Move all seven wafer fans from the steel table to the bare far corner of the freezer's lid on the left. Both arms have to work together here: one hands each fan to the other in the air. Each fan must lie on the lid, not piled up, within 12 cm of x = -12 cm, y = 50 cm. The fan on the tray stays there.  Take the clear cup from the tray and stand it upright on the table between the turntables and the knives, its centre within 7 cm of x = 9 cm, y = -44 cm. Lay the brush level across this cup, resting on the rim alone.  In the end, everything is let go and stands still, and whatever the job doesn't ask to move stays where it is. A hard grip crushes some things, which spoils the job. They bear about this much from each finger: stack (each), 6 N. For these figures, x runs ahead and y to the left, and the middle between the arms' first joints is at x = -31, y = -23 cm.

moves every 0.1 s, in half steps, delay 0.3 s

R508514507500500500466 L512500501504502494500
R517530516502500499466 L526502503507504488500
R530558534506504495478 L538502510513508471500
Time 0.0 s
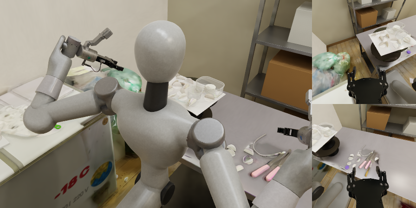C536 R620669437517559579597502477071e557676345 L451668562571556543551501414071e382673472

R542580549510506493495e488520503 L546498517516510456500e518554482
R545596560513510494500e489524505 L559494525520512446500e523562493
R551612562509516496500 L569492531521514443500
R550606571509520500500 L594478532521514443500
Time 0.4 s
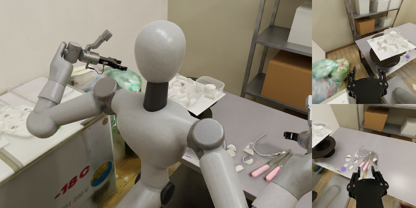C536 R626678442521556580597500475038e557680346 L458668564580542543547500412071e384680472

R554602574506524504500 L612470529518514446500
R553590572498526510500 L630462519514516455500
R551580568494526514500 L633460513510516466500
R551562562487526515500 L637456502509516478500
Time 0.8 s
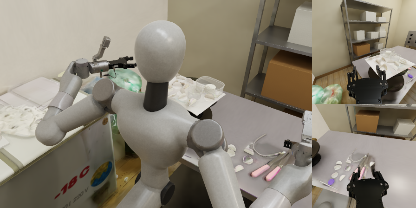C536 R638701455534550579592499461038e559686349 L474664571592499539539498408071e389691476

R548550557484526517500 L636458496506514486500
R545532551484524517500 L634460483505514497500
R543524546482524518500e596474564 L633464477506514504500
R536510536486518512500e583452546 L607468472507512505500
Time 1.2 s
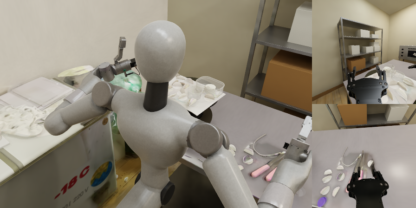C536 R649719466544561566581506441038e573692358 L502655573593475529529497404071e393693496

R533500522487512504500 L578480477506508508500
R526502516488512508500 L565484479506506508500
R524502517488512508500 L565484477507506510500
R527500518488514508500e545472547 L574484470509508513500
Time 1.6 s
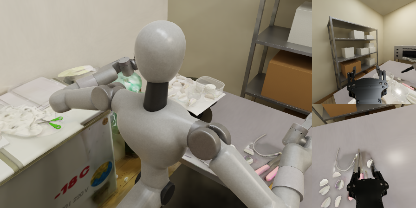C536 R655726474544574551570507429038e590689370 L526649569595476520521500402071e396682517

R525498519487514511500e542482553 L583480461512510514500
R535496516483518511500 L599484438520510522500
R531498527481522516500 L609492422528512529500
R526500530482524518500e537500602 L604508402537514531500
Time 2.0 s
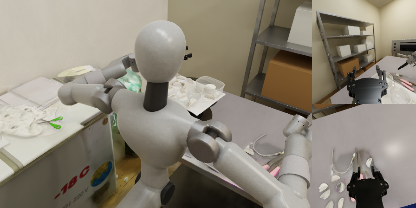C536 R658730476542582538562505422038e598685379 L541649564598486515516507401071e405681528

R528500529481524516500e547442582 L593524399544512534500
R526524507491526509500 L580544400544512532500
R527540487500528500500 L571552405546512526500
R505562484503516501500e498500487 L558548436531508518500
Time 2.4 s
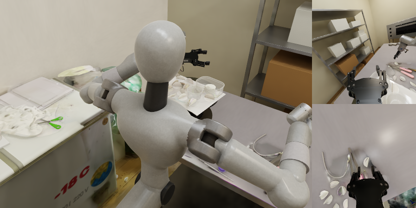C536 R662734479534592518548499412038e605687395 L561652549599507508505531405071e426685540

R493566490503504501500e497498479 L547530459518506509500
R501546488 L538522486509502505500
R499536494 L532514493
R500522496 L518506500
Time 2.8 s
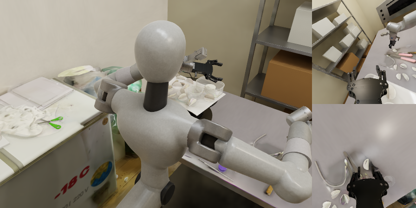C536 R666743478534593513535500406038e607683399 L575662534597522506493555417071e441683546

R498510496 L506500499
hold
hold
hold
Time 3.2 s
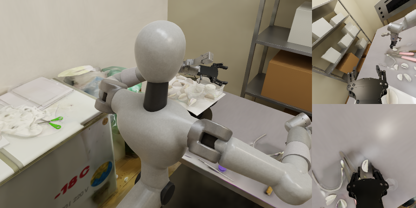C536 R666748477535593513535500406038e607683397 L580665532597523505491557418071e447683546

R501514502502506499500
R500524504502512499500
R495540504500508500500
R496548502498504501500
R497546499
R498538501
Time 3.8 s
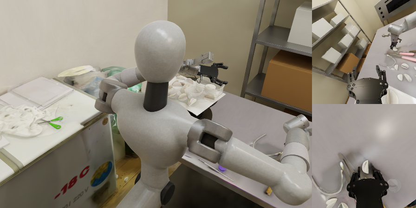C536 R666751478536592512531500405038e606685398 L580664532597523506491557418071e447683546

R497524499
R497516499
R500512500
R498514501e503494501
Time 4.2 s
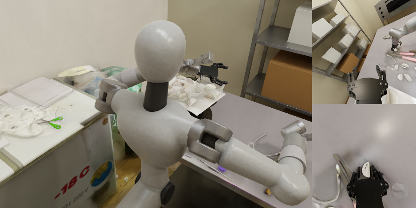C536 R666759478536593511529500404038e606687400 L580664532597523506491557418071e447683546

R498510501e504492498
R498508496
R497508495
R496508495
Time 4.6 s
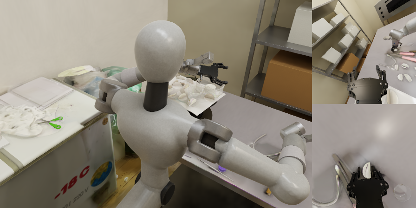C536 R666761478536592511529500404037e606687400 L580664532597523506491557418071e447683546

R496508495
R496508495
R496508495
R496508495
R496504495
R496498495
R496498495498500501485
R499500498500500500485
R500500500500500500491
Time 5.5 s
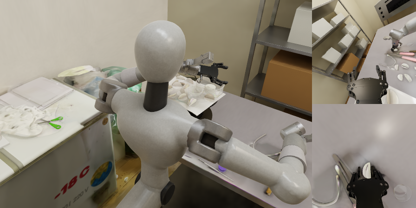C536 R666761478536593511529500404037e606687400 L580664532597523506491557418071e447683546

hold
hold
hold
hold
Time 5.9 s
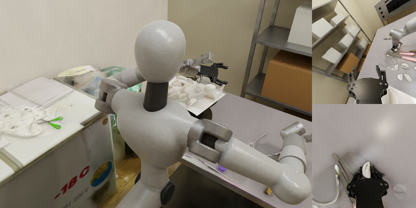C536 R666761478536593511529500404024e606686400 L580664532597523506491557418071e447683546

hold
R500482500
R500464500
R499422507
R495392512498498496500
R484378530497494490500
R470380544497492488500
R465402551498490487500
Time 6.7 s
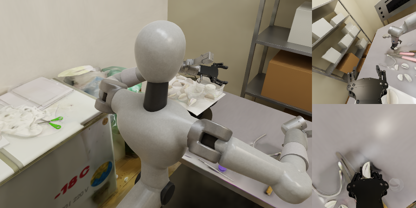C536 R664751478535593509529499404024e607683400 L580664532597523506491557418071e447683546

R483410542497490486500
R466412557499486485500
R453402572502482481500
R434400588509470482500
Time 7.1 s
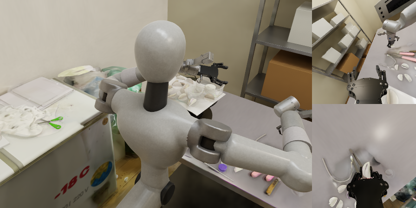C536 R657732485540591508534493406024e611671402 L580664532597523506491557418071e447683546

R426402594514464482500
R414414589518456487500
R409418587524448490500
R414420569530446494500
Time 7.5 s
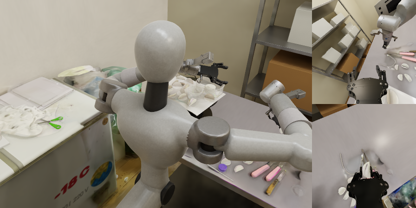C536 R646715499548586517547491412024e613657407 L580664532597523506491557418071e447683546

R419422553531446496500
R424420540530446498500
R424420535531446500500
R423414529530448501500
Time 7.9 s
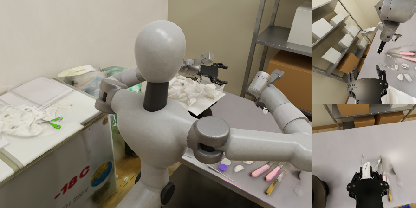C536 R628698516541577550577501436024e613655404 L580664532597523506491557418071e447683546

R417414525528448502500
R414416529523454502500
R411422532516462501500
R429442533512476501500e509508540
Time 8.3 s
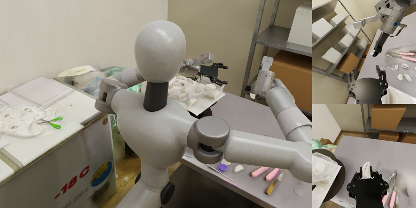C536 R610681524514562577596512474024e612655396 L580664532597523506491557418071e447683546

R450462529507488501500e509510540
R464486522501494502500
R469488519
R484490512
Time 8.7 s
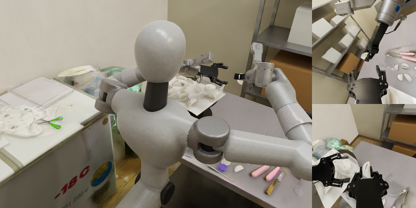C536 R594667530494553585599514498024e612655399 L580664532597523506491557418071e447683546

R494494505
hold
hold
L516506505501504493500
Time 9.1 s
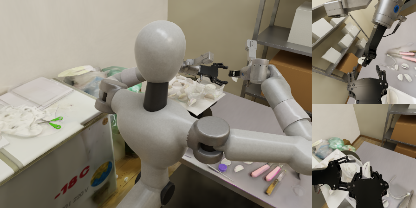C536 R589665533492553584599515500024e613655404 L580664532597523506491557418071e447683546

L534512510501510484500
L546528513497512484500
L554530514496510487500
L546524508498508492500
L538518504498504496500
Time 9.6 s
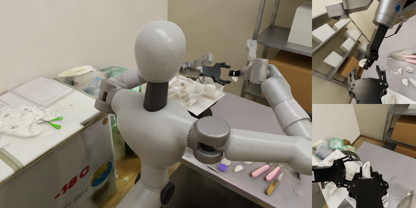C536 R589665533492553585599515500024e613655404 L585664534599515501492559419071e448685545

L523510502
L511506499
hold
hold
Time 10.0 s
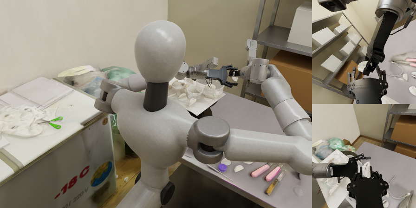C536 R589665533492553585599515500024e613655404 L593668536600509497492558419071e453689544

L500500500500500500483
L500500500500500500483
L500500500500500500489
hold
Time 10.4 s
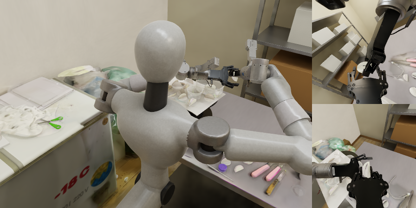C536 R589665533492553585599515500024e613655404 L594669536600509497492558419068e454689544

hold
hold
hold
hold
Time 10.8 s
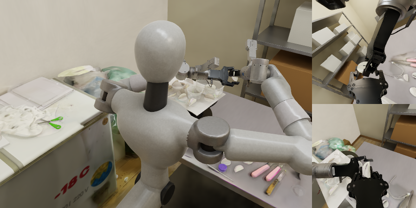C536 R589665533492553585599515500024e613655404 L594669536600509497492558419055e454689544

hold
hold
hold
R500500500500500500511
R500500500500500500511
R500500500500500500508
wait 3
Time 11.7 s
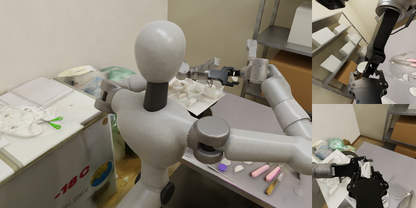C536 R590665534493553585599515499034e613655404 L594669536600509497492558419055e454689544

hold
R500488487
R502476472
R504472458500496496500
R509476451499492494500
R509494460500490491500 L486496498
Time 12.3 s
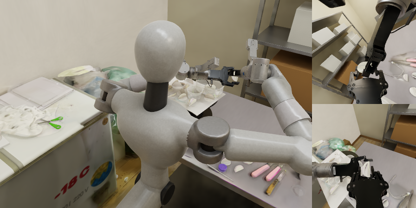C536 R589663532492553585599516500035e613655402 L594669536600509497492558419055e454689544

R509514473501488488500 L470494499
R503528479497486490500 L435486508
R502530481496488493500 L408482512503500501500
R501532484498488492500 L383480530504498505500
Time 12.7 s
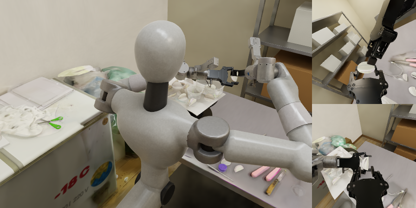C536 R590660524489553584599510507035e611654396 L593668535600509497492558419055e451689544

R501534484497488490500 L371480541505498506500
R501536484497486490500 L369482555507494505500
R501536484497486490500 L373488563507494505500
R501540484496486491500 L375496572508492507500
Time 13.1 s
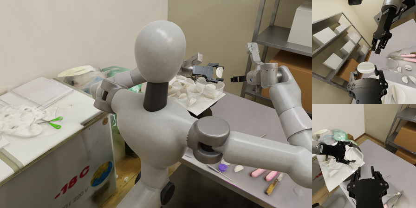C536 R589665521484554583598503518035e610656392 L573665539599511497491559420055e433686542

R498542483496484491500 L377500580506488508500
R500544482497484490500 L380508583506486508500
R503546483497484490500 L383516589506484508500
R499548480495484489500 L385524592504482507500
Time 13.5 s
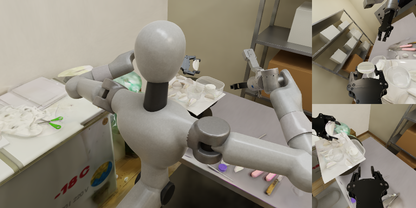C536 R589672518478557580596495529035e609657389 L547662552599514501492562422055e408673532

R501550479494482487500 L387530596504478507500
R501552479494480487500 L387538596501474506500e494392447
R503556479492478488500 L387540593500474504500
R504558476492476488500 L389544592498470501500
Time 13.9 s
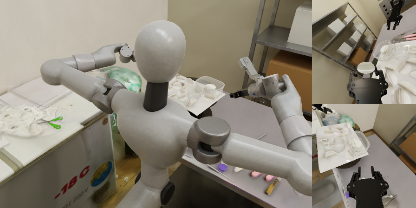C536 R588680514473560575590488542035e609657386 L523663569598516512499565424055e393647518

R503558474492476488500 L390544590498468496500
R504558471491476487500 L389550583496464493500
R504556471489476487500 L388554580495460489500
R503554474490474489500 L387562569491458487500
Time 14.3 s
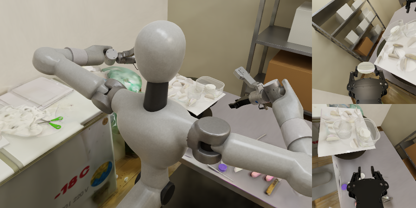C536 R587691510466566567579481558035e608658386 L501671588594516531514564425055e392633511

R503554474490474489500 L386564563490456485500
R506552472490474489500e504516513 L382570551487452482500
R506550471490474489500e505518515 L380572541484450481500
R504552471489474492500 L380574528481450480500
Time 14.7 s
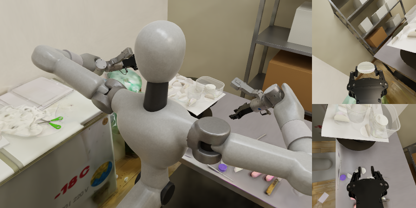C536 R588702504461574555564478574035e609658387 L477681604582510557542559431055e392632509

R504550471489474492500 L378572520482450478500
R506548472488474490500 L377572507480452477500
R507548470488472490500 L376570501478452477500
R508546471489472492500 L374564493479452479500
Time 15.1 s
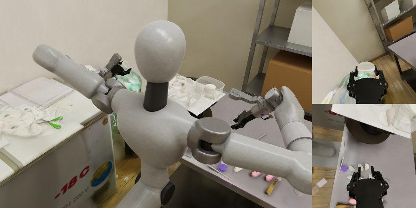C536 R589712498458580542545479587035e610661390 L451695613556506583573543447055e392633510

R508546471490474494500 L374562488479454479500
R507546470490472494500 L373560482480458481500
R509546469489472492500 L375554481480462483500
R510546471489472492500e505484524 L372554480481462485500
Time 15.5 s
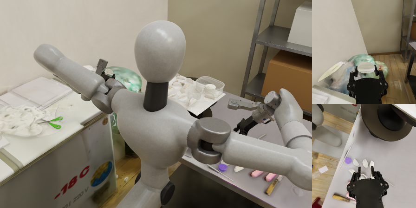C536 R590721492456586526524483596035e611662394 L424708614524513596594522474055e392634511

R510544471489472492500 L372554480480464487500
R514542475491474491500 L379562479481468489500
R514544475492472493500 L379566481484472490500
R513552471492472493500 L400582487487478491500
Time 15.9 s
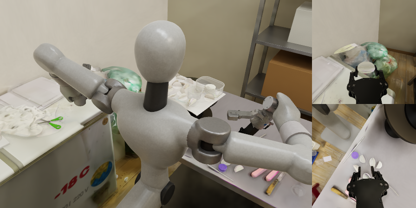C536 R591731485457590510502490599035e612661399 L397721609497527596600506501055e391635510

R515556471492472493500 L415590495490482494500
R510558475491478495500 L453580501494492496500
R506556481492484497500e503494530 L478560506
R503546487496490500500e502490526 L492544506
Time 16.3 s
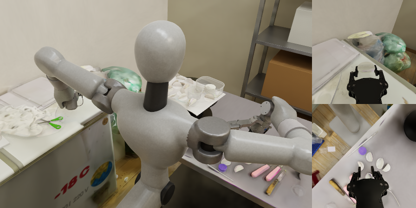C536 R594740479461592497480495598035e613659404 L373737606481538590598500521055e390641512

R506534495498494496500 L498536505
R504520500 L499518503
R501508497 L500508500
R501504497 L500508496
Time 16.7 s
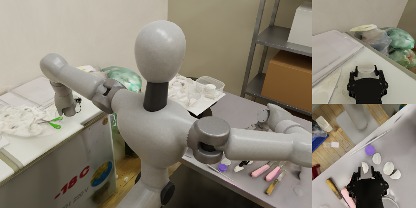C536 R595750476464593489470499595035e613659409 L369749607479540589597499523055e391650517

R501504497 L500506496
R501504497 L500506496
R501502497 L500508496
R502502499 L500508496
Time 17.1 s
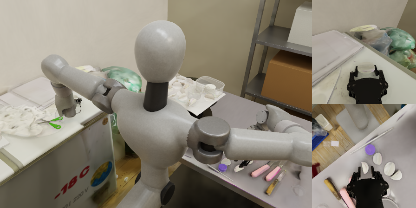C536 R595752476465593489469500595035e613659410 L369749608479539590597499523055e392652518

L502506495
R502502499500492500500 L502506495497498499509
R503502501500484500500 L502506495497498499509
R501508502500480500500 L503506496498500501506
R501512502500478500500e499484534 L501506497
R498522501498486501500e500482536 L501488497
R503526505499492498500 L501468497
R502528504 L520426504502510499500
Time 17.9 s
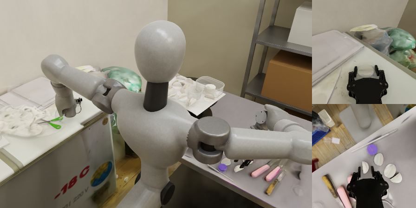C536 R595754475466593485458500591035e613660413 L368749607479539589597500523062e392651517

R497526499 L536394514506518499500
R499518498e499490516 L573392522514538497500
R499512498e500482518 L610404529519556497500
R504502503 L619422529520560499500
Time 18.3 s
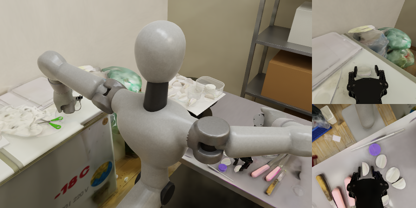C536 R596759476467593483454500589035e613658418 L371741607483541590598500518063e391645514

L621428530521560498500
R502502499500500500485 L623430529523560497500
R502502499500500500485 L627430527525560497500
R502502499500500500490e499484512 L629430522527558496500
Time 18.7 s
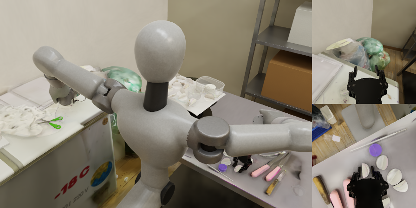C536 R595761476467593483454500589035e613657420 L394724611522531593597498478063e390638510

Re497482513 L630428519527556496500
R500482500 L629426513527554496500
R500464500 L629424508527552496500
R497430513506516504500 L627422500527548496500
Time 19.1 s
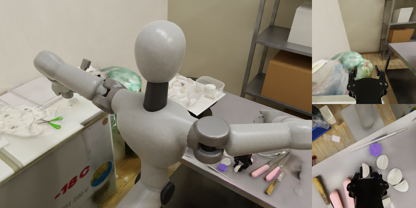C536 R595761476466593483454499589023e613655420 L422712614561516577578503438063e390644512

R496408520513530509500 L626420494527546496500
R499412530520544513500 L625420483525542497500
R497424535521552516500 L625418477525538497500
R497434535520554519500 L623420464526534498500
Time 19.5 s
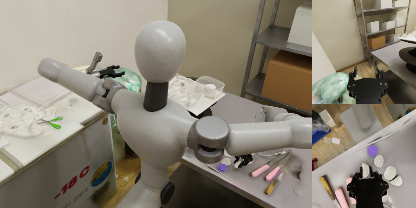C536 R594752476463592487461497592023e613651416 L449699614586504550549514414063e391651517

R498438537520554522500 L621422456524532499500
R499440538520554522500 L618424446521528501500
R499440538518554522500 L618426440521524501500
R498436541516554523500 L615430430519520502500
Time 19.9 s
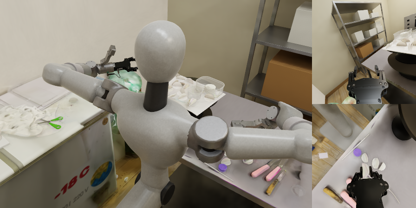C536 R593737483452586515499482598023e612649401 L475685607597498525524529407063e394656521

R501434542516554523500 L612434425517518503500
R501428544514552524500 L611442417516516505500
R502424546513552527500 L611446412516512505500
R505416551511552526500 L607450405514510506500
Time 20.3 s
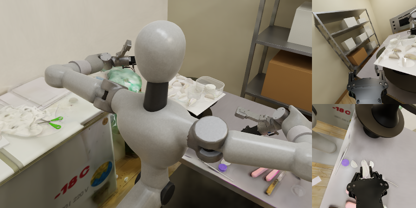C536 R593725492451574545541475587023e609652388 L500674594600500508508540409063e395658523

R508410552506552526500 L605456402512508507500
R509396558504552527500 L605462400512506507500
R510388562502550526500 L603466396512504507500e536558532
R507388564500546522500e511500522 L605472395511502508500e554578542
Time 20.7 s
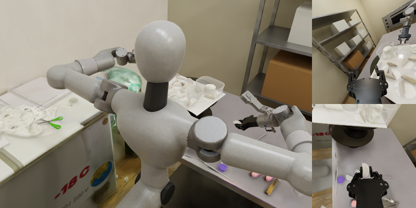C536 R594710503461562568577482561023e606653380 L522666576600506502498548412063e397659525

R501392562501540520500e518498536 L612482392509498509500e580590554
R490416556497534521500 L612482387508502507500
R486422554497528517500 L608486398508500507500
R482424554502524513500 L609492409507500505500
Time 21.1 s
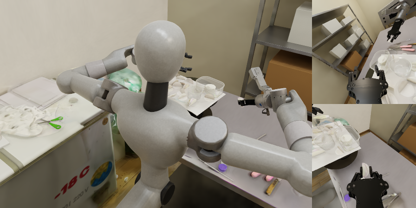C536 R598687515478555581596499527023e606652382 L544663557599516502494553416063e406669532

R476430552503520510500 L607498419506500504500e649548536
R472450543503512505500 L585500447e616536519
R470462535503506501500e510494542 L562500467502500499500
R472474525e508500534 L541502493
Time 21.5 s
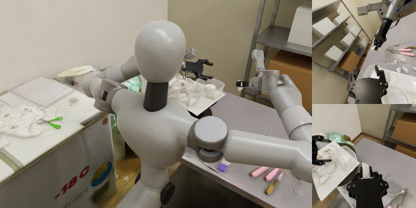C536 R596672526489554583599513505023e610649392 L566663539597522506492557418063e429681543

R472488520 L534500497
R486494512 L518498505
R495494504 L506496504
R501494502 L500494504
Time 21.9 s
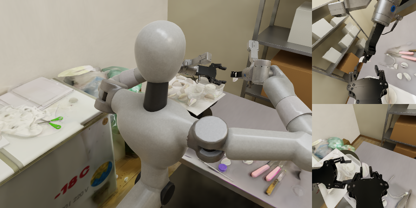C536 R591666532493553584599514500023e612647399 L579665532597523506491558419063e446685545

R498494501 L500494504
R498494501 L500494504
R498494501 L500494504
R498496501 L500494504
L500496504
hold
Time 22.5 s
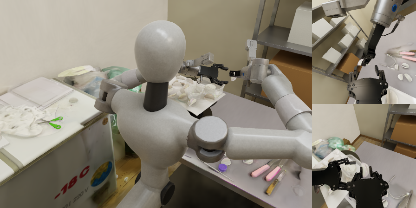C536 R590665533492553584599514500023e612646401 L580665532597523506491558419063e448685545

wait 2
L510504506501488506500
L519510511502476513500
L530512503502474513500
L537512502502474513500
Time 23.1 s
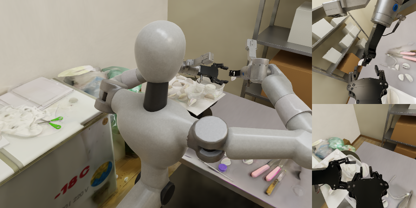C536 R589665533492553584599514500023e612646401 L580665534597524509493558419063e450685545

L532512498500484509500
L526506494500494504500
L515506499e513484505
L509504496e500480509
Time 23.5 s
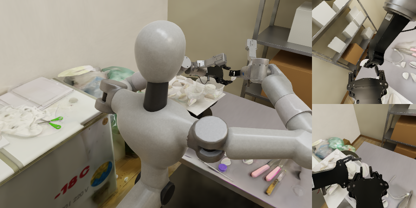C536 R590665533492553584599514500023e612646401 L586667536591532527504559419063e463686544

L502504499
L501504497
L501504497500500500485
L501504497500500500485
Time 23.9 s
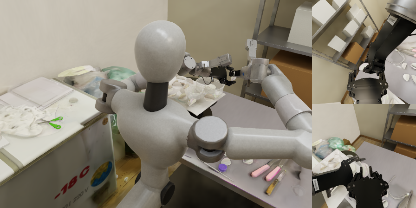C536 R589665533492553584599514500023e612646401 L589667536590533529505559419063e467684544

L500506496500500500490
hold
hold
hold
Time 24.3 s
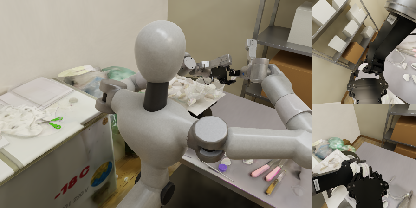C536 R589665534492553585599514500023e612646401 L589667536590533530505559420050e467684544

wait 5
R500500500501502502508
R500500500501502502508
R502500499500500500505
hold
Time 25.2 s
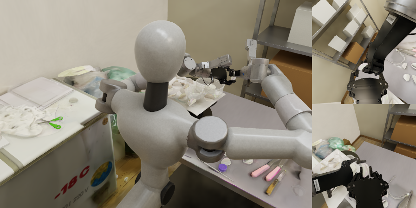C536 R589665534492553584599514500024e612646401 L589668536590532530505559420049e467684544

hold
hold
R503488487
R505476473
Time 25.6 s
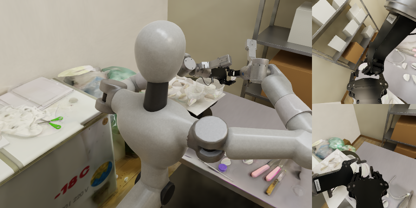C536 R589665533492553584599514500030e612646400 L588668536590533530505559420049e467684544

R510468457498502501500
R514470446 Le494478510
R522494454496504500500 L483494502e476474514
R523522464490506503500 L462488510501500502500
R522540472490506503500 L429484519499504503500
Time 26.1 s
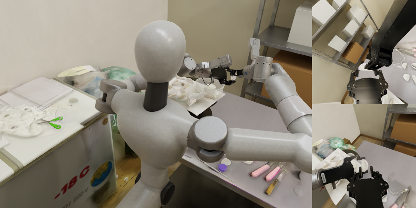C536 R591661527492554584599516499030e611646396 L589668536590533530505559419049e466684545

R520544477492506502500 L404478536
R516550479492506502524 L386478563499502503500
R517552480492506502524 L380484572e331442487
R518552482495506503515 L376484592499498503500
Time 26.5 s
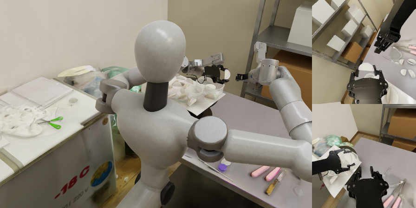C536 R596665520495559581598517494030e609648390 L578666538590534527502559419049e454679547

R516552483494506501500 L379490593
R514552482494506501500 L381496598496492502500
R514552484494508501500 L382504600494488501500e392470430
R514554482494510501500 L383508598493486499500e405466424
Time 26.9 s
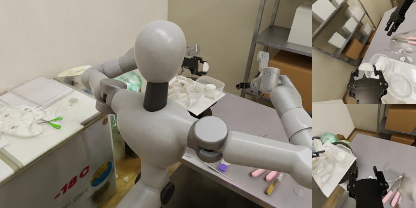C536 R600675516498562578598517489053e608651386 L554663552590536524498558419049e423669543

R512552483494510501500e497520490 L383518598491482500500
R512552483494510501500e497520490 L383524593490476498500
R509560482493510504500 L379526590491472495500
R508558480492510502500 L377538585490466494500
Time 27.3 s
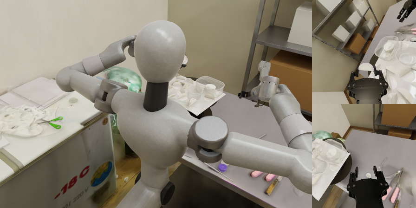C536 R603685513503565576597517482053e607653384 L531664571588538528502556417049e401661529

R510554480492512502500 L373542582491460491500
R508552480492514502500 L371548572490456489500e482420427
R508552480490514503500 L368552567489452487500e491432436
R506552479490516503500 L368562554489448487500
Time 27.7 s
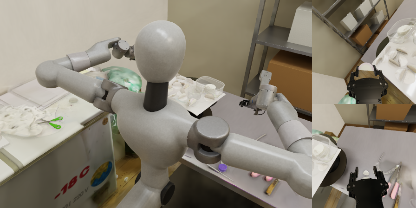C536 R606696510509569572595517473053e607655382 L507670588583537543520552417049e390646512

R506552481490516503500 L368562545490444485500
R502554481488516503500 L366564535489442483500
R502552481488518503500 L365562528490442480500
R499552480488518503500 L364564522490442480500
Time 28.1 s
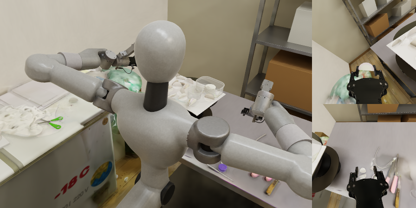C536 R609706505516573566590516460053e607656382 L481682600567534566551544426049e387635500

R499552480488518503500 L362566519490442480500
R499550480489518505500e506520517 L361568512490444480500
R497550481487518506500e508522521 L360570511490444480500
R497556479486520507500 L358570510492446479500
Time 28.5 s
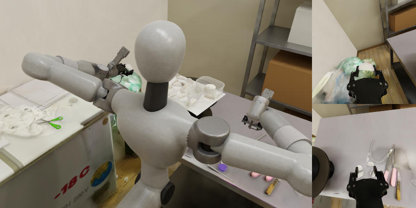C536 R611716501524579557583514446053e608657384 L455695605540531586581532450049e387632496

R498550483487518504500 L358572505492448479500
R498548483487518504500 L357576503491450482500
R501548484487520504500 L360576504494454483500e504516531
R499548485487518504500 L364582504495458485500e509520540
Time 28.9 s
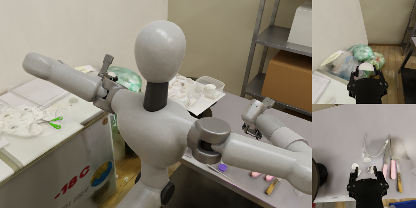C536 R612726497529584546574511433053e609660388 L428709607513533594597517481049e386634498

R497550486487518506500 L368592503492462488500
R497552486487518506500 L385600505493468490500
R499554485487516504500 L400602509496474491500
R497552488488514503500 L435584508497482495500
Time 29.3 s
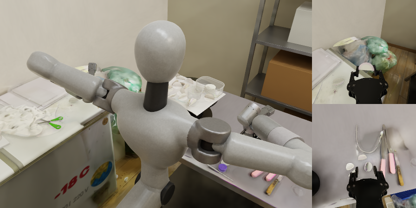C536 R613735493532589533563506422053e611663394 L403725609490537592600505508049e387639504

R496550491491512504500e500528522 L460562504499488498500
R496544495495506503500e498526514 L475546503500492500500
R496540497 L477536503500494500500
R497522499 L479518499500492500500
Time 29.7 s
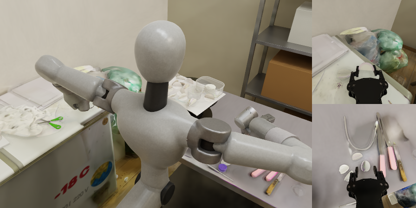C536 R613746490533592522553501415053e612666400 L389744611482541590598500520049e389649513

R497508499 L478504495501492502500
L479502494498492501500
L479502494498492501500
L479502494500492500500
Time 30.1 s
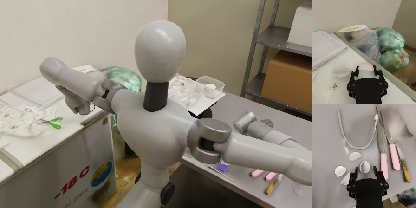C536 R613751489532593519551500414053e612669402 L389749612482540590598499520049e391654517

L481502494500492500500
L487502495
L490502498
L492502497
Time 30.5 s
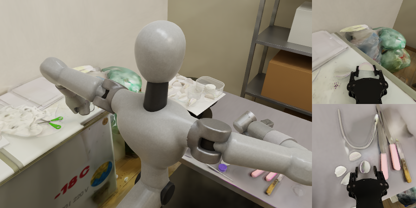C536 R613752489532593519551500414053e612669402 L388749611480540590598500522049e391654517

R500510500 L492502497498498501513
R498518501 L494502496498498501513
R497528499 L495502498500498500509
R498534501
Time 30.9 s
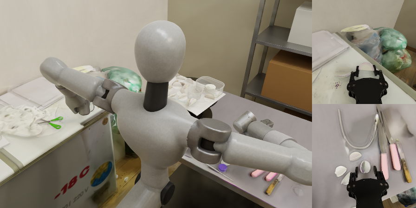C536 R613752490532593520551500414053e612670402 L387749611479540589597500522051e391654517

R499532498 L500482500
R499526498 L499464498
R499516498 L523426506504504498500
R499510498 L546400513505508497500
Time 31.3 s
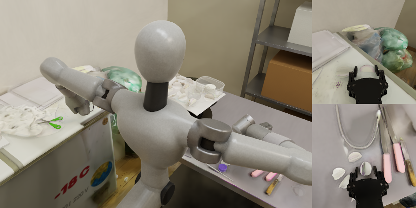C536 R613757490532592520551500414053e611671403 L386749611479541589597500523061e391653516

R500504500 L582394518509514496500
L610398520511520495500
R500500500500502500485 L627410518511526495500e501466484
R500500500500502500485 L627414518512528497500e504472494
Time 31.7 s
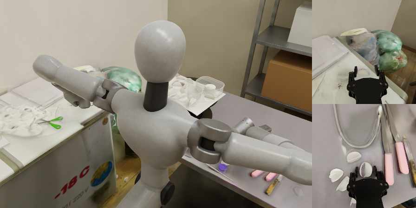C536 R613760490532593520551500414053e611672404 L393736611483541590598500519062e388645510

R500500500498500501490 L628426511511530499500
L630424510513532498500
R500482500 L631426507514534497500
R500464500 L632422506517536498500
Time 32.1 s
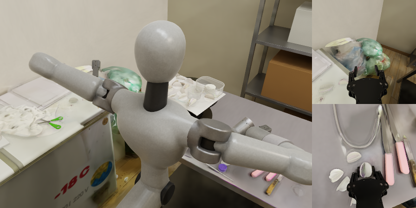C536 R613760490532593519551500414041e611672404 L418719614501535594600497500062e388640506

R502434508506494499500 L635426503516538501500
R503416514512488497500 L637426497516540501500e508500516
R506410526520478495500 L636424491518542500500e509500518
R505414533524472495500 L633430486517542503500
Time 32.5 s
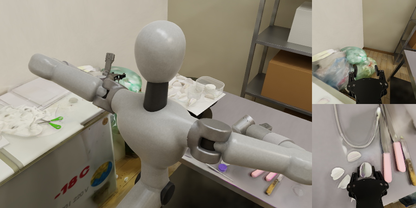C536 R612756490532593519552500414041e611671402 L445706615524527593597498475062e388640506

R507422532526472494500 L632432478520542504500
R505428533525470492500e486490449 L633426472521544503500
R502432532523470493500e484494454 L630428465521546506500
R497440530522470496500 L626426461522546505500
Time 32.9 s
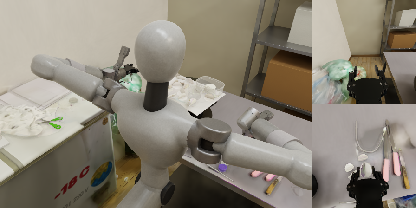C536 R612739496529588538566510425041e611665394 L472693612551518584585505447062e389642510

R498436532522470494500 L620430450522544505500
R498428537523470493500 L619432442523544506500
R496422542523470493500 L614434433521542507500
R499422538519472493500 L611436426521540507500
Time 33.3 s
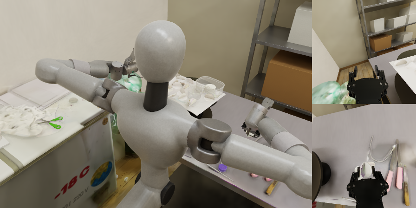C536 R612725504522578559582518446041e608663386 L500681603576511564562518423062e391648515

R494418538517476494500 L609440413521538507500
R493416539515478495500 L605444406521538507500
R487414537513480494500 L601452397520536508500
R485412537513482494500 L597456393517530507500e561584548
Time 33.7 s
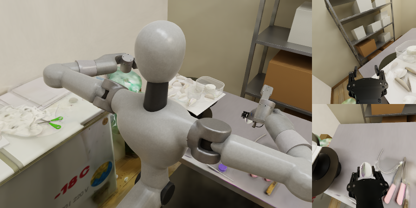C536 R610710512510567573592521468041e607661383 L523671589591511540535533412062e395657523

R479412535511484495500e511512526 L596462386517528507500e575590548
R477414531509486496500e511514532 L590472384513524505500
R468424531507486496500 L589478383514520506500
R466422530507488496500 L591482382514518506500
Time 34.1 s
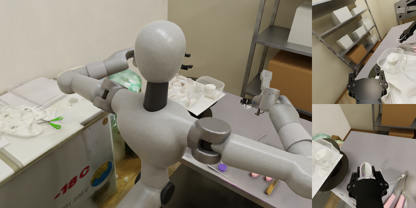C536 R607693519501560580597519484041e608660386 L544664568597516519510546412062e406669532

R461420535509488496500 L592488392512514505500e621544538
R456424537508488494500 L593496403511510504500e630540530
R455440535505492496500 L577498429505508502500
R458454532505494497500 L556500459
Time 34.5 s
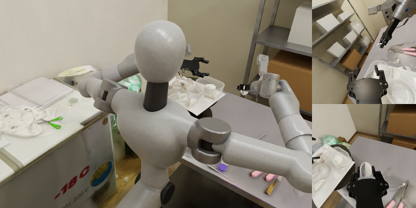C536 R600677525495556583598517494041e611661394 L562663545597522509496554416062e425680541

R464470527 L541500489
R470480521 L536502496
R484488512 L519498502
R494494505 L505494502
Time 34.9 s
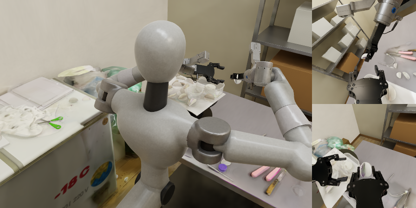C536 R592667531493554584599515499041e613660402 L577664533597524505491557418062e444685545

L500492504
L500492504
L500494504
L500494504
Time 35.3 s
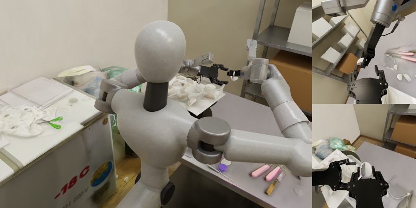C536 R589665534492553584599515500041e613660406 L580665532597524505491557418062e448685545

L500494504
L499496503
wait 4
L513504505501504497500
L526510512500506496500
L537522515499508498500
L544522512499510498500
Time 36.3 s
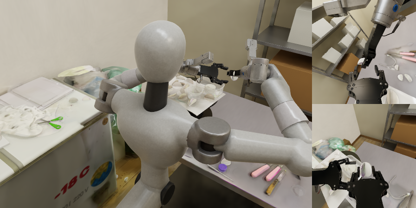C536 R589665534492553584599515500041e613659406 L580664533597522505491557419062e448685545

L538518510497506499500
L529514506
L518510500
L510506497
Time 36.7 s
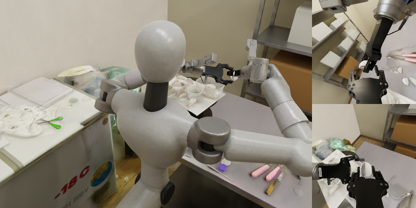C536 R589665534492553584599515500041e613659406 L588666536598519500489558419062e451686545

L505504497
L503504496
L501504497500502500487
L501502497500502500487
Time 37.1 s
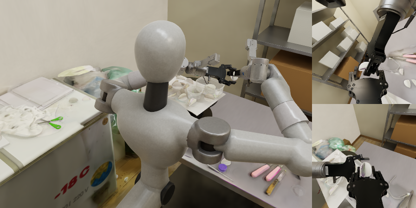C536 R589665534492553584599515500041e613659406 L591668536598519499489557419062e454686545

L500506500501500502492
hold
hold
hold
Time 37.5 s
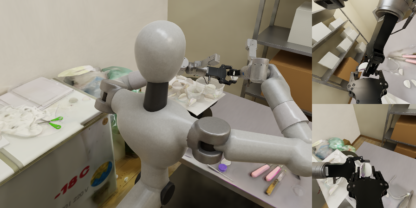C536 R590665534492553584599515500041e613659406 L591668536598519498488557419051e454686545

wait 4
R500500500500500500508
R500500500500500500508
R500500500500500500505
L500498496
L500498496
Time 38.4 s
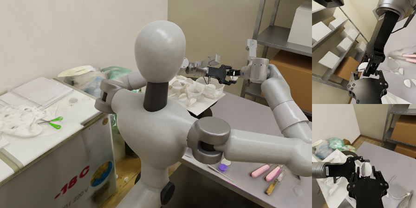C536 R589665534492553584599515500045e613659406 L591668536598519499488558419051e454686545

L500498496
R502488486 L500498496
R505476473
R508472458501498497500
R507474450502494495500
R504496458501492493500 L486496498
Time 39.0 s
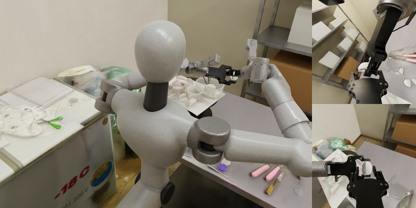C536 R589664532491553584599516500048e613659404 L591668536598519499488558419051e453686545

R503518470500490491500 L470492499
R497534475498488492500 L435486508
R497536479498488492500 L407482510
R497538481498488492492 L382480527502500504500
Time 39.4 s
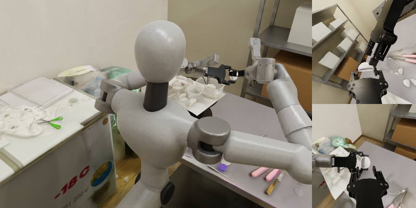C536 R590660524489553584599511506048e612658397 L589667535598519499488558419051e451685545

R496538482499488494492 L369478537503500505500
R496542482498486492494 L367480556504496507500e374474461
R496546482498486492500 L370486562504496507500e380468450
R496546482496486493500 L374494571501496506500
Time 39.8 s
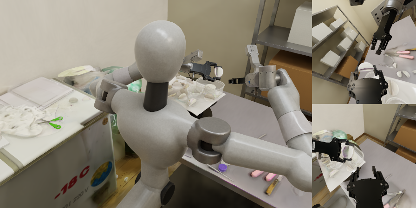C536 R588667520484554583599505516043e610659391 L569663538598520497486557419051e433682543

R496548482496486491500 L374502580502494508500
R494546483496484491500 L376510588503492510500
R493548481496482491500 L379516590501490511500e417352418
R496550482496482491500 L381526594501488511500
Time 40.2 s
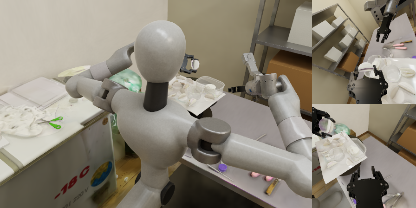C536 R587675516479556580596498526040e609660387 L543660549597524498484558420051e408671533

R497552481496480491500 L383538593500486513500
R499552480494480492500 L381544594496482511500
R498552479493480490500 L384538590498482505500
R497552479493476490500 L385544588497480504500
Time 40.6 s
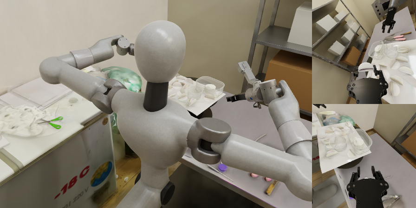C536 R585684513472559576591491540040e608660384 L519662566596528502485558420051e393645517

R498554479492474488500 L387548587497478504500
R499552480492474488500 L386554581496476502500
R497550479493474490500 L386556576496472500500
R497548479491474491500 L383564571493468499500
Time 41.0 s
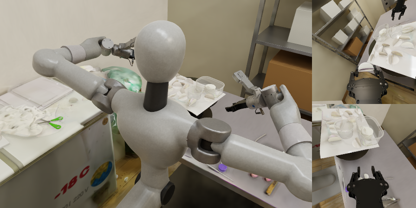C536 R584695509465565567582486556040e608661384 L495670584594531514494556417051e392634510

R497548479490474489500 L382566564494466496500
R497544481493472490500 L381572556493460495500
R497542481491472491500 L379576548490458494500
R499542480490474489500e506518526 L376580534489456492500
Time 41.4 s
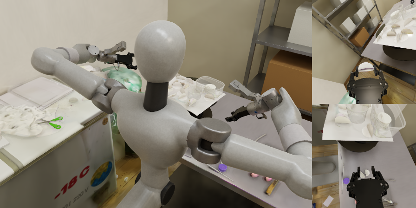C536 R584705504458572555567484572040e609662387 L472682599590530531511553416051e391633509

R497540481493472490500e506518526 L375580528488452490500
R496542482492472493500 L373582513488448488500
R499542480491472491500 L371578505488446488500
R497540481491472491500 L374578488484446486500
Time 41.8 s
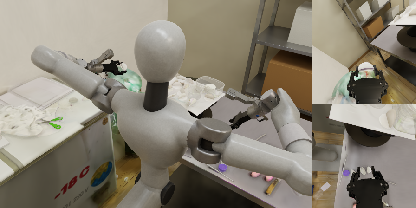C536 R583714499455579542549483585040e610664392 L448696609578526557541546421051e391633508

R498540483491472491500 L373572482485444483500
R500540482491472491500 L372570471485442483500
R500540482491472491500 L375568463485442483500
R500540482491472491500e506488530 L376564456484442481500
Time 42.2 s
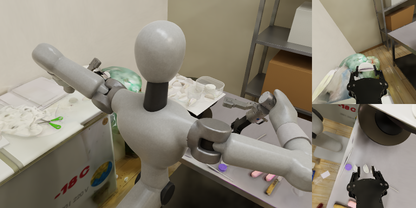C536 R583722495453584527529486595040e611666397 L421710610552525582575533442051e391633508

R498540483494472492500e506478530 L377558453484444481500
R504538485495472489500 L381556449486446480500
R505542484493472490500 L382556446486446480500
R503550483491472491500 L398568452488454484500
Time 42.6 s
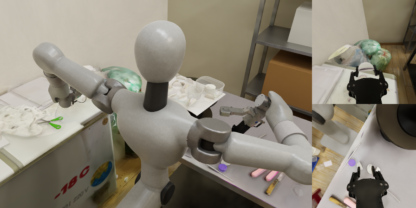C536 R583731490454588511508491599040e612666403 L393723603516529594596516478051e390634508

R505554484493472490500 L409576460490460485500
R500552487494476492500 L446572480493476490500
R498552487493482495500e501494533 L476558496496492497500
R497546490495488498500e500488527 L494546505
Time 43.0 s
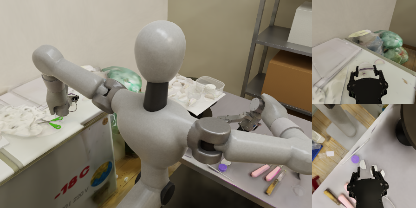C536 R584740487460592498486496599040e613664409 L369736593485538591599502516051e389638508

R504536498499494498500 L496536506
R504520500 L500520504
R501508497 L500506500
Le496502491
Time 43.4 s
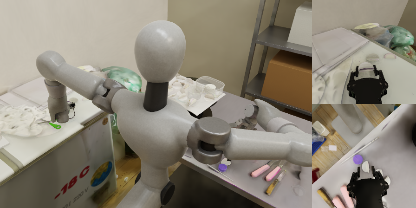C536 R583750485463593491475500597040e613664415 L364748591479541589597500523051e389646512

Le496502491
hold
hold
hold
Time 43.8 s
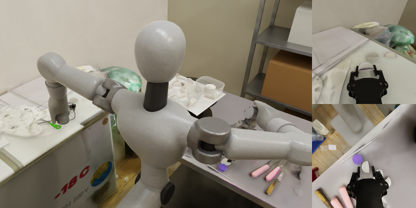C536 R583752485464593491474500597040e613664416 L364749592479540589597500523051e389648513

hold
hold
hold
hold
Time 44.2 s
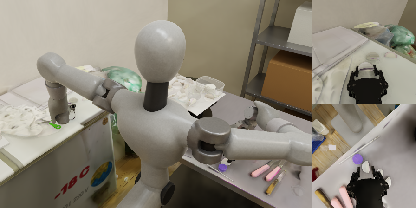C536 R583752485464593491474500597040e613664416 L364749592479541589597500523051e389648513

hold
R500508500 L498500501500498500510
R500518500 L498500501500498500510
R499526498 L501500502500500500506
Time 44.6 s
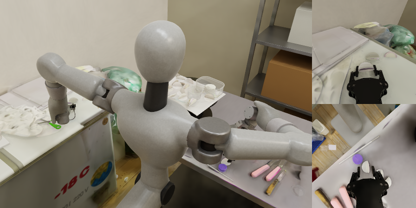C536 R583752485464593491474500597040e613664416 L364749592479540589597500523051e389648513

R499532498e500490518 L503498501
R499530498e500484522 L503480501e489486474
R505520502 L500462500e485472461
R504512503 L516430510505508497500
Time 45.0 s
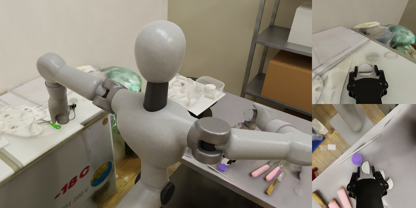C536 R583756485463593491475499597040e613665417 L363749592479541589597500523060e389648512

R500508500 L544410521507518496500
R499504498 L574412533512532497500
Re500480513 L600422545516546497500
R500500500500498500485e501476515 L614436546519550497500e506490508
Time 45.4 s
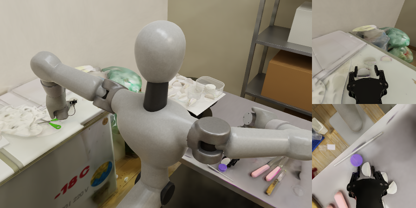C536 R584760485464593491474500597040e613663419 L367740593484540590598499518060e387642506

R502500499499498498485 L612438547519550497500e507498519
R503500501499500498491 L619448542517552498500
L618444540521550498500
R500482500 L622442536523550497500
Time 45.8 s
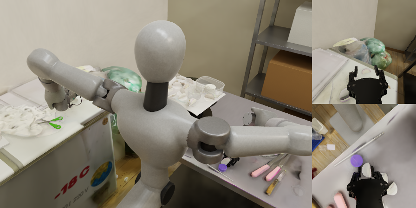C536 R583761485463593490474500596031e613661421 L389724602516529594599496484060e387637502

R500462500e502466499 L623440533524550499500
R501432506506512504500e504458471 L623436529524548499500
R506410513512522505500 L622436522524548499500
R507416514516532510500 L622434513524546499500
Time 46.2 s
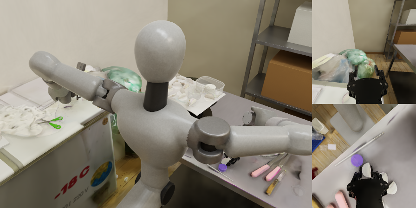C536 R583759484464593490474501597027e613659420 L414713609551515584585500448060e387641506

R504428518518540514500 L624434508525544501500
R505438515516542514500 L623432497525542501500
R506442517517542516500 L623430491524540499500
R505446520517542516500 L622430480523538502500
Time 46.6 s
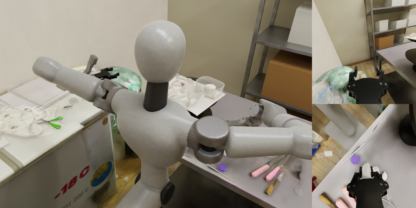C536 R583743487457590504492492599027e613654410 L440700612578503563562512422060e389648511

R507448519517542516500 L620432472521534503500
R505448520515540517500 L619432462520532504500
R507448519513540518500 L619434453520530504500
R507448523514540520500 L615436444518526505500
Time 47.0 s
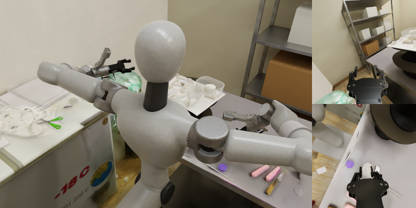C536 R584732491452583529525481595027e611654395 L466688608593497538537527411060e391653516

R508446525514542520500 L615440435516524505500
R508446525511540519500 L611442427514520506500
R509444527510540520500 L611446423514518506500
R511438532510540520500 L608452416512516507500
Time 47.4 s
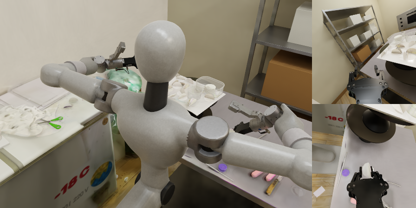C536 R586721496453572551555478581027e608655384 L490676598598499518516540410060e392655519

R512434534508540521500 L607458410511514508500
R515428539506540522500 L605462406511510508500
R517424543506538522500 L604466404511508508500
R517420548503536519500 L603472401509508509500
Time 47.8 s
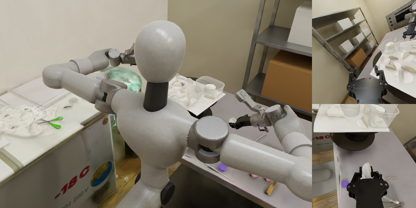C536 R588709503462561569580484558027e605655378 L512667582600505506503548412060e394656521

R518418549500536518500 L603476401508506507500
R512414552499530516500e518500536 L605480400508504507500e557574552
R509418551498526514500e522502545 L604486398506504508500e582596562
R503438547498524514500 L613496400504498507500e614608569
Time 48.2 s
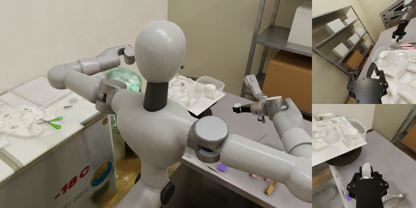C536 R593694512475555580595498531027e605655379 L534663564599513503496553415060e399660527

R500440545497520513500 L614494393502502504500
R492438546500516509500 L610500415503500505500
R486438549501514506500 L608504425504500505500
R477454540500508504500 L584506450e612534519
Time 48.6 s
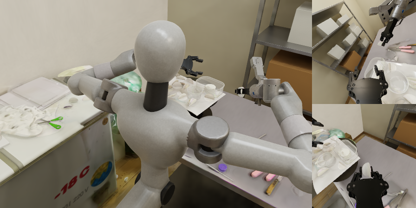C536 R595678522486554583599510510027e609654387 L555662546598520505493556418060e416674538

R475464535501504502500 L561506470e579526506
R475478526 L543508488
R473482522e505502533 L533510495
R484490512e503506521 L518504500
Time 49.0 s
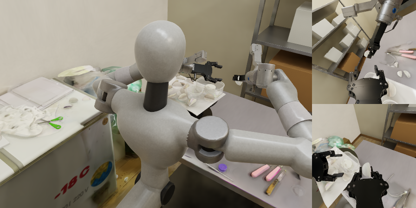C536 R593668530491554584599515501026e611651397 L574663534597523506492558419060e440682546

R491502504 L507500501
hold
hold
hold
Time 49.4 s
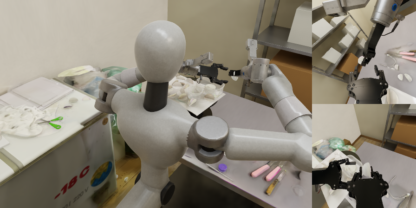C536 R590665533492553584599515500026e612650402 L580664532597523506491557419060e447684546

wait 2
L516506505500506496500
L531512509497512490500
L544524512496514491500
L551526513496516491500
L545522509497510495500
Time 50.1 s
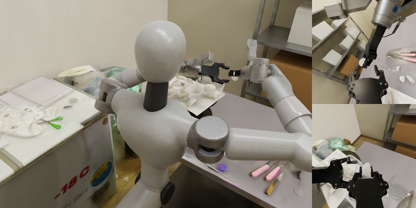C536 R589665533491553584599515501026e612650402 L582664533598519503491558419060e448684546

L536518509497504499500
L521508501
L509504500
hold
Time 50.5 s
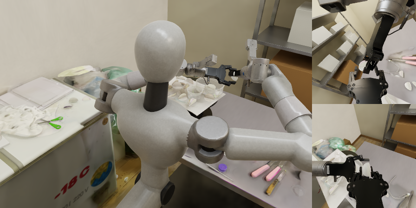C536 R589665533491553584599515501026e612650402 L592668535599514494487557419060e452686545

hold
L500500500500500500487
L500500500500500500487
L500500500500500500491
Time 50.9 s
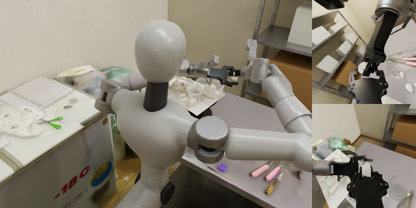C536 R589665533491553584599515501026e612650402 L594669535599514493486557419060e454686545

hold
hold
hold
hold
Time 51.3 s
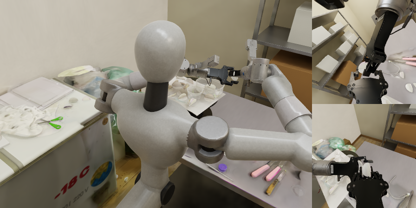C536 R589665533491553584599515501026e612650402 L594669535599514493486557419048e454686545

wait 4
R500500500500502500508
R500500500500502500508
R498500501502500499505
hold
hold
hold
R502488486
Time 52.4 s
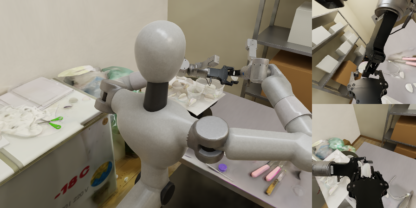C536 R589665534492553585599515500033e612650402 L594669535599514493486557419048e454686545

R505476473
R513470458499500498500
R517476449498498496500
R518500460500494496500 L487496500
R518524473499494494500 L471494501
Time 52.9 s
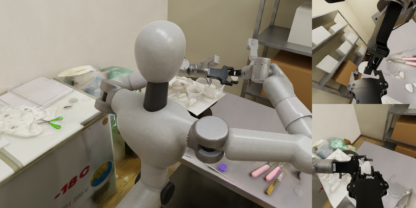C536 R590663530492554584599515500033e612650399 L594669535599514493486557419048e454686545

R515542481496494495500 L436488507
R513546485494494496500 L408482512501500502500
R514550487494494496506 L383480530503498505500
R513548489494494496506 L372480543502496508500
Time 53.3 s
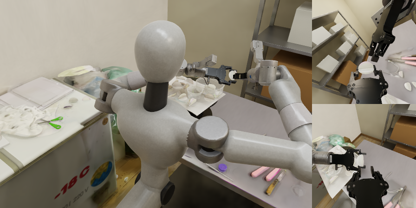C536 R593664523490554583599511504033e610651392 L589667535599514493486557419048e449685545

R513548489495494498500 L371484559504494507500e380478463
R513546491495494498500 L374490566504492507500e385476452
R516548492494494496500 L376498574501490506500
R514546493496492495500 L379502580502488508500
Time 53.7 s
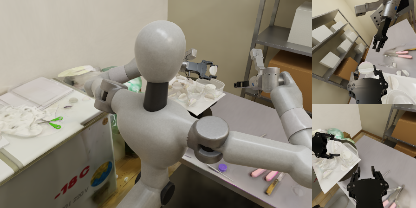C536 R595673520488558581599508509039e610653389 L565663541598518493484557419048e427680542

R514548493494492496500 L382514587502486508500
R516548492494494496500 L384518590501484506500
R514546493494492496500 L386530594499480507500e437362426
R513548491492492497500 L387534596501478506500
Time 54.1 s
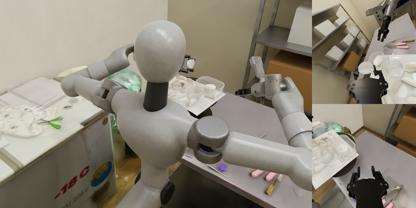C536 R598682519485561578599505515039e609654388 L540662555598521499487557419048e405669531

R514546493492492497500e503516505 L389550592499476507500
R513546494494490496500e504518507 L389554592497472504500
R512552492492490497500 L388556586497468499500
R512548492491490495500 L389556583496464495500
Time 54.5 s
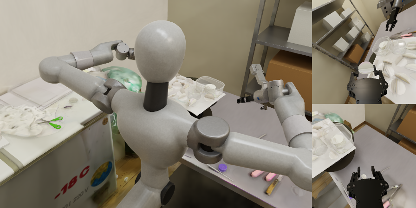C536 R601691517483566574598503520039e609656388 L517666573597523511496558418048e393644517

R513544494491490495500 L389564574494460492500
R513544494491490495500 L389568568495458489500
R513544494491488495500 L385576556491456487500
R513542494491488495500 L383580548488452486500
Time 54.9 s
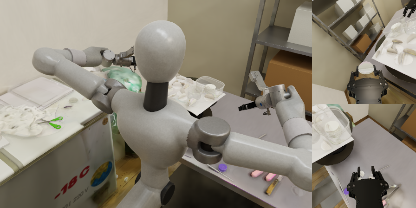C536 R603701515480570568596501528039e610658390 L495677590592520533517555419048e392634510

R513542494491488495500 L381584534485448483500
R512544492490486494500 L381582521483446479500
R513546491490484494500 L379582508482446478500
R512544492488484495500 L379580499480446478500
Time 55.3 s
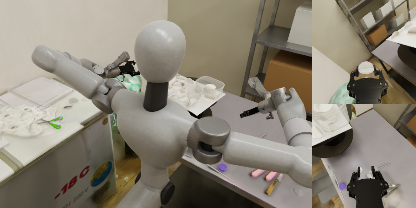C536 R606710514477575562593499536039e611658393 L471691603578513562550547427048e392632509

R513544491488484495500e506516526 L377576489479446479500
R513542494490484494500e504516527 L376570483479446479500
R512550492488484495500 L373566478477448480500
R513550489488482493500 L373562473478450482500
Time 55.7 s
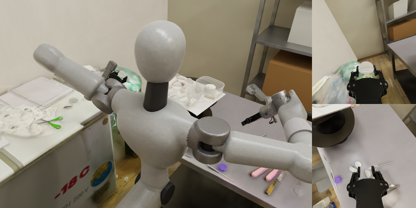C536 R608719511474581552588498547039e612659398 L445706605548511587582528450048e392634510

R513548491489482492500 L372556471478452486500
R512546492490482494500 L372554471478454486500
R510546493488482495500 L373552473480458487500
R512548492488484495500 L375554477482462491500
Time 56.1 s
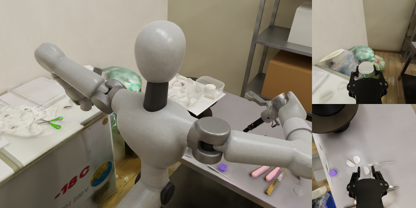C536 R611729509472586542582498558039e613661403 L418719601514521597598509484048e392634511

R508550494490486494500 L388568486484468495500
R507552492492486493500 L406582490487474497500
R504550494494488496500 L445574498493486499500
R504548494495492498500 L476560505496496500500
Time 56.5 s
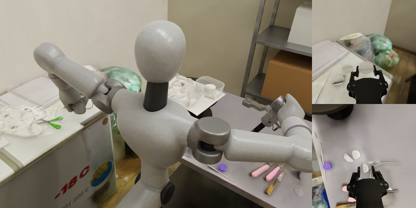C536 R614739507472590532574499567039e613662409 L392732595487536593599500514048e391635510

R502542495495494498500 L490546507
R501538497 L494536505
R500522500 L497520504
R502510499 L498506501
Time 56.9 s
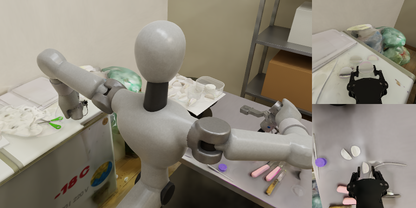C536 R615748506472592526569500573039e613664414 L382746595479541589597500523048e391644514

hold
hold
hold
hold
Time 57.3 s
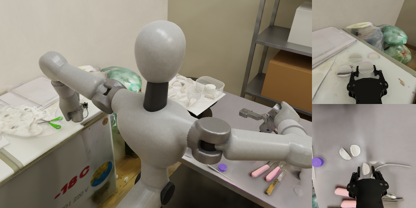C536 R615752506472593525568500573039e613665415 L381749596479541589597500523048e391648516

R500502500494498492500 L498498501500498500513
R500502500486498485500 L498498501500498500513
R494504505484496481500 L501500502500500500509
R495508507484496481500
R494520505489496487500 L503482501
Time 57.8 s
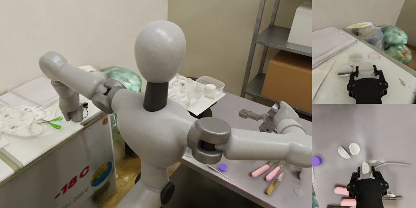C536 R616753505476595522568500573039e613665417 L381749596479541589597500523055e391648516

R494528505495496494500 L501462502
R498532501 L519430506504510500500
R500528500 L542408513508520498500
R499520498 L577412525513536496500
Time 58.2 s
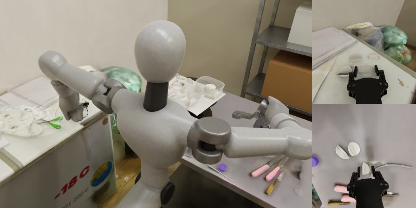C536 R615756506486598512566500575039e612664423 L381747596479541589597500523061e391645515

R499514498 L606424535517550494500
R500506500 L619434538520556495500
L615438539522558496500
R500500500500500500487 L617440538523556497500
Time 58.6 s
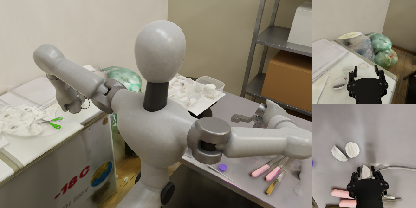C536 R615761506487599511566500575039e612666424 L394731599500535594600497502061e390636509

R500500500500500500487 L618440540524556499500
R500500500500500500491 L620438537526556498500
L617436534528552498500
R500482500 L620432526526552498500
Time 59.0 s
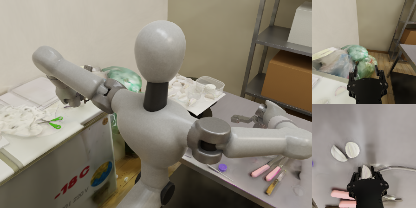C536 R615761506487599511566500575032e612666424 L420718607541520589591497459061e390638509

R500464500 L619430520526550498500
R500430500503502501500 L618426513527546500500
R501406497505504502500 L619426506527546500500
R501392493512508501500 L615422495525542501500
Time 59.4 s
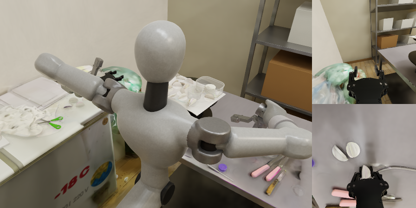C536 R615759506487599511566500575027e612665424 L446705612574505568567507426061e390646514

R498390487517510503500 L616422487524538504500
R495392480525514506500 L616422472524536504500
R495392476530518507500 L614424464521532503500
R493400472534522510500 L613430449518528505500
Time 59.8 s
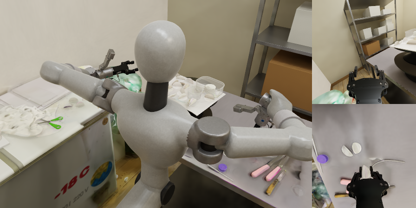C536 R614741504486598516568498573027e613659415 L471691611592497540539523411061e393654519

R491404473537526511500 L612430438519526506500
R489414478536528514500 L608436429517522507500
R489424483535528516500 L606442421515518508500
R489432492533528517500 L604450411513516509500
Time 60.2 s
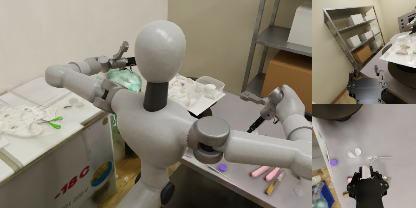C536 R611720501483590540578488561027e611656395 L494677602598498517517537409061e395658523

R487434500531528518500 L602454408512514507500
R485434514528528520500 L600462404511510508500
R486434525523526520500 L597468399510508511500
R485436538519524520500 L597474394510506511500e525540523
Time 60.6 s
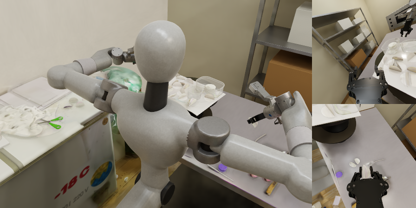C536 R608704500483574565590486540027e605656378 L516667586600504505503547412061e397659525

R484432548516524519500 L597476394509504509500e538556532
R476432556511522519500 L598490392506502508500
R474432562508518516500 L599490389505502506500
R471434563506512513500 L602492394507502505500
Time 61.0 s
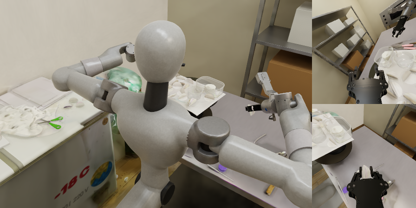C536 R605690506487559579598496519027e603656375 L536661567599513503495553415061e402664529

R471436563503510512500e530514570 L605498395508502507500e625566555
R466440561501508511500e530516579 L604504409505500506500e638562546
R454456560499506512500 L604504418504500503500
R456464551501504506500 L580508445
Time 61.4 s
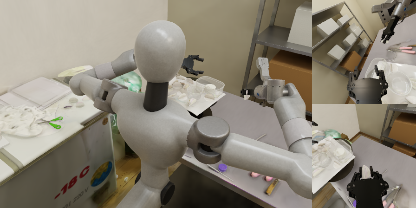C536 R601676519492554584600508505027e608656384 L556662547598520505493556418061e417675539

R459466540 L558508469
R468476529 L542508490
R472480525501500502500 L533508495
R484488512 L518504500
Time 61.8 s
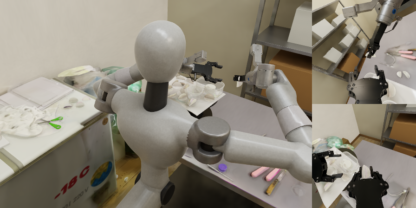C536 R594668530493553584599514499027e612657398 L574663533597522506491558419061e441683545

R495494504 L505502502
R500498500
hold
hold
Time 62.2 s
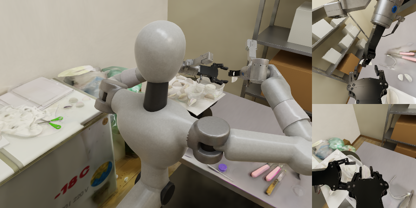C536 R589665533492553584599515499027e613656404 L580664532597523505491558419061e447684546

hold
L513510505511494504500
L524516508523492506500
L532518502527494509500
L537520507527492509500
L534514501518494505500
L528512498508498503500
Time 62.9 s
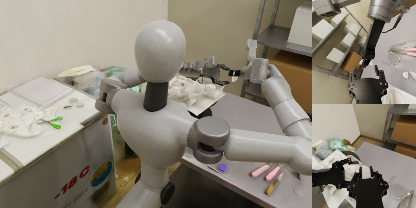C536 R589665534493553585599515499027e613656404 L583666534596525512493566425061e450682547

L515506499
L506502499
hold
hold
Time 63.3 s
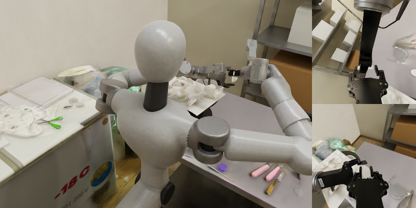C536 R589665533492553585599515499027e613656404 L589669535595526519493574433061e457679548

L502500499500500500487
L502500499500500500487
L502500499500500500491
L501502497
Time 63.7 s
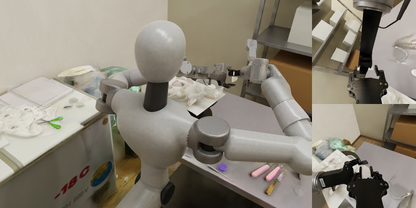C536 R589665533492553585599515499027e613656404 L589669535595526519493574433059e457679548

L501502497
L501502497
hold
hold
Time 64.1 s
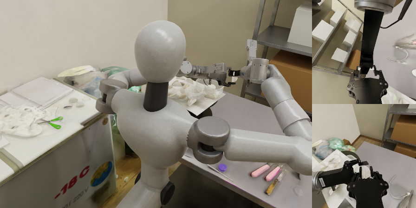C536 R589665533493553584599515499027e613656404 L590669535595526519493574433049e458679548

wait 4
R500500500500500500511
R500500500500500500511
R500500500500500500507
L497498504
L499498503
hold
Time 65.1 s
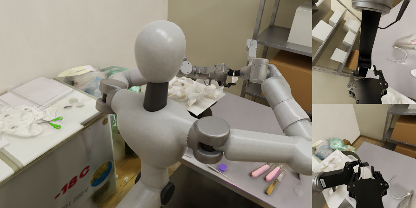C536 R589665533492553585599515499037e613656404 L590670534595527518492574433049e458679547

hold
R503488487
R505476473
R508474462498496492500
R508480458496494487500
R504510471494492483500 L481494503
R501538488493490481500 L464490504
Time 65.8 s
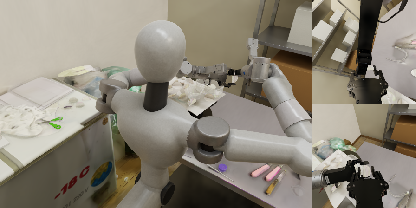C536 R589662530492553584599515500037e613655402 L590669534595526518492574433049e457679548

R497560495489488483500 L430484521497500504500
R497568495488488486500 L407480537495502504500
R497572495489490487500 L390472563497500504500
R498572492489490487500 L385476574495496504500
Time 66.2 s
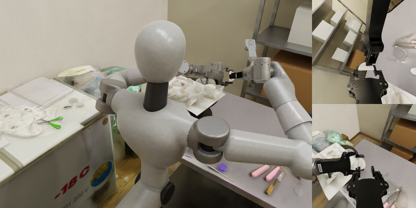C536 R590665526494557582600502507037e612655399 L584668535595527518492573433049e452678548

R498572492488490488500 L385480588495492503500
R499572489487490491500 L388486589495492503500e389484454
R498572487487488491500 L387494593493488504500e398484447
R500570487488488493500 L391500596492484502500
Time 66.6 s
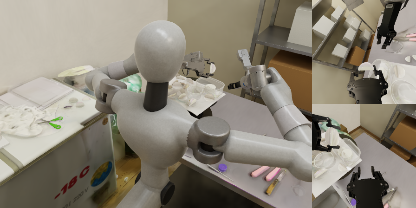C536 R590678525494563577599492515037e612657399 L562663548594530517490571430049e428673545

R501566484488486495500 L390508598494480501500
R505564482488486493500 L389512597493476499500
R507560483486488494500 L388520595492472497500
R505558482487486495500 L386528594494468496500
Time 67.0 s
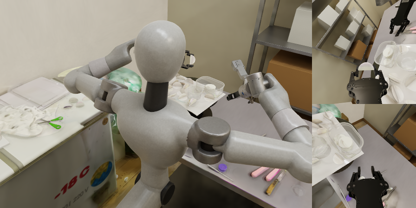C536 R590691523491570571596486525037e612659399 L540661566592531523496567426049e407667533

R503554483488484495500 L384540590493464495500
R505552482488484495500 L384548586492460493500e476396429
R505548482487484495500 L382556578490456489500e489410441
R503546483487482495500 L381564570490454489500
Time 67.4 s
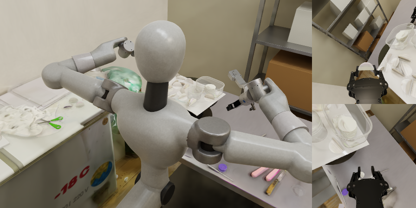C536 R590703519487576564591484537037e612659399 L517664585587528540514563424049e393651518

R503544483488480495500 L382570554488452486500
R502544481488478495500 L382570547489450481500
R501544479486478494500 L381574534487448478500
R502544481486476494500 L379578526489446477500
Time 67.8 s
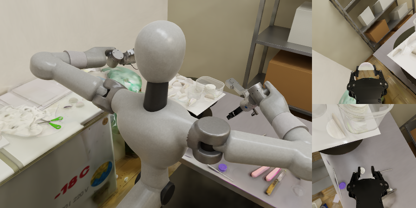C536 R590713515482582554585484551037e612658400 L493673601572523565545556431049e389636507

R500540482488474493500 L382580513487448478500
R502538481488476493500 L385586505485450474500
R500536482488476493500 L383584497486450476500
R501536484488474493500 L381586489484452477500
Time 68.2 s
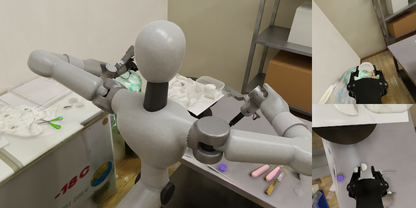C536 R590722511478588543573486567037e613657403 L468687609545518588577541452049e389634505

R499534485488474493500 L384582481484456477500
R499534485488476493500 L383584479485458478500
R497534486489474492500e500508527 L383582475484460481500
R497534486489474492500e500506527 L383584470485462483500
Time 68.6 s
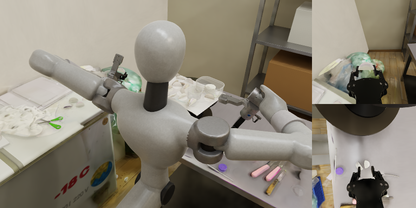C536 R590730507475592530558489581037e613657408 L443703608514521597596521481049e389636507

R495536485489474492500 L386586471486468485500
R497536486489474492500 L390590471485472487500e508508521
R497538488489474492500 L404596476487478491500e509522531
R498542487488474490500 L421604481490484494500
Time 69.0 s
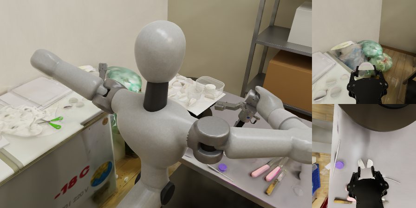C536 R589736504476595518540493591037e613657414 L419720603491531595600505508049e389638508

R497546488491476491500 L451588491494492496500
R496548491492480493500 L477566498
R496544493494488496500e495496527 L488548503
R498540496497494499500e497496521 L495540503
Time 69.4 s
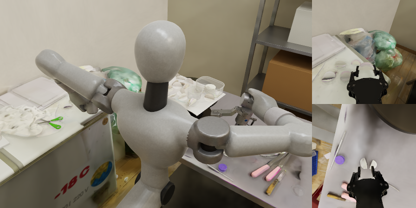C536 R589744502481598507521497598037e613657420 L401739599480539590597499522049e391644514

R504520500 L496522502
R502506499 L497508499
L496502497
L497502499
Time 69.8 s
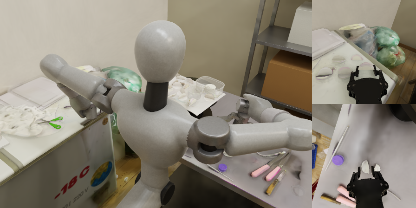C536 R588752500482598503513500599037e612657425 L399748600480540589597499522049e392651517

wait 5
R502510499499498498500 L500500500498498501509
R503518496500494500500 L500500500498498501509
R500528496 L503498501500500500506
R501534497498498501500
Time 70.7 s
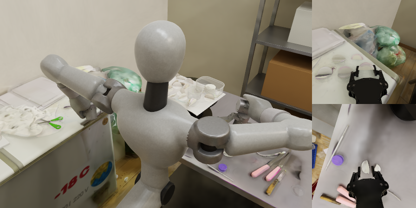C536 R588753500483598503513500599037e612658425 L398749600479540589597500523050e392651518

R499530498 L502478499
R499526498 L502460499
R499518498 L520428508506508499500
R499510498e499492507 L541404511508516498500
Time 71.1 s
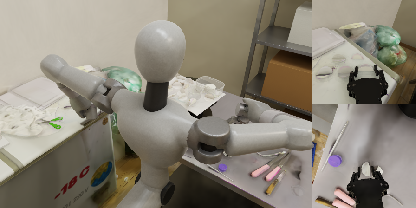C536 R588758500483598502510500599037e612659426 L399749600479541589597500523057e392650517

Re499488507 L579404519514534497500
L612412528521548497500
R500500500500498500487 L622428527522554496500
R500500500500500500487 L625432528524556495500
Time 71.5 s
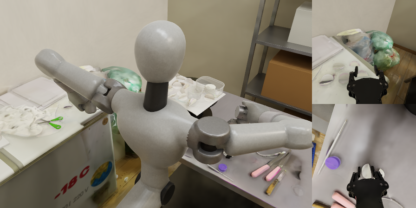C536 R588761500482598502510500599037e612660428 L405734601489537592599499513057e390641512

R500500500500500500492 L621436530525556497500
L625434528527558496500e505518520
R500482500 L625432523527558496511e507524523
R500464500 L623434515526556498511
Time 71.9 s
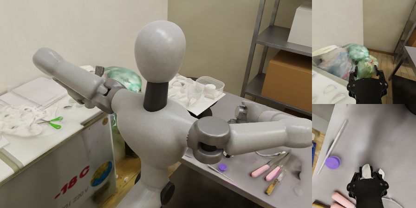C536 R588761500483598501510500600027e612659428 L432719606529521593596497471057e390639510

R501426502504504503500 L621428510528554498507
R503396505507510505500 L621420505529554495500
R510380511517524512500 L619420493527550496500
R512378512522534518500 L617418485526548498500
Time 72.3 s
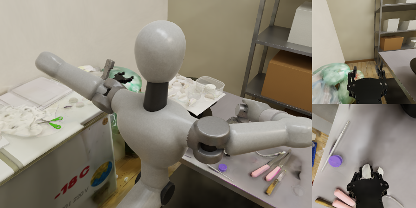C536 R588756499482598501510501599027e612657426 L460705609567504574574504433067e391645515

R516392510524542522500 L617416470524544499500
R515406513527544523500 L613414462524538499500
R513420514526544525500 L611422445523534502500
R512428514524544526500 L607424436522530505500
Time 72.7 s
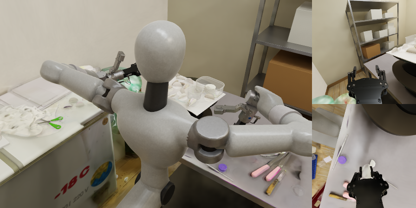C536 R589733501473595516529492595027e613652413 L485689605590492543543518412068e393654520

R512434516523546524500 L606430421519526506500
R511438517520546523500 L605434415517522507500
R510438520520546523500 L604444407516518510500
R510436524520546523500 L601450401514516511500
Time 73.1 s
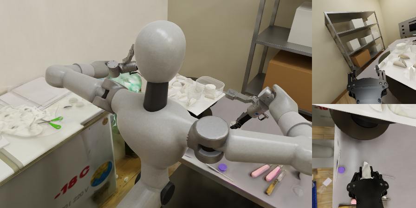C536 R591717505466583543561484578027e612653397 L508675593598491518520533408068e396659524

R510432529516546523500 L598458396513512514500
R509428531515546522500 L600462395515508513500e530550525
R507420537514542520500e498514496 L600468391513506514500e546568535
R508418539511538519500e505514511 L602480390510504515500
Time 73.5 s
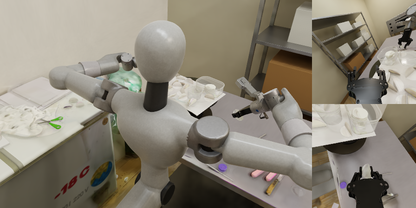C536 R593703511471569566586489549027e609655387 L529666574600500505505543410068e399662527

R502424541507532519500 L604482389512504514500
R499420543504528518500 L606484394512500512500
R494414547508524516500 L608494402510500511500e642558553
R488414548508520516500 L606500412510502511500e653548543
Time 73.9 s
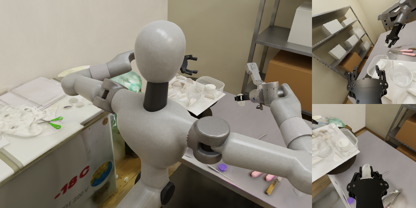C536 R596686519485559579598500519027e609656387 L550663553599513503496551414068e410673534

R477436540505512511500 L585500441505500506500
R474454533504504505500 L562502467
R473472527e507504537 L544506490503500501500
R476478523e506506535 L534508497
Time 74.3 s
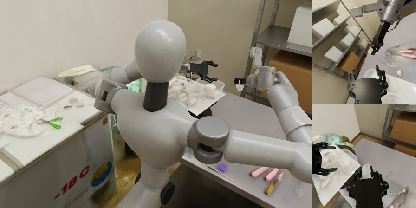C536 R595671528492555583599513501027e611654396 L571663535597522506492557418068e436683544

R481496511 L518504500
R491500504 L507500501
L502498504
L500500504
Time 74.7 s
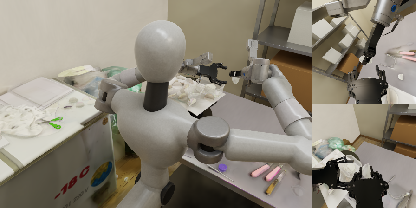C536 R590665533492553584599515500027e613654403 L579664532597523505491558419068e446684546

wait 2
L516510505510506497500
L530518507520514495500
L542528508521516497500
L548528512520516495500
L543522506513512496500
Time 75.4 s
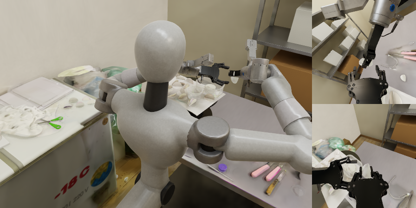C536 R589665534492553584599515500027e613654404 L582665532598520503490562423068e447684546

L534516506506506499500
L521506498
L511502499
hold
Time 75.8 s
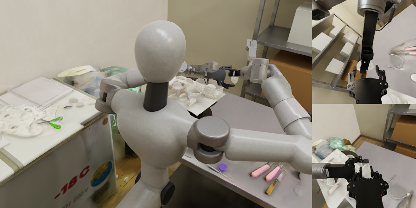C536 R589665534492553584599515500027e613654404 L591670534598517496485572432068e451683547

hold
L500500500500500500487
L500500500500500500487
L500500500500500500492
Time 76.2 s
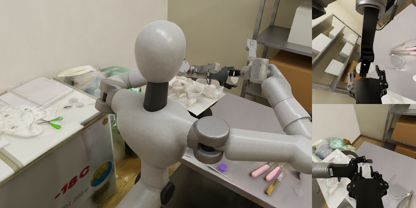C536 R589665534492553584599515500027e613654404 L593670534598517495484572432068e453683547

hold
hold
hold
hold
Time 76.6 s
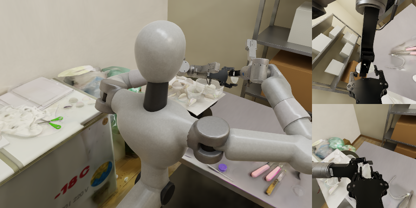C536 R589665534492553584599515500027e613654404 L593670535598517495484572432056e453683547

hold
hold
hold
hold
L500500500500500500506
L500500500500500500506
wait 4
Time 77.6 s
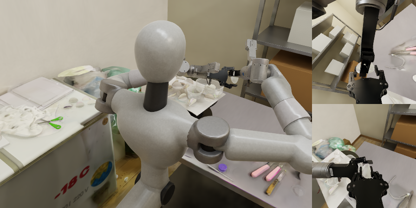C536 R589665534492553584599515500027e613654404 L593670535598517495484572432061e453683547

L500500500500500500493
L500500500500500500493
L500500500500500500495
hold
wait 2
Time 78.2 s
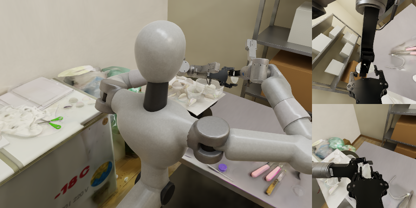C536 R589665534492553584599515500027e613654404 L593670535598517495484572432055e453683547

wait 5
L500500500500500500506
L500500500500500500506
hold
hold
hold
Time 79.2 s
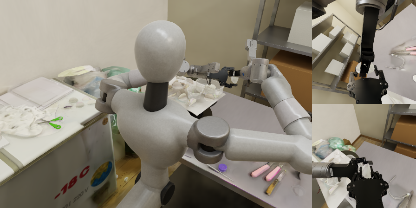C536 R589665534492553584599515500027e613654404 L593670535598517495484572432058e453683547

hold
L500500500500500500493
L500500500500500500493
L500500500500500500495
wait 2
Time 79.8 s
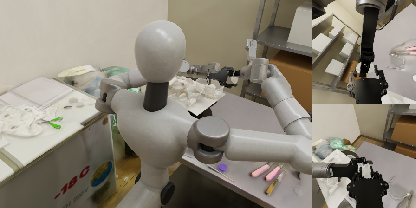C536 R589665534492553584599515500027e613654404 L593670535598517495484572432056e453683547

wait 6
L500500500500500500507
L500500500500500500507
hold
hold
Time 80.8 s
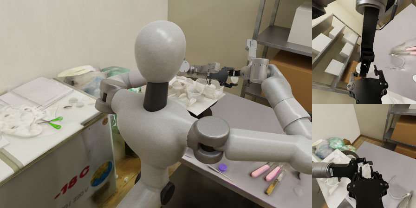C536 R589665534492553584599515500027e613654404 L593670535598517495484572432054e453683547

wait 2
L500500500500500500493
L500500500500500500493
L500500500500500500495
hold
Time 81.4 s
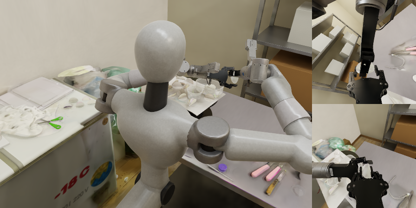C536 R589665534492553584599515500026e613654404 L593670535598517495484572432059e453683547

hold
hold
hold
hold
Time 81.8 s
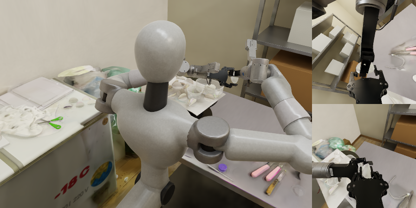C536 R589665534492553584599515500026e613654404 L593670535598517495484572432053e453683547

hold
hold
hold
L500500500500500500506
L500500500500500500506
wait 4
L500500500500500500493
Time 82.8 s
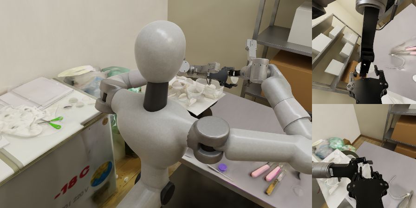C536 R589665534492553584599515500026e613654404 L593670535598517495484572432058e453683547

L500500500500500500493
L500500500500500500495
hold
hold
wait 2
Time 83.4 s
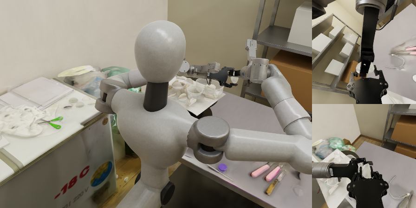C536 R589665534492553584599515500026e613654404 L593670535598517495484572432052e453683547

hold
hold
hold
L500500500500500500506
L500500500500500500506
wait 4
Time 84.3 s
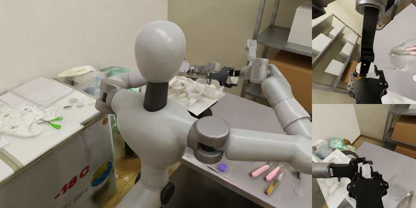C536 R589665534492553584599515500026e613654404 L593670535598517495484572432057e453683547

L500500500500500500493
L500500500500500500493
L500500500500500500495
hold
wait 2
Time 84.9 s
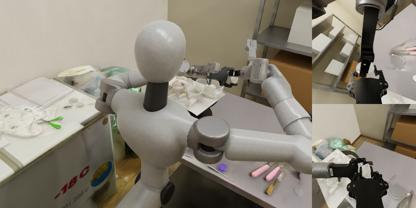C536 R589665534492553584599515500026e613654404 L593670535598517495484572432052e453683547

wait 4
L500500500500500500506
L500500500500500500506
hold
hold
hold
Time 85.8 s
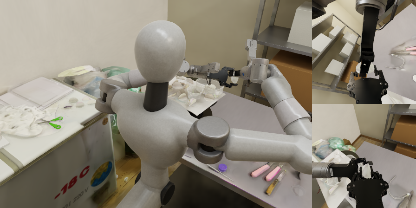C536 R589665534492553584599515500026e613654404 L593670535598517495484572432054e453683547

hold
L500500500500500500493
L500500500500500500493
L500500500500500500495
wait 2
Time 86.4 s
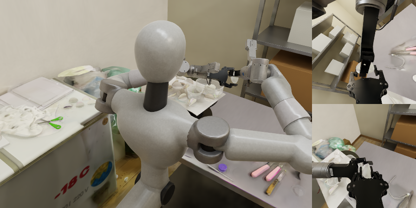C536 R589665534492553584599515500026e613654404 L593670535598517495484572432053e453683547

hold
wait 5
L500500500500500500521
L500500500500500500521
L500500500500500500514
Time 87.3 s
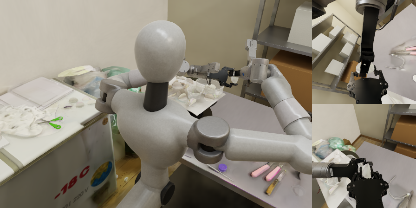C536 R589665534492553584599515500026e613654404 L593670535598517495484572432050e453683547

hold
hold
hold
hold
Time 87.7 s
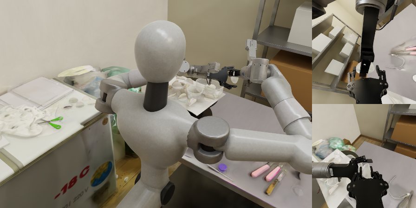C536 R589665534492553584599515500026e613654404 L593670535598517495484572432070e453683547

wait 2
L498494496496498497500
L495486494493494495500
L491484491491494495500
L492486493492496497500
L496492497
hold
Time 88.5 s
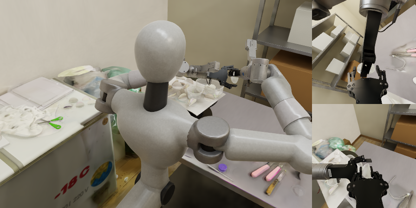C536 R589665534492553584599515500026e613654404 L592668534599515498488570430070e453683546

hold
hold
L500500500499500498485
L500500500499500498485
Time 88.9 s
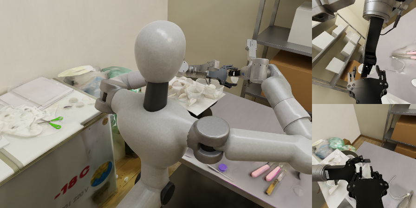C536 R589665534492553584599515500026e613654404 L592667533599514498489569428070e452684546

L500500500500500500490
hold
hold
hold
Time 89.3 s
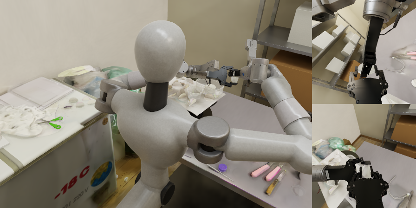C536 R589665534492553584599515500026e613654404 L592667533599513498490568428057e452685546

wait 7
R500500500500502500507
R500500500500502500507
R500498500500500500505
hold
hold
hold
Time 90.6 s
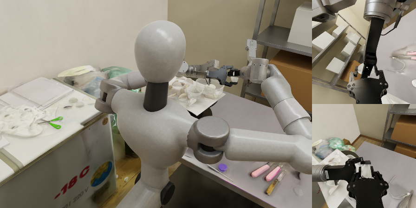C536 R589665534492553584599515500032e613654404 L592667533599513498490569428057e452685546

R505488487
R505476473
R508472458501498497500
R508478449500496496500
R507504461499494494500 L484498499
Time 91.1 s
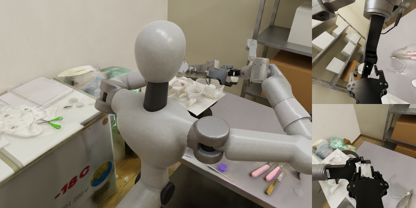C536 R589664532492554584599515500033e613654402 L592667533599513498490569428057e452684546

R504528476499492494500 L470496499
R500546482497490495500 L435486503
R502550486496492495500 L407480506
R501550488494492496513 L382476522500498500500
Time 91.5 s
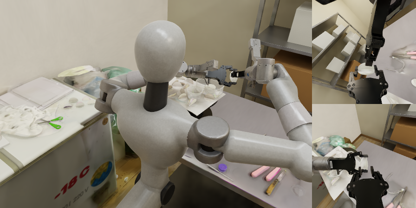C536 R591662524491554584599511504033e611654395 L590667533599513499490569428057e449684546

R499548489496490495513 L367476534499498503500
R498550492496490495509 L365482551499494503500e362472450
R498550492493492495500 L369486560501494502500e366460436
R498550492493490495500 L372498567499492503500
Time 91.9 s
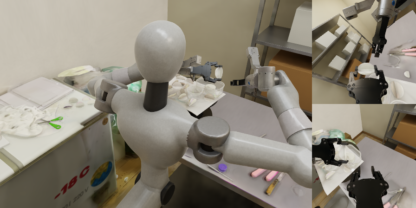C536 R591671522487556582599507511041e610656392 L570662536599514498490568427057e430680543

R498548492494490496500 L375502577497490504500
R502548495492490497500 L378512582497488504500
R502548495491490495500 L379520590498484505500
R500548496493490495500 L379530590496480506500
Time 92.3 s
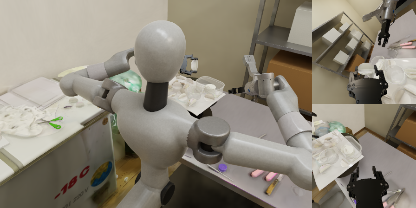C536 R590681520484560578598503518046e610657391 L543659548599513502492567426057e403667529

R500546496494488496500 L382534591495478503500e492390435
R500544496492488497500 L383540589494476501500e500426451
R502544495491488495500 L382548587491474500500
R500544496491486495500 L384548581489472496500
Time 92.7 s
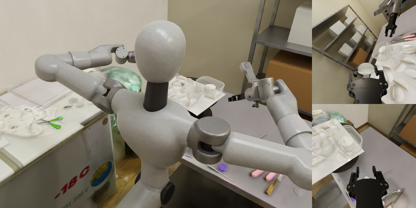C536 R591690519481565574597500526046e610658392 L518661565598514512500565424057e391640512

R500542496491486495500 L385552579491468495500
R500540496491488495500e503514516 L383560571490464494500
R500540496491486495500e503516516 L382566564487462491500
R499544494491486495500 L381574552484458490500
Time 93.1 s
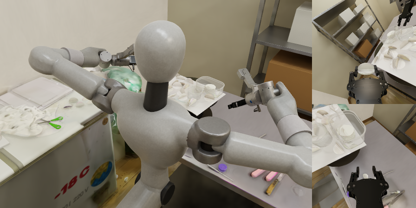C536 R591700518477570567594498535046e611659394 L494670583595513529516561422057e391630505

R500542496491486495500 L380578541484456490500
R502542495489484496500 L377582527482452486500e495506494
R503540496491482495500 L377582518481450485500e494512496
R503540496490482494500 L381580503480450483500
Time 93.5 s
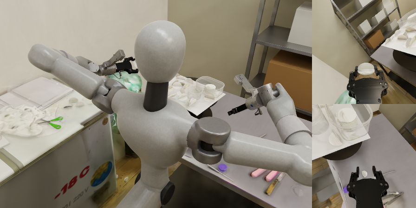C536 R592708517473576560589496545046e612660397 L470683596583509554543552426057e391629504

R502542495490482494500 L381578494480448483500
R502540495490480494500 L379580481478448482500
R504542494490480494500 L379578472478448482500
R503542496490480494500e501514529 L378574464478448482500
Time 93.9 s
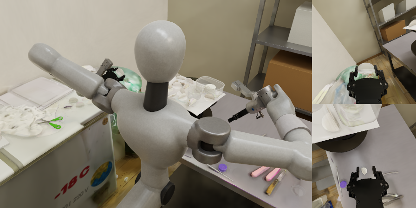C536 R593717516470581550583496556046e613661402 L443699600558510581573537443057e390630503

R504544494490480494500e502516530 L380570459478448482500
R499546494491480495500 L381566453478450482500
R501548493490480494500 L381564449478454482500
R501550493490480494500 L383566448477456485500
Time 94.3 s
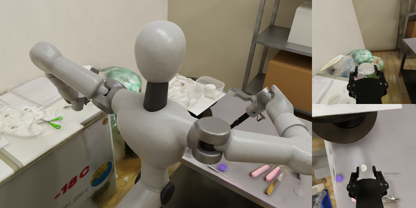C536 R594726514468586539573496568046e613662408 L417714594525517595594518472057e390631504

R501550493490480494500 L385566452480458486500
R502552495491482495500 L398574461483466488500
R502552495493484495500 L412586470487472491500
R501550493494488496500 L449576487491484495500
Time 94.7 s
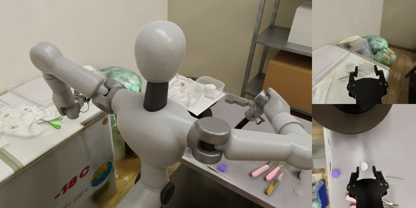C536 R594736512467590529562498579046e613663414 L391728584493532595600504506057e389632504

R497548495495490498500 L482562500496494497500
R498544496497494499500 L496546506
R496538497 L501538506
R499522498 L502520504
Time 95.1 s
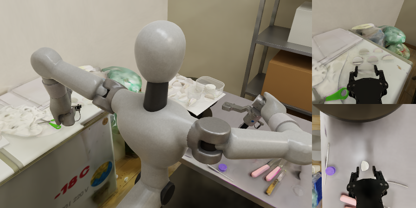C536 R595746512468592521553499585046e613665419 L375743579479540589597500523057e388640506

R499508498 L503508501
hold
hold
R502510499 L502500499500500500509
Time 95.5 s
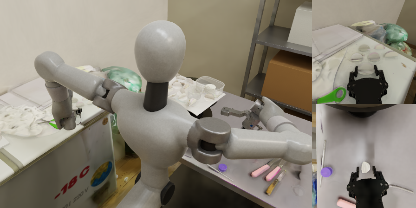C536 R595752511468593520552500586046e612667421 L375749580479541589597500523057e388646510

R503518501 L500500500500500500509
R502528499 L502500499500500500506
R500534500
R499532498 L502482499
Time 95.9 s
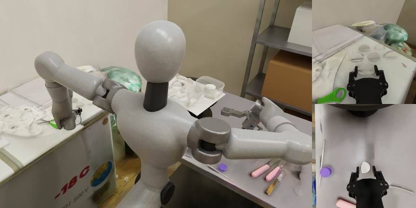C536 R595753511468593520552500586046e612668421 L375749580479541589597500523061e388646510

R499528498 L502464499
R499518498 L520434514504510498500
R497512499 L546416526505522497500
R498504501 L577418544512538497500
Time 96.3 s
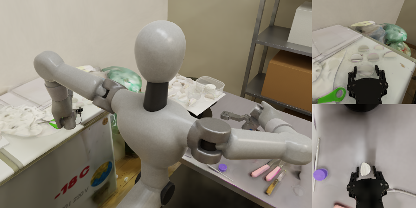C536 R596758511468593520552500586046e612670422 L375747580479541589597500523065e388644508

L603432556515548495500
R500500500499500498485 L612442561518552496500
R500500500499500498485 L615442562520554495500
R500500500500500500490 L617444556522554494500
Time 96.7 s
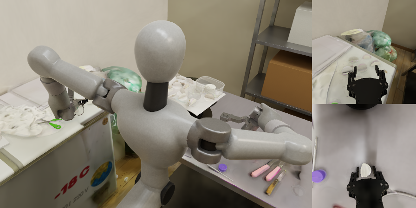C536 R595760511468593520552500586046e611671423 L389733587500536593600496501065e387635502

L618442554524554495500
R500482500 L619438547523554497493
R500464500 L620434544524554499493
R501432497502502499500 L620430535526550498495
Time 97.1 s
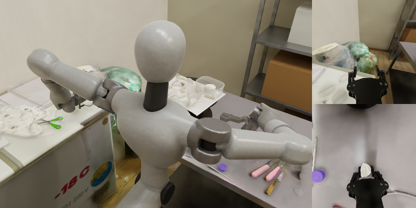C536 R595761511468593519552500586033e611671423 L414721598540522589592495460065e387638503

R505410496503504501500 L620428526528550498500
R508402489507508501500 L620424513527548500500
R510402484512510501500 L619422506526544503500
R509404473515514504500 L617418494526540503500
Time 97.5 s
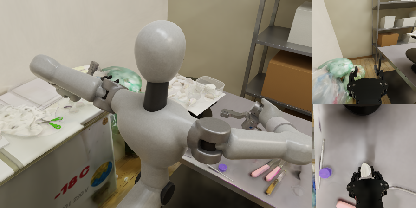C536 R595752510468593519552500585033e612667420 L440708605572508569569504428058e387645508

R512404470518518505500 L616418483526538503500
R513408467521524506500 L616420468524536504500e510504520
R513408467523528506500 L616422459522534505500e511500517
R514416469525532510500 L611434445517528507500
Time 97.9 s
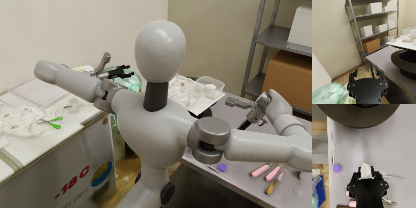C536 R595732507467590530559495581033e613661407 L464694604590500543542520412058e389650513

R514422475526534512500 L611436436517524507500
R514434482524534513500 L609434427517522507500
R510438488523532515500 L607436423517520507500
R509442500521532516500 L604444418515516508500
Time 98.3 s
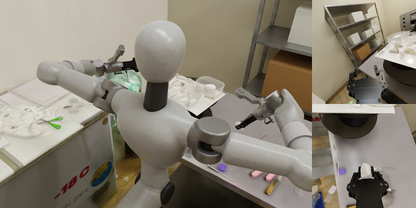C536 R597714502470580552575487565033e609658388 L488680594598501522520535408058e391651516

R509440509520534517500 L604448413513514509500
R506440522516532519500 L604456407513512509500
R506440530516530519500 L604458404512510507500
R502438541513528518500 L605466402511508508500
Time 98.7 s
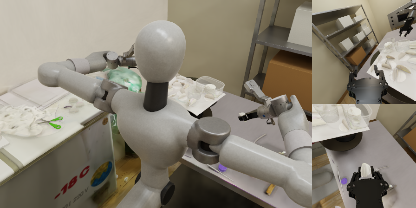C536 R598700502476566571590488542033e603657376 L510669579599507510506545411058e391652517

R498438546508526516500 L606470403511506508500
R491438554505520515500 L608476402509506509500
R487440555504516513500 L611480403508504507500
R488442557503514510500e529520564 L615486408509504505500e623608582
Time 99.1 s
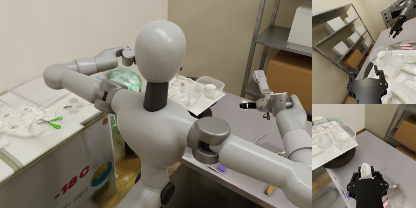C536 R600688509485555582598499519033e603657375 L532663560599514506498552414058e396657523

R484444554501512511500e528522571 L617492411507504505500e653614576
R473462553497508513500 L615500426498502501500
R473460553497506508500 L614504437503502501500
R468456549500504504500 L587510464
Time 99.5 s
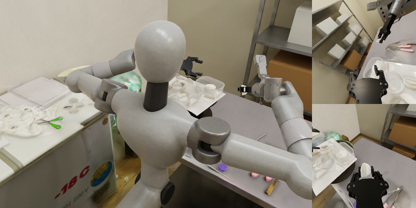C536 R598675520491552585600508505033e608658386 L555662543597522507493557418058e415671538

R468464540 L561506479
R470474530501500502500 L541506498
R476484523 L531506500
R486492513 L515504504e521510498
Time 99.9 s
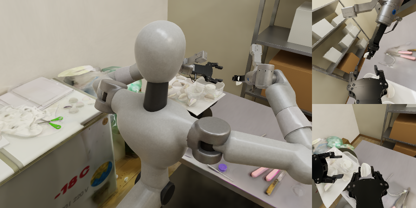C536 R593668530493553584599514499034e612659399 L575663533597523506491557419058e440681546

R495496504 L505500502e510510497
hold
hold
hold
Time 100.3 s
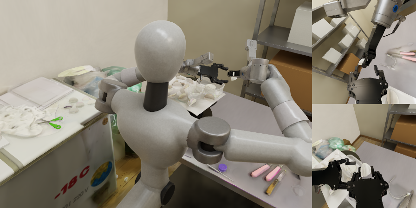C536 R589665533492553584599515500034e613658405 L580664532597523506491558419058e446683546

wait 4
L509504505502498504500
L518508509502496508500
L526508507501494511500
L530506507502494508500
L526504503
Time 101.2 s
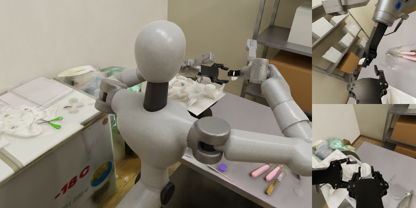C536 R589665533492553584599515499034e613658405 L581665533597525507492558419058e448683546

L521504503502498504500
L512502501
L506498499
hold
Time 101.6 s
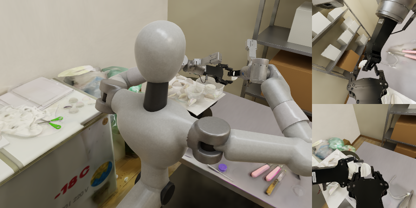C536 R589665533492553584599515499034e613658405 L586667535595530511491557419058e455681547

hold
L502500499500500500486
L502500499500500500486
L500500500500500500491
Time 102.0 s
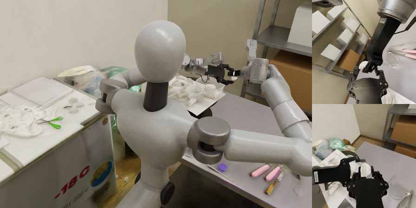C536 R589665533492553584599515499034e613658405 L587667535595530511491558419058e456681547

hold
hold
hold
hold
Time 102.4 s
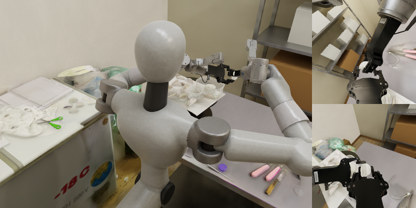C536 R589665533492553584599515499034e613658405 L588667535595530511491558419046e457680547

hold
hold
hold
R500500500500500500508
R500500500500500500508
R500500500500500500505
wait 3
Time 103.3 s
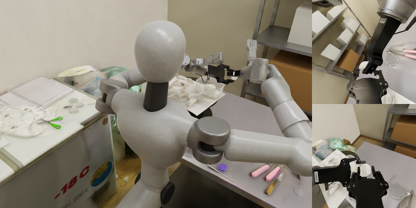C536 R589665533492553584599515499040e613658405 L588667535595530511491558419046e456680547

R501488488
R503476474
R507466465
R507464463
R506466466 L485496501
R507470468 L470492499
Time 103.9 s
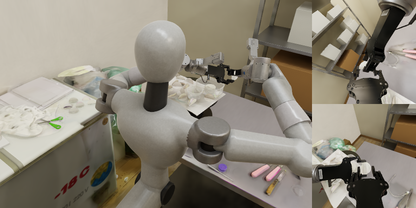C536 R590662530492553584599516500040e613657403 L588667535595530511491558419046e456680547

R505476473 L436486509
R505480478 L408482516
R502486486 L385478538
R502490490 L375478550499500503500
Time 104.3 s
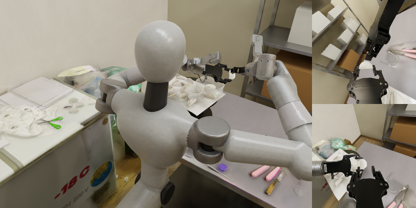C536 R591656524492553584599516499040e612655398 L583666535595530511491558419046e451680547

R501496493 L373484569
R502498495e497488488 L377488576501494502500
R482502500501498497477e497486495 L380502583499490503500
R464502504503498496477 L382506587499490503500e385444420
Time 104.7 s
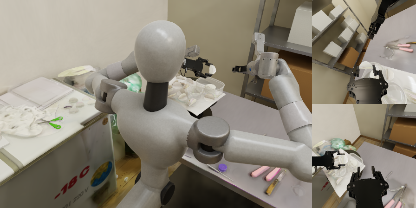C536 R591653521492553585599515499040e612654396 L559661542595531509489557418046e427675543

R444512512504490494486 L384516595499488503500e398416410
R433520517505484491500 L386524594498486501500
R437522517505482491500 L383536598498480501500
R445520516505482493500 L384542595498478501500e471376418
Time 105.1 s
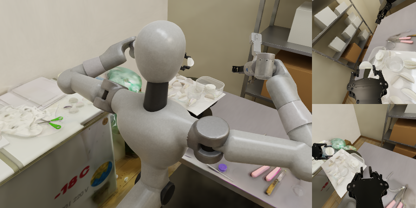C536 R587653522492552585599514501019e611653396 L535660558594531513492557418046e401663529

R453518514504484494500 L386550589497476499500e488402435
R456518510504484494500 L386562585496472497500
R456516510504484494500 L386566576495468494500
R459518511504484494500 L384566572494466492500
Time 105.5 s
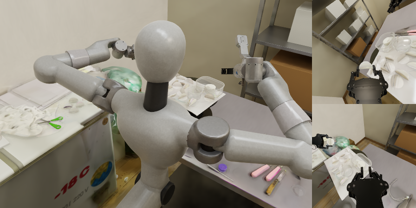C536 R576656526485548586599507513018e612654399 L513665576593528524504556417046e390641511

R458516510504484494500 L385570561492464488500
R457518508501482493500 L383576553493460486500
R457516508501482493500 L383584538490454485500
R459516507498482492500 L382590527488452484500
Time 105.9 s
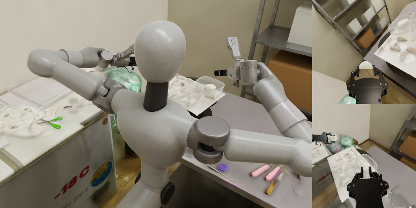C536 R568659528479546586597501524018e613656403 L490677591587523543526553419046e389632504

R461516506497482490500 L385590510486452480500
R462514505497484490500 L385590503485448478500
R463512502496484491500 L386590489482446478500
R463512502493484490500 L385586479480448478500
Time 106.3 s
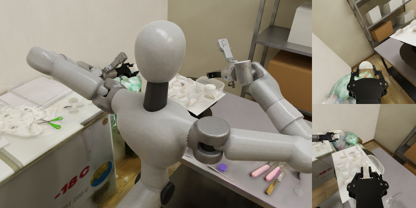C536 R560661530470547583593495536018e613656407 L465692599570516570559542431046e389631502

R465512502492486488500 L383582470479446479500
R464512500492486488500 L383576466479446479500
R466512499492486488500 L386572458479448479500
R469514500492486488500 L382570455478448482500
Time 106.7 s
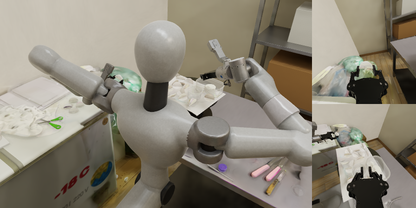C536 R552664530465553578588490546018e613655413 L440709598539515591588523458046e389633504

R470516499490486489500 L384570454477450485500
R470516497489488487500e493458526 L387568455478452486500
R471518496489488487500e491450522 L405578464480462492500
R474514497491488487500 L419588475484470495500
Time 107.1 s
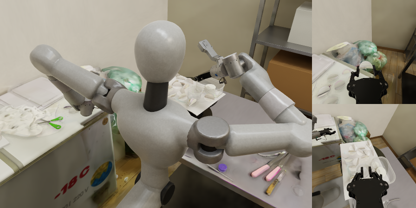C536 R546667530462560571582486556018e613652420 L414723590504527596600505495046e389635505

R477520498489490487500 L451578491492482497500
R476530496488490488500 L481562503497494499500
R483532497492494493500e492468511 L494548505
R489534496496496495500e495470498 L498536505
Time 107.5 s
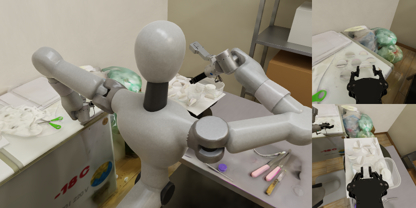C536 R540671529462568562576484563018e611645425 L394740583480540590598500522046e389640508

R499518498 L500520504
R499506498 L501508502
hold
hold
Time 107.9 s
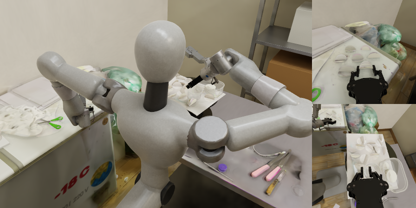C536 R537677529463573557572484567018e610641428 L392749584478541589597500524046e390647514

hold
R502512495 L501500502500500500509
R505520491 L501500502500500500509
R505532491 L501500502500500500506
R504538494e503500487
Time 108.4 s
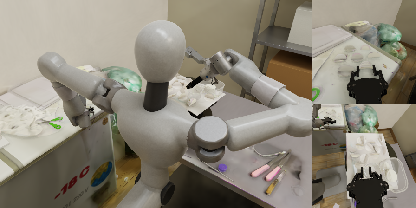C536 R537678529463573557572483567018e610641428 L392749584479541589597500523047e390648514

R503538496e502496490 L500480500
R504528498 L500462500
R502518499 L510444502
R502514499 L522438505500502500500
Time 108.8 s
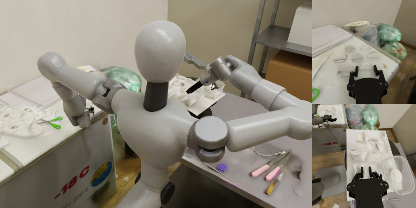C536 R538684528463573557572484568018e610642427 L392749584479541589597500523054e390647513

R502508499500500500481 L538452506500504500500e493470468
R502504499500500500481 L547470506501506502500e496490482
R502500499500500500492e497486495 L555482507502506499500
Re497482495 L555486507504506498500
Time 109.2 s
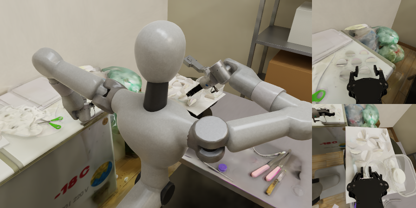C536 R538687528463573557572483568013e611642426 L395739584479541589597501522054e389640508

L558488505502506499500
L558490500502506499500
R499486498 L558486500
R498470496 L555486500499504498500
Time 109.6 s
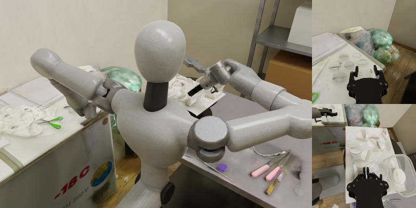C536 R538687528463573557572483568003e610640426 L406735586482540590598501519054e388639507

R505434493 L555486502
R512408488504500503498 L552486501499504498500
R549414469511498504498 L547488501
R584436448514496506498 L539490503
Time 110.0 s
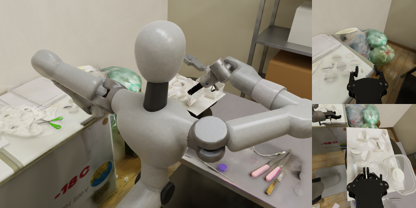C536 R538684526463574556572484568003e610639424 L416733586485540590599501516054e388641508

R605478437512500507498 L525494501
R611514435509500505498 L511498499
R602550436
R594570443e483560410
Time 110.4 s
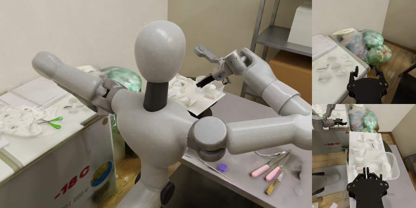C536 R549670518459569559569482570003e611639409 L424731586486540590599500515054e389642509

R579590448496504502498e483554428
R569604450492504502498
R556614455491502500498
R551616459491504500498
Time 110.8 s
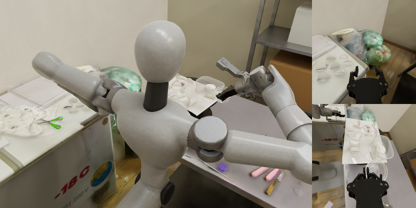C536 R569680506459567561569480569003e609650388 L425731586487540591599500514054e389643509

R541620465491504500498
R536624469493504499498
R528628471496504500498
R524630472496504502498
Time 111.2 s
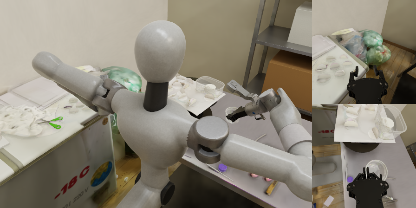C536 R581703498461571558570482569003e605655379 L425731586487540591599500514054e389643509

R519630475
R514630478
R504606485e509530518
R499582489e506532517
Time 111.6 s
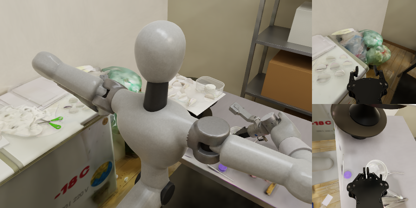C536 R588729493464573558571482568003e604658378 L425731586487540591599500514054e389643509

R490562489
R492542493
R498524501
R498524501
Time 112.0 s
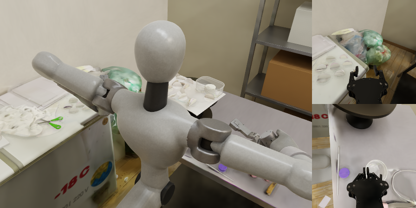C536 R590747491464573557572482568003e606662381 L425731586487540591599500514054e389643509

R498514501
R496504502
hold
hold
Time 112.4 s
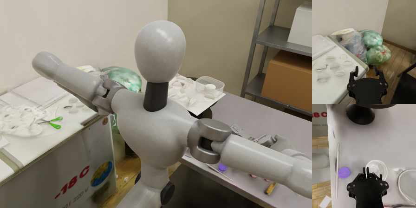C536 R589753490463574557572483568003e607664383 L425731586487540591599500514054e389643509

R498500501500500500514
R498500501500500500512
R499498503501500502508
hold
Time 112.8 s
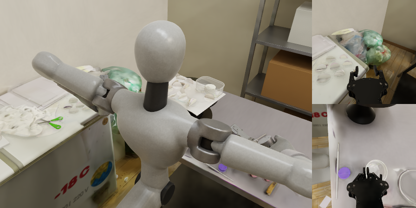C536 R589753490463574557572484568004e607664383 L425731586487540591599500514054e389643509

hold
hold
R500482500
R500464500
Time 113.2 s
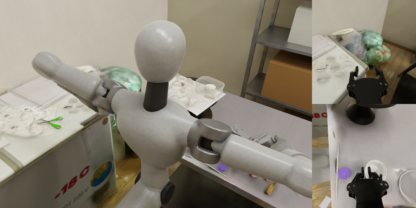C536 R589753490463573557572484568013e607664383 L425731586487540591599500514054e389643509

R474450488495498503500
R447448473487496506500
R414482462483494506500
R397520455480492505500
R411532459484494503500
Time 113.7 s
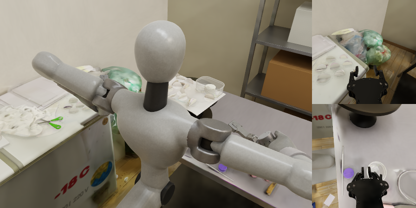C536 R585747488461575553571488569013e606662381 L425731586487540591599500514054e389643509

R438526473489498501500
R463526483493500499500
R475528490
R488518495
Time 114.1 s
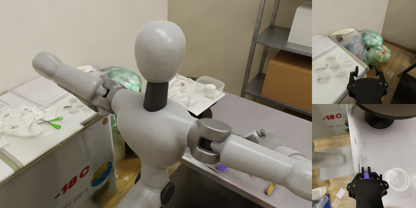C536 R568749480457580543569498572013e605662380 L425731586487540591599500514054e389643509

R494506496
hold
hold
R502508499
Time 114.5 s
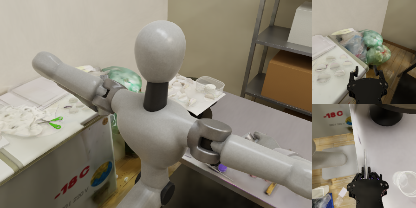C536 R564753479458581541569500572013e606663381 L425731586487540591599500514054e389643509

R504516500
R504524500498498501500
R502530499
R499526498
R499522498
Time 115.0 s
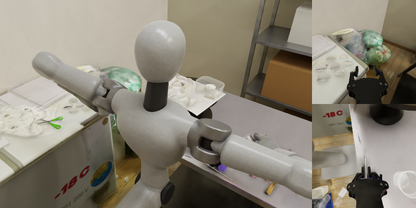C536 R565755479457581541569500573013e606663382 L425731586487540591599500514054e389643509

R500516500
R500510500
R500506500
R500506500
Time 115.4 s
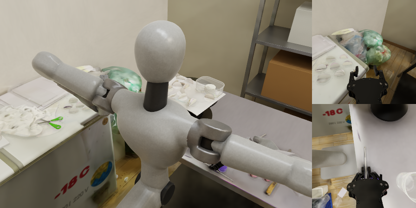C536 R565760478457581540568500573013e607665384 L425731586487540591599500514054e389643509

R502506499499500498486
R503506496499500498486
R501504497500502500495
hold
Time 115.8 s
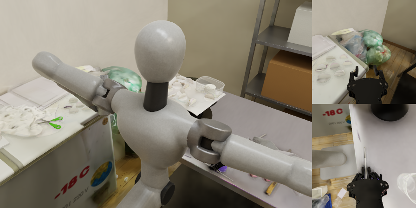C536 R565761479457581540568500573009e607665385 L425731586487540591599500514054e389643509

R501504497
R501502497
R501502497
R501504497
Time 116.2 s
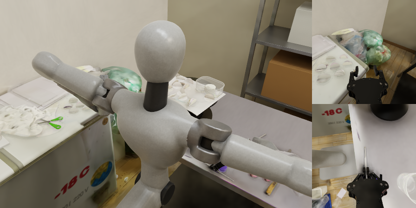C536 R565761479457581541568500573004e607665384 L425731586487540591599500514054e389643509

R501484497
R501466497
R519436515
R537418531500498500497
R568432553
R591454567
R593464572505502497497e512522539
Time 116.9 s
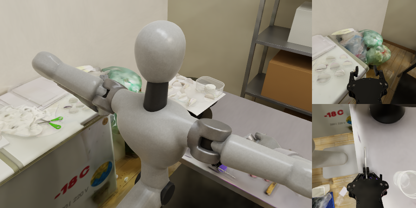C536 R566753479456581539568502573004e607664383 L425731586487540591599500514054e389643509

R589466572e512526543
R565488551
R549498541
R527510527
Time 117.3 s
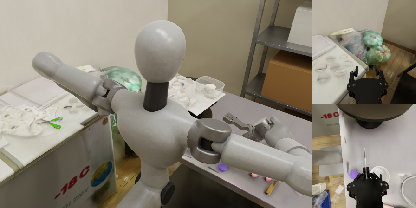C536 R584743491457581540568500573004e609664388 L425731586487540591599500514054e389643509

R513522518
R504516507
R501506502
hold
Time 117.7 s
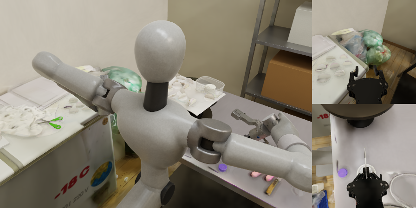C536 R593745498457581540569500573004e610667395 L425731586487540591599500514054e389643509

hold
R499506503
R498514501
R499516498
R499514498
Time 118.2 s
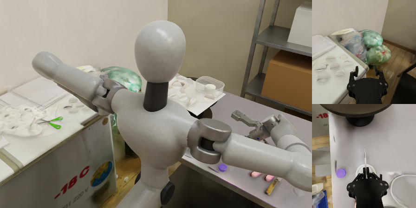C536 R593746498457581540569500573004e611668396 L425731586487540591599500514054e389643509

R500508500
R497506499
hold
hold
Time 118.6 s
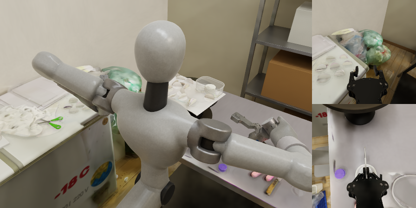C536 R593749498457581540568500573004e611669396 L425731586487540591599500514054e389643509

R501500502500500500514
R501500502500500500513
R500500500500500500509
hold
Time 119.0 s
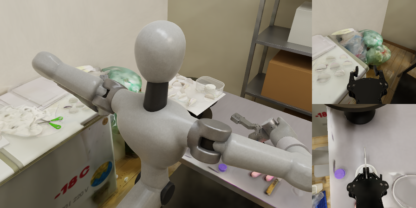C536 R593750498457581540569500573005e610669396 L425731586487540591599500514054e389643509

hold
hold
hold
hold
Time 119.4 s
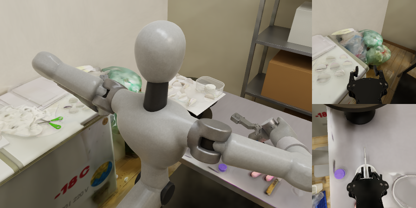C536 R593750498457581540569500573015e611669396 L425731586487540591599500514054e389643509

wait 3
R500488500
R500476500
R504452498
R506438495
R516428488
R523424478
R525430479
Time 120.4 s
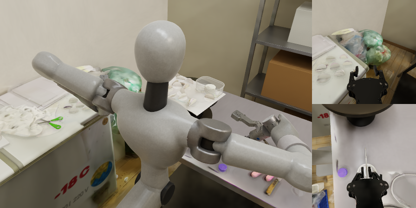C536 R593744497457581540568501573015e610667394 L425731586487540591599500514054e389643509

R522438480
R515454486
R512466492
R505482497
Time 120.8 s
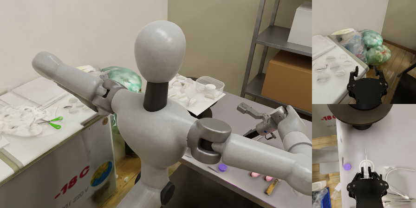C536 R596730492457581540568501573015e609663389 L425731586487540591599500514054e389643509

R503492501
hold
hold
hold
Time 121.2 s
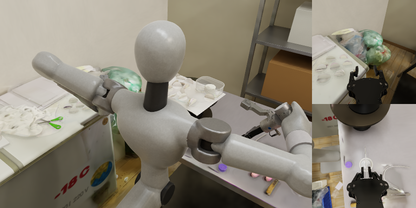C536 R598725491457581540569500573015e608661386 L425731586487540591599500514054e389643509

hold
hold
hold
hold
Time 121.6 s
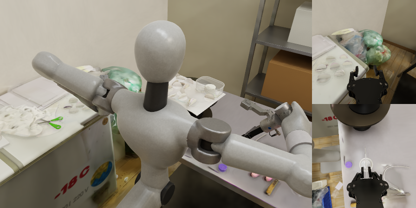C536 R598725491457581540568500573015e608661386 L425731586487540591599500514054e389643509

hold
hold
hold
hold
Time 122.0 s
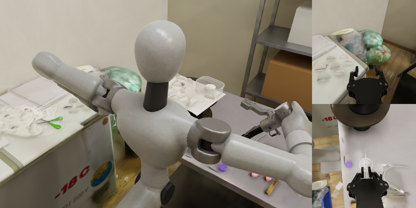C536 R598725491457581540569500573015e608661386 L425731586487540591599500514054e389643509

hold
hold
hold
hold
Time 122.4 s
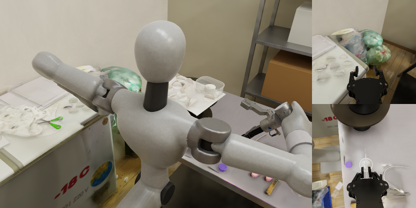C536 R598725491457581540569500573015e608661386 L425731586487540591599500514054e389643509

done
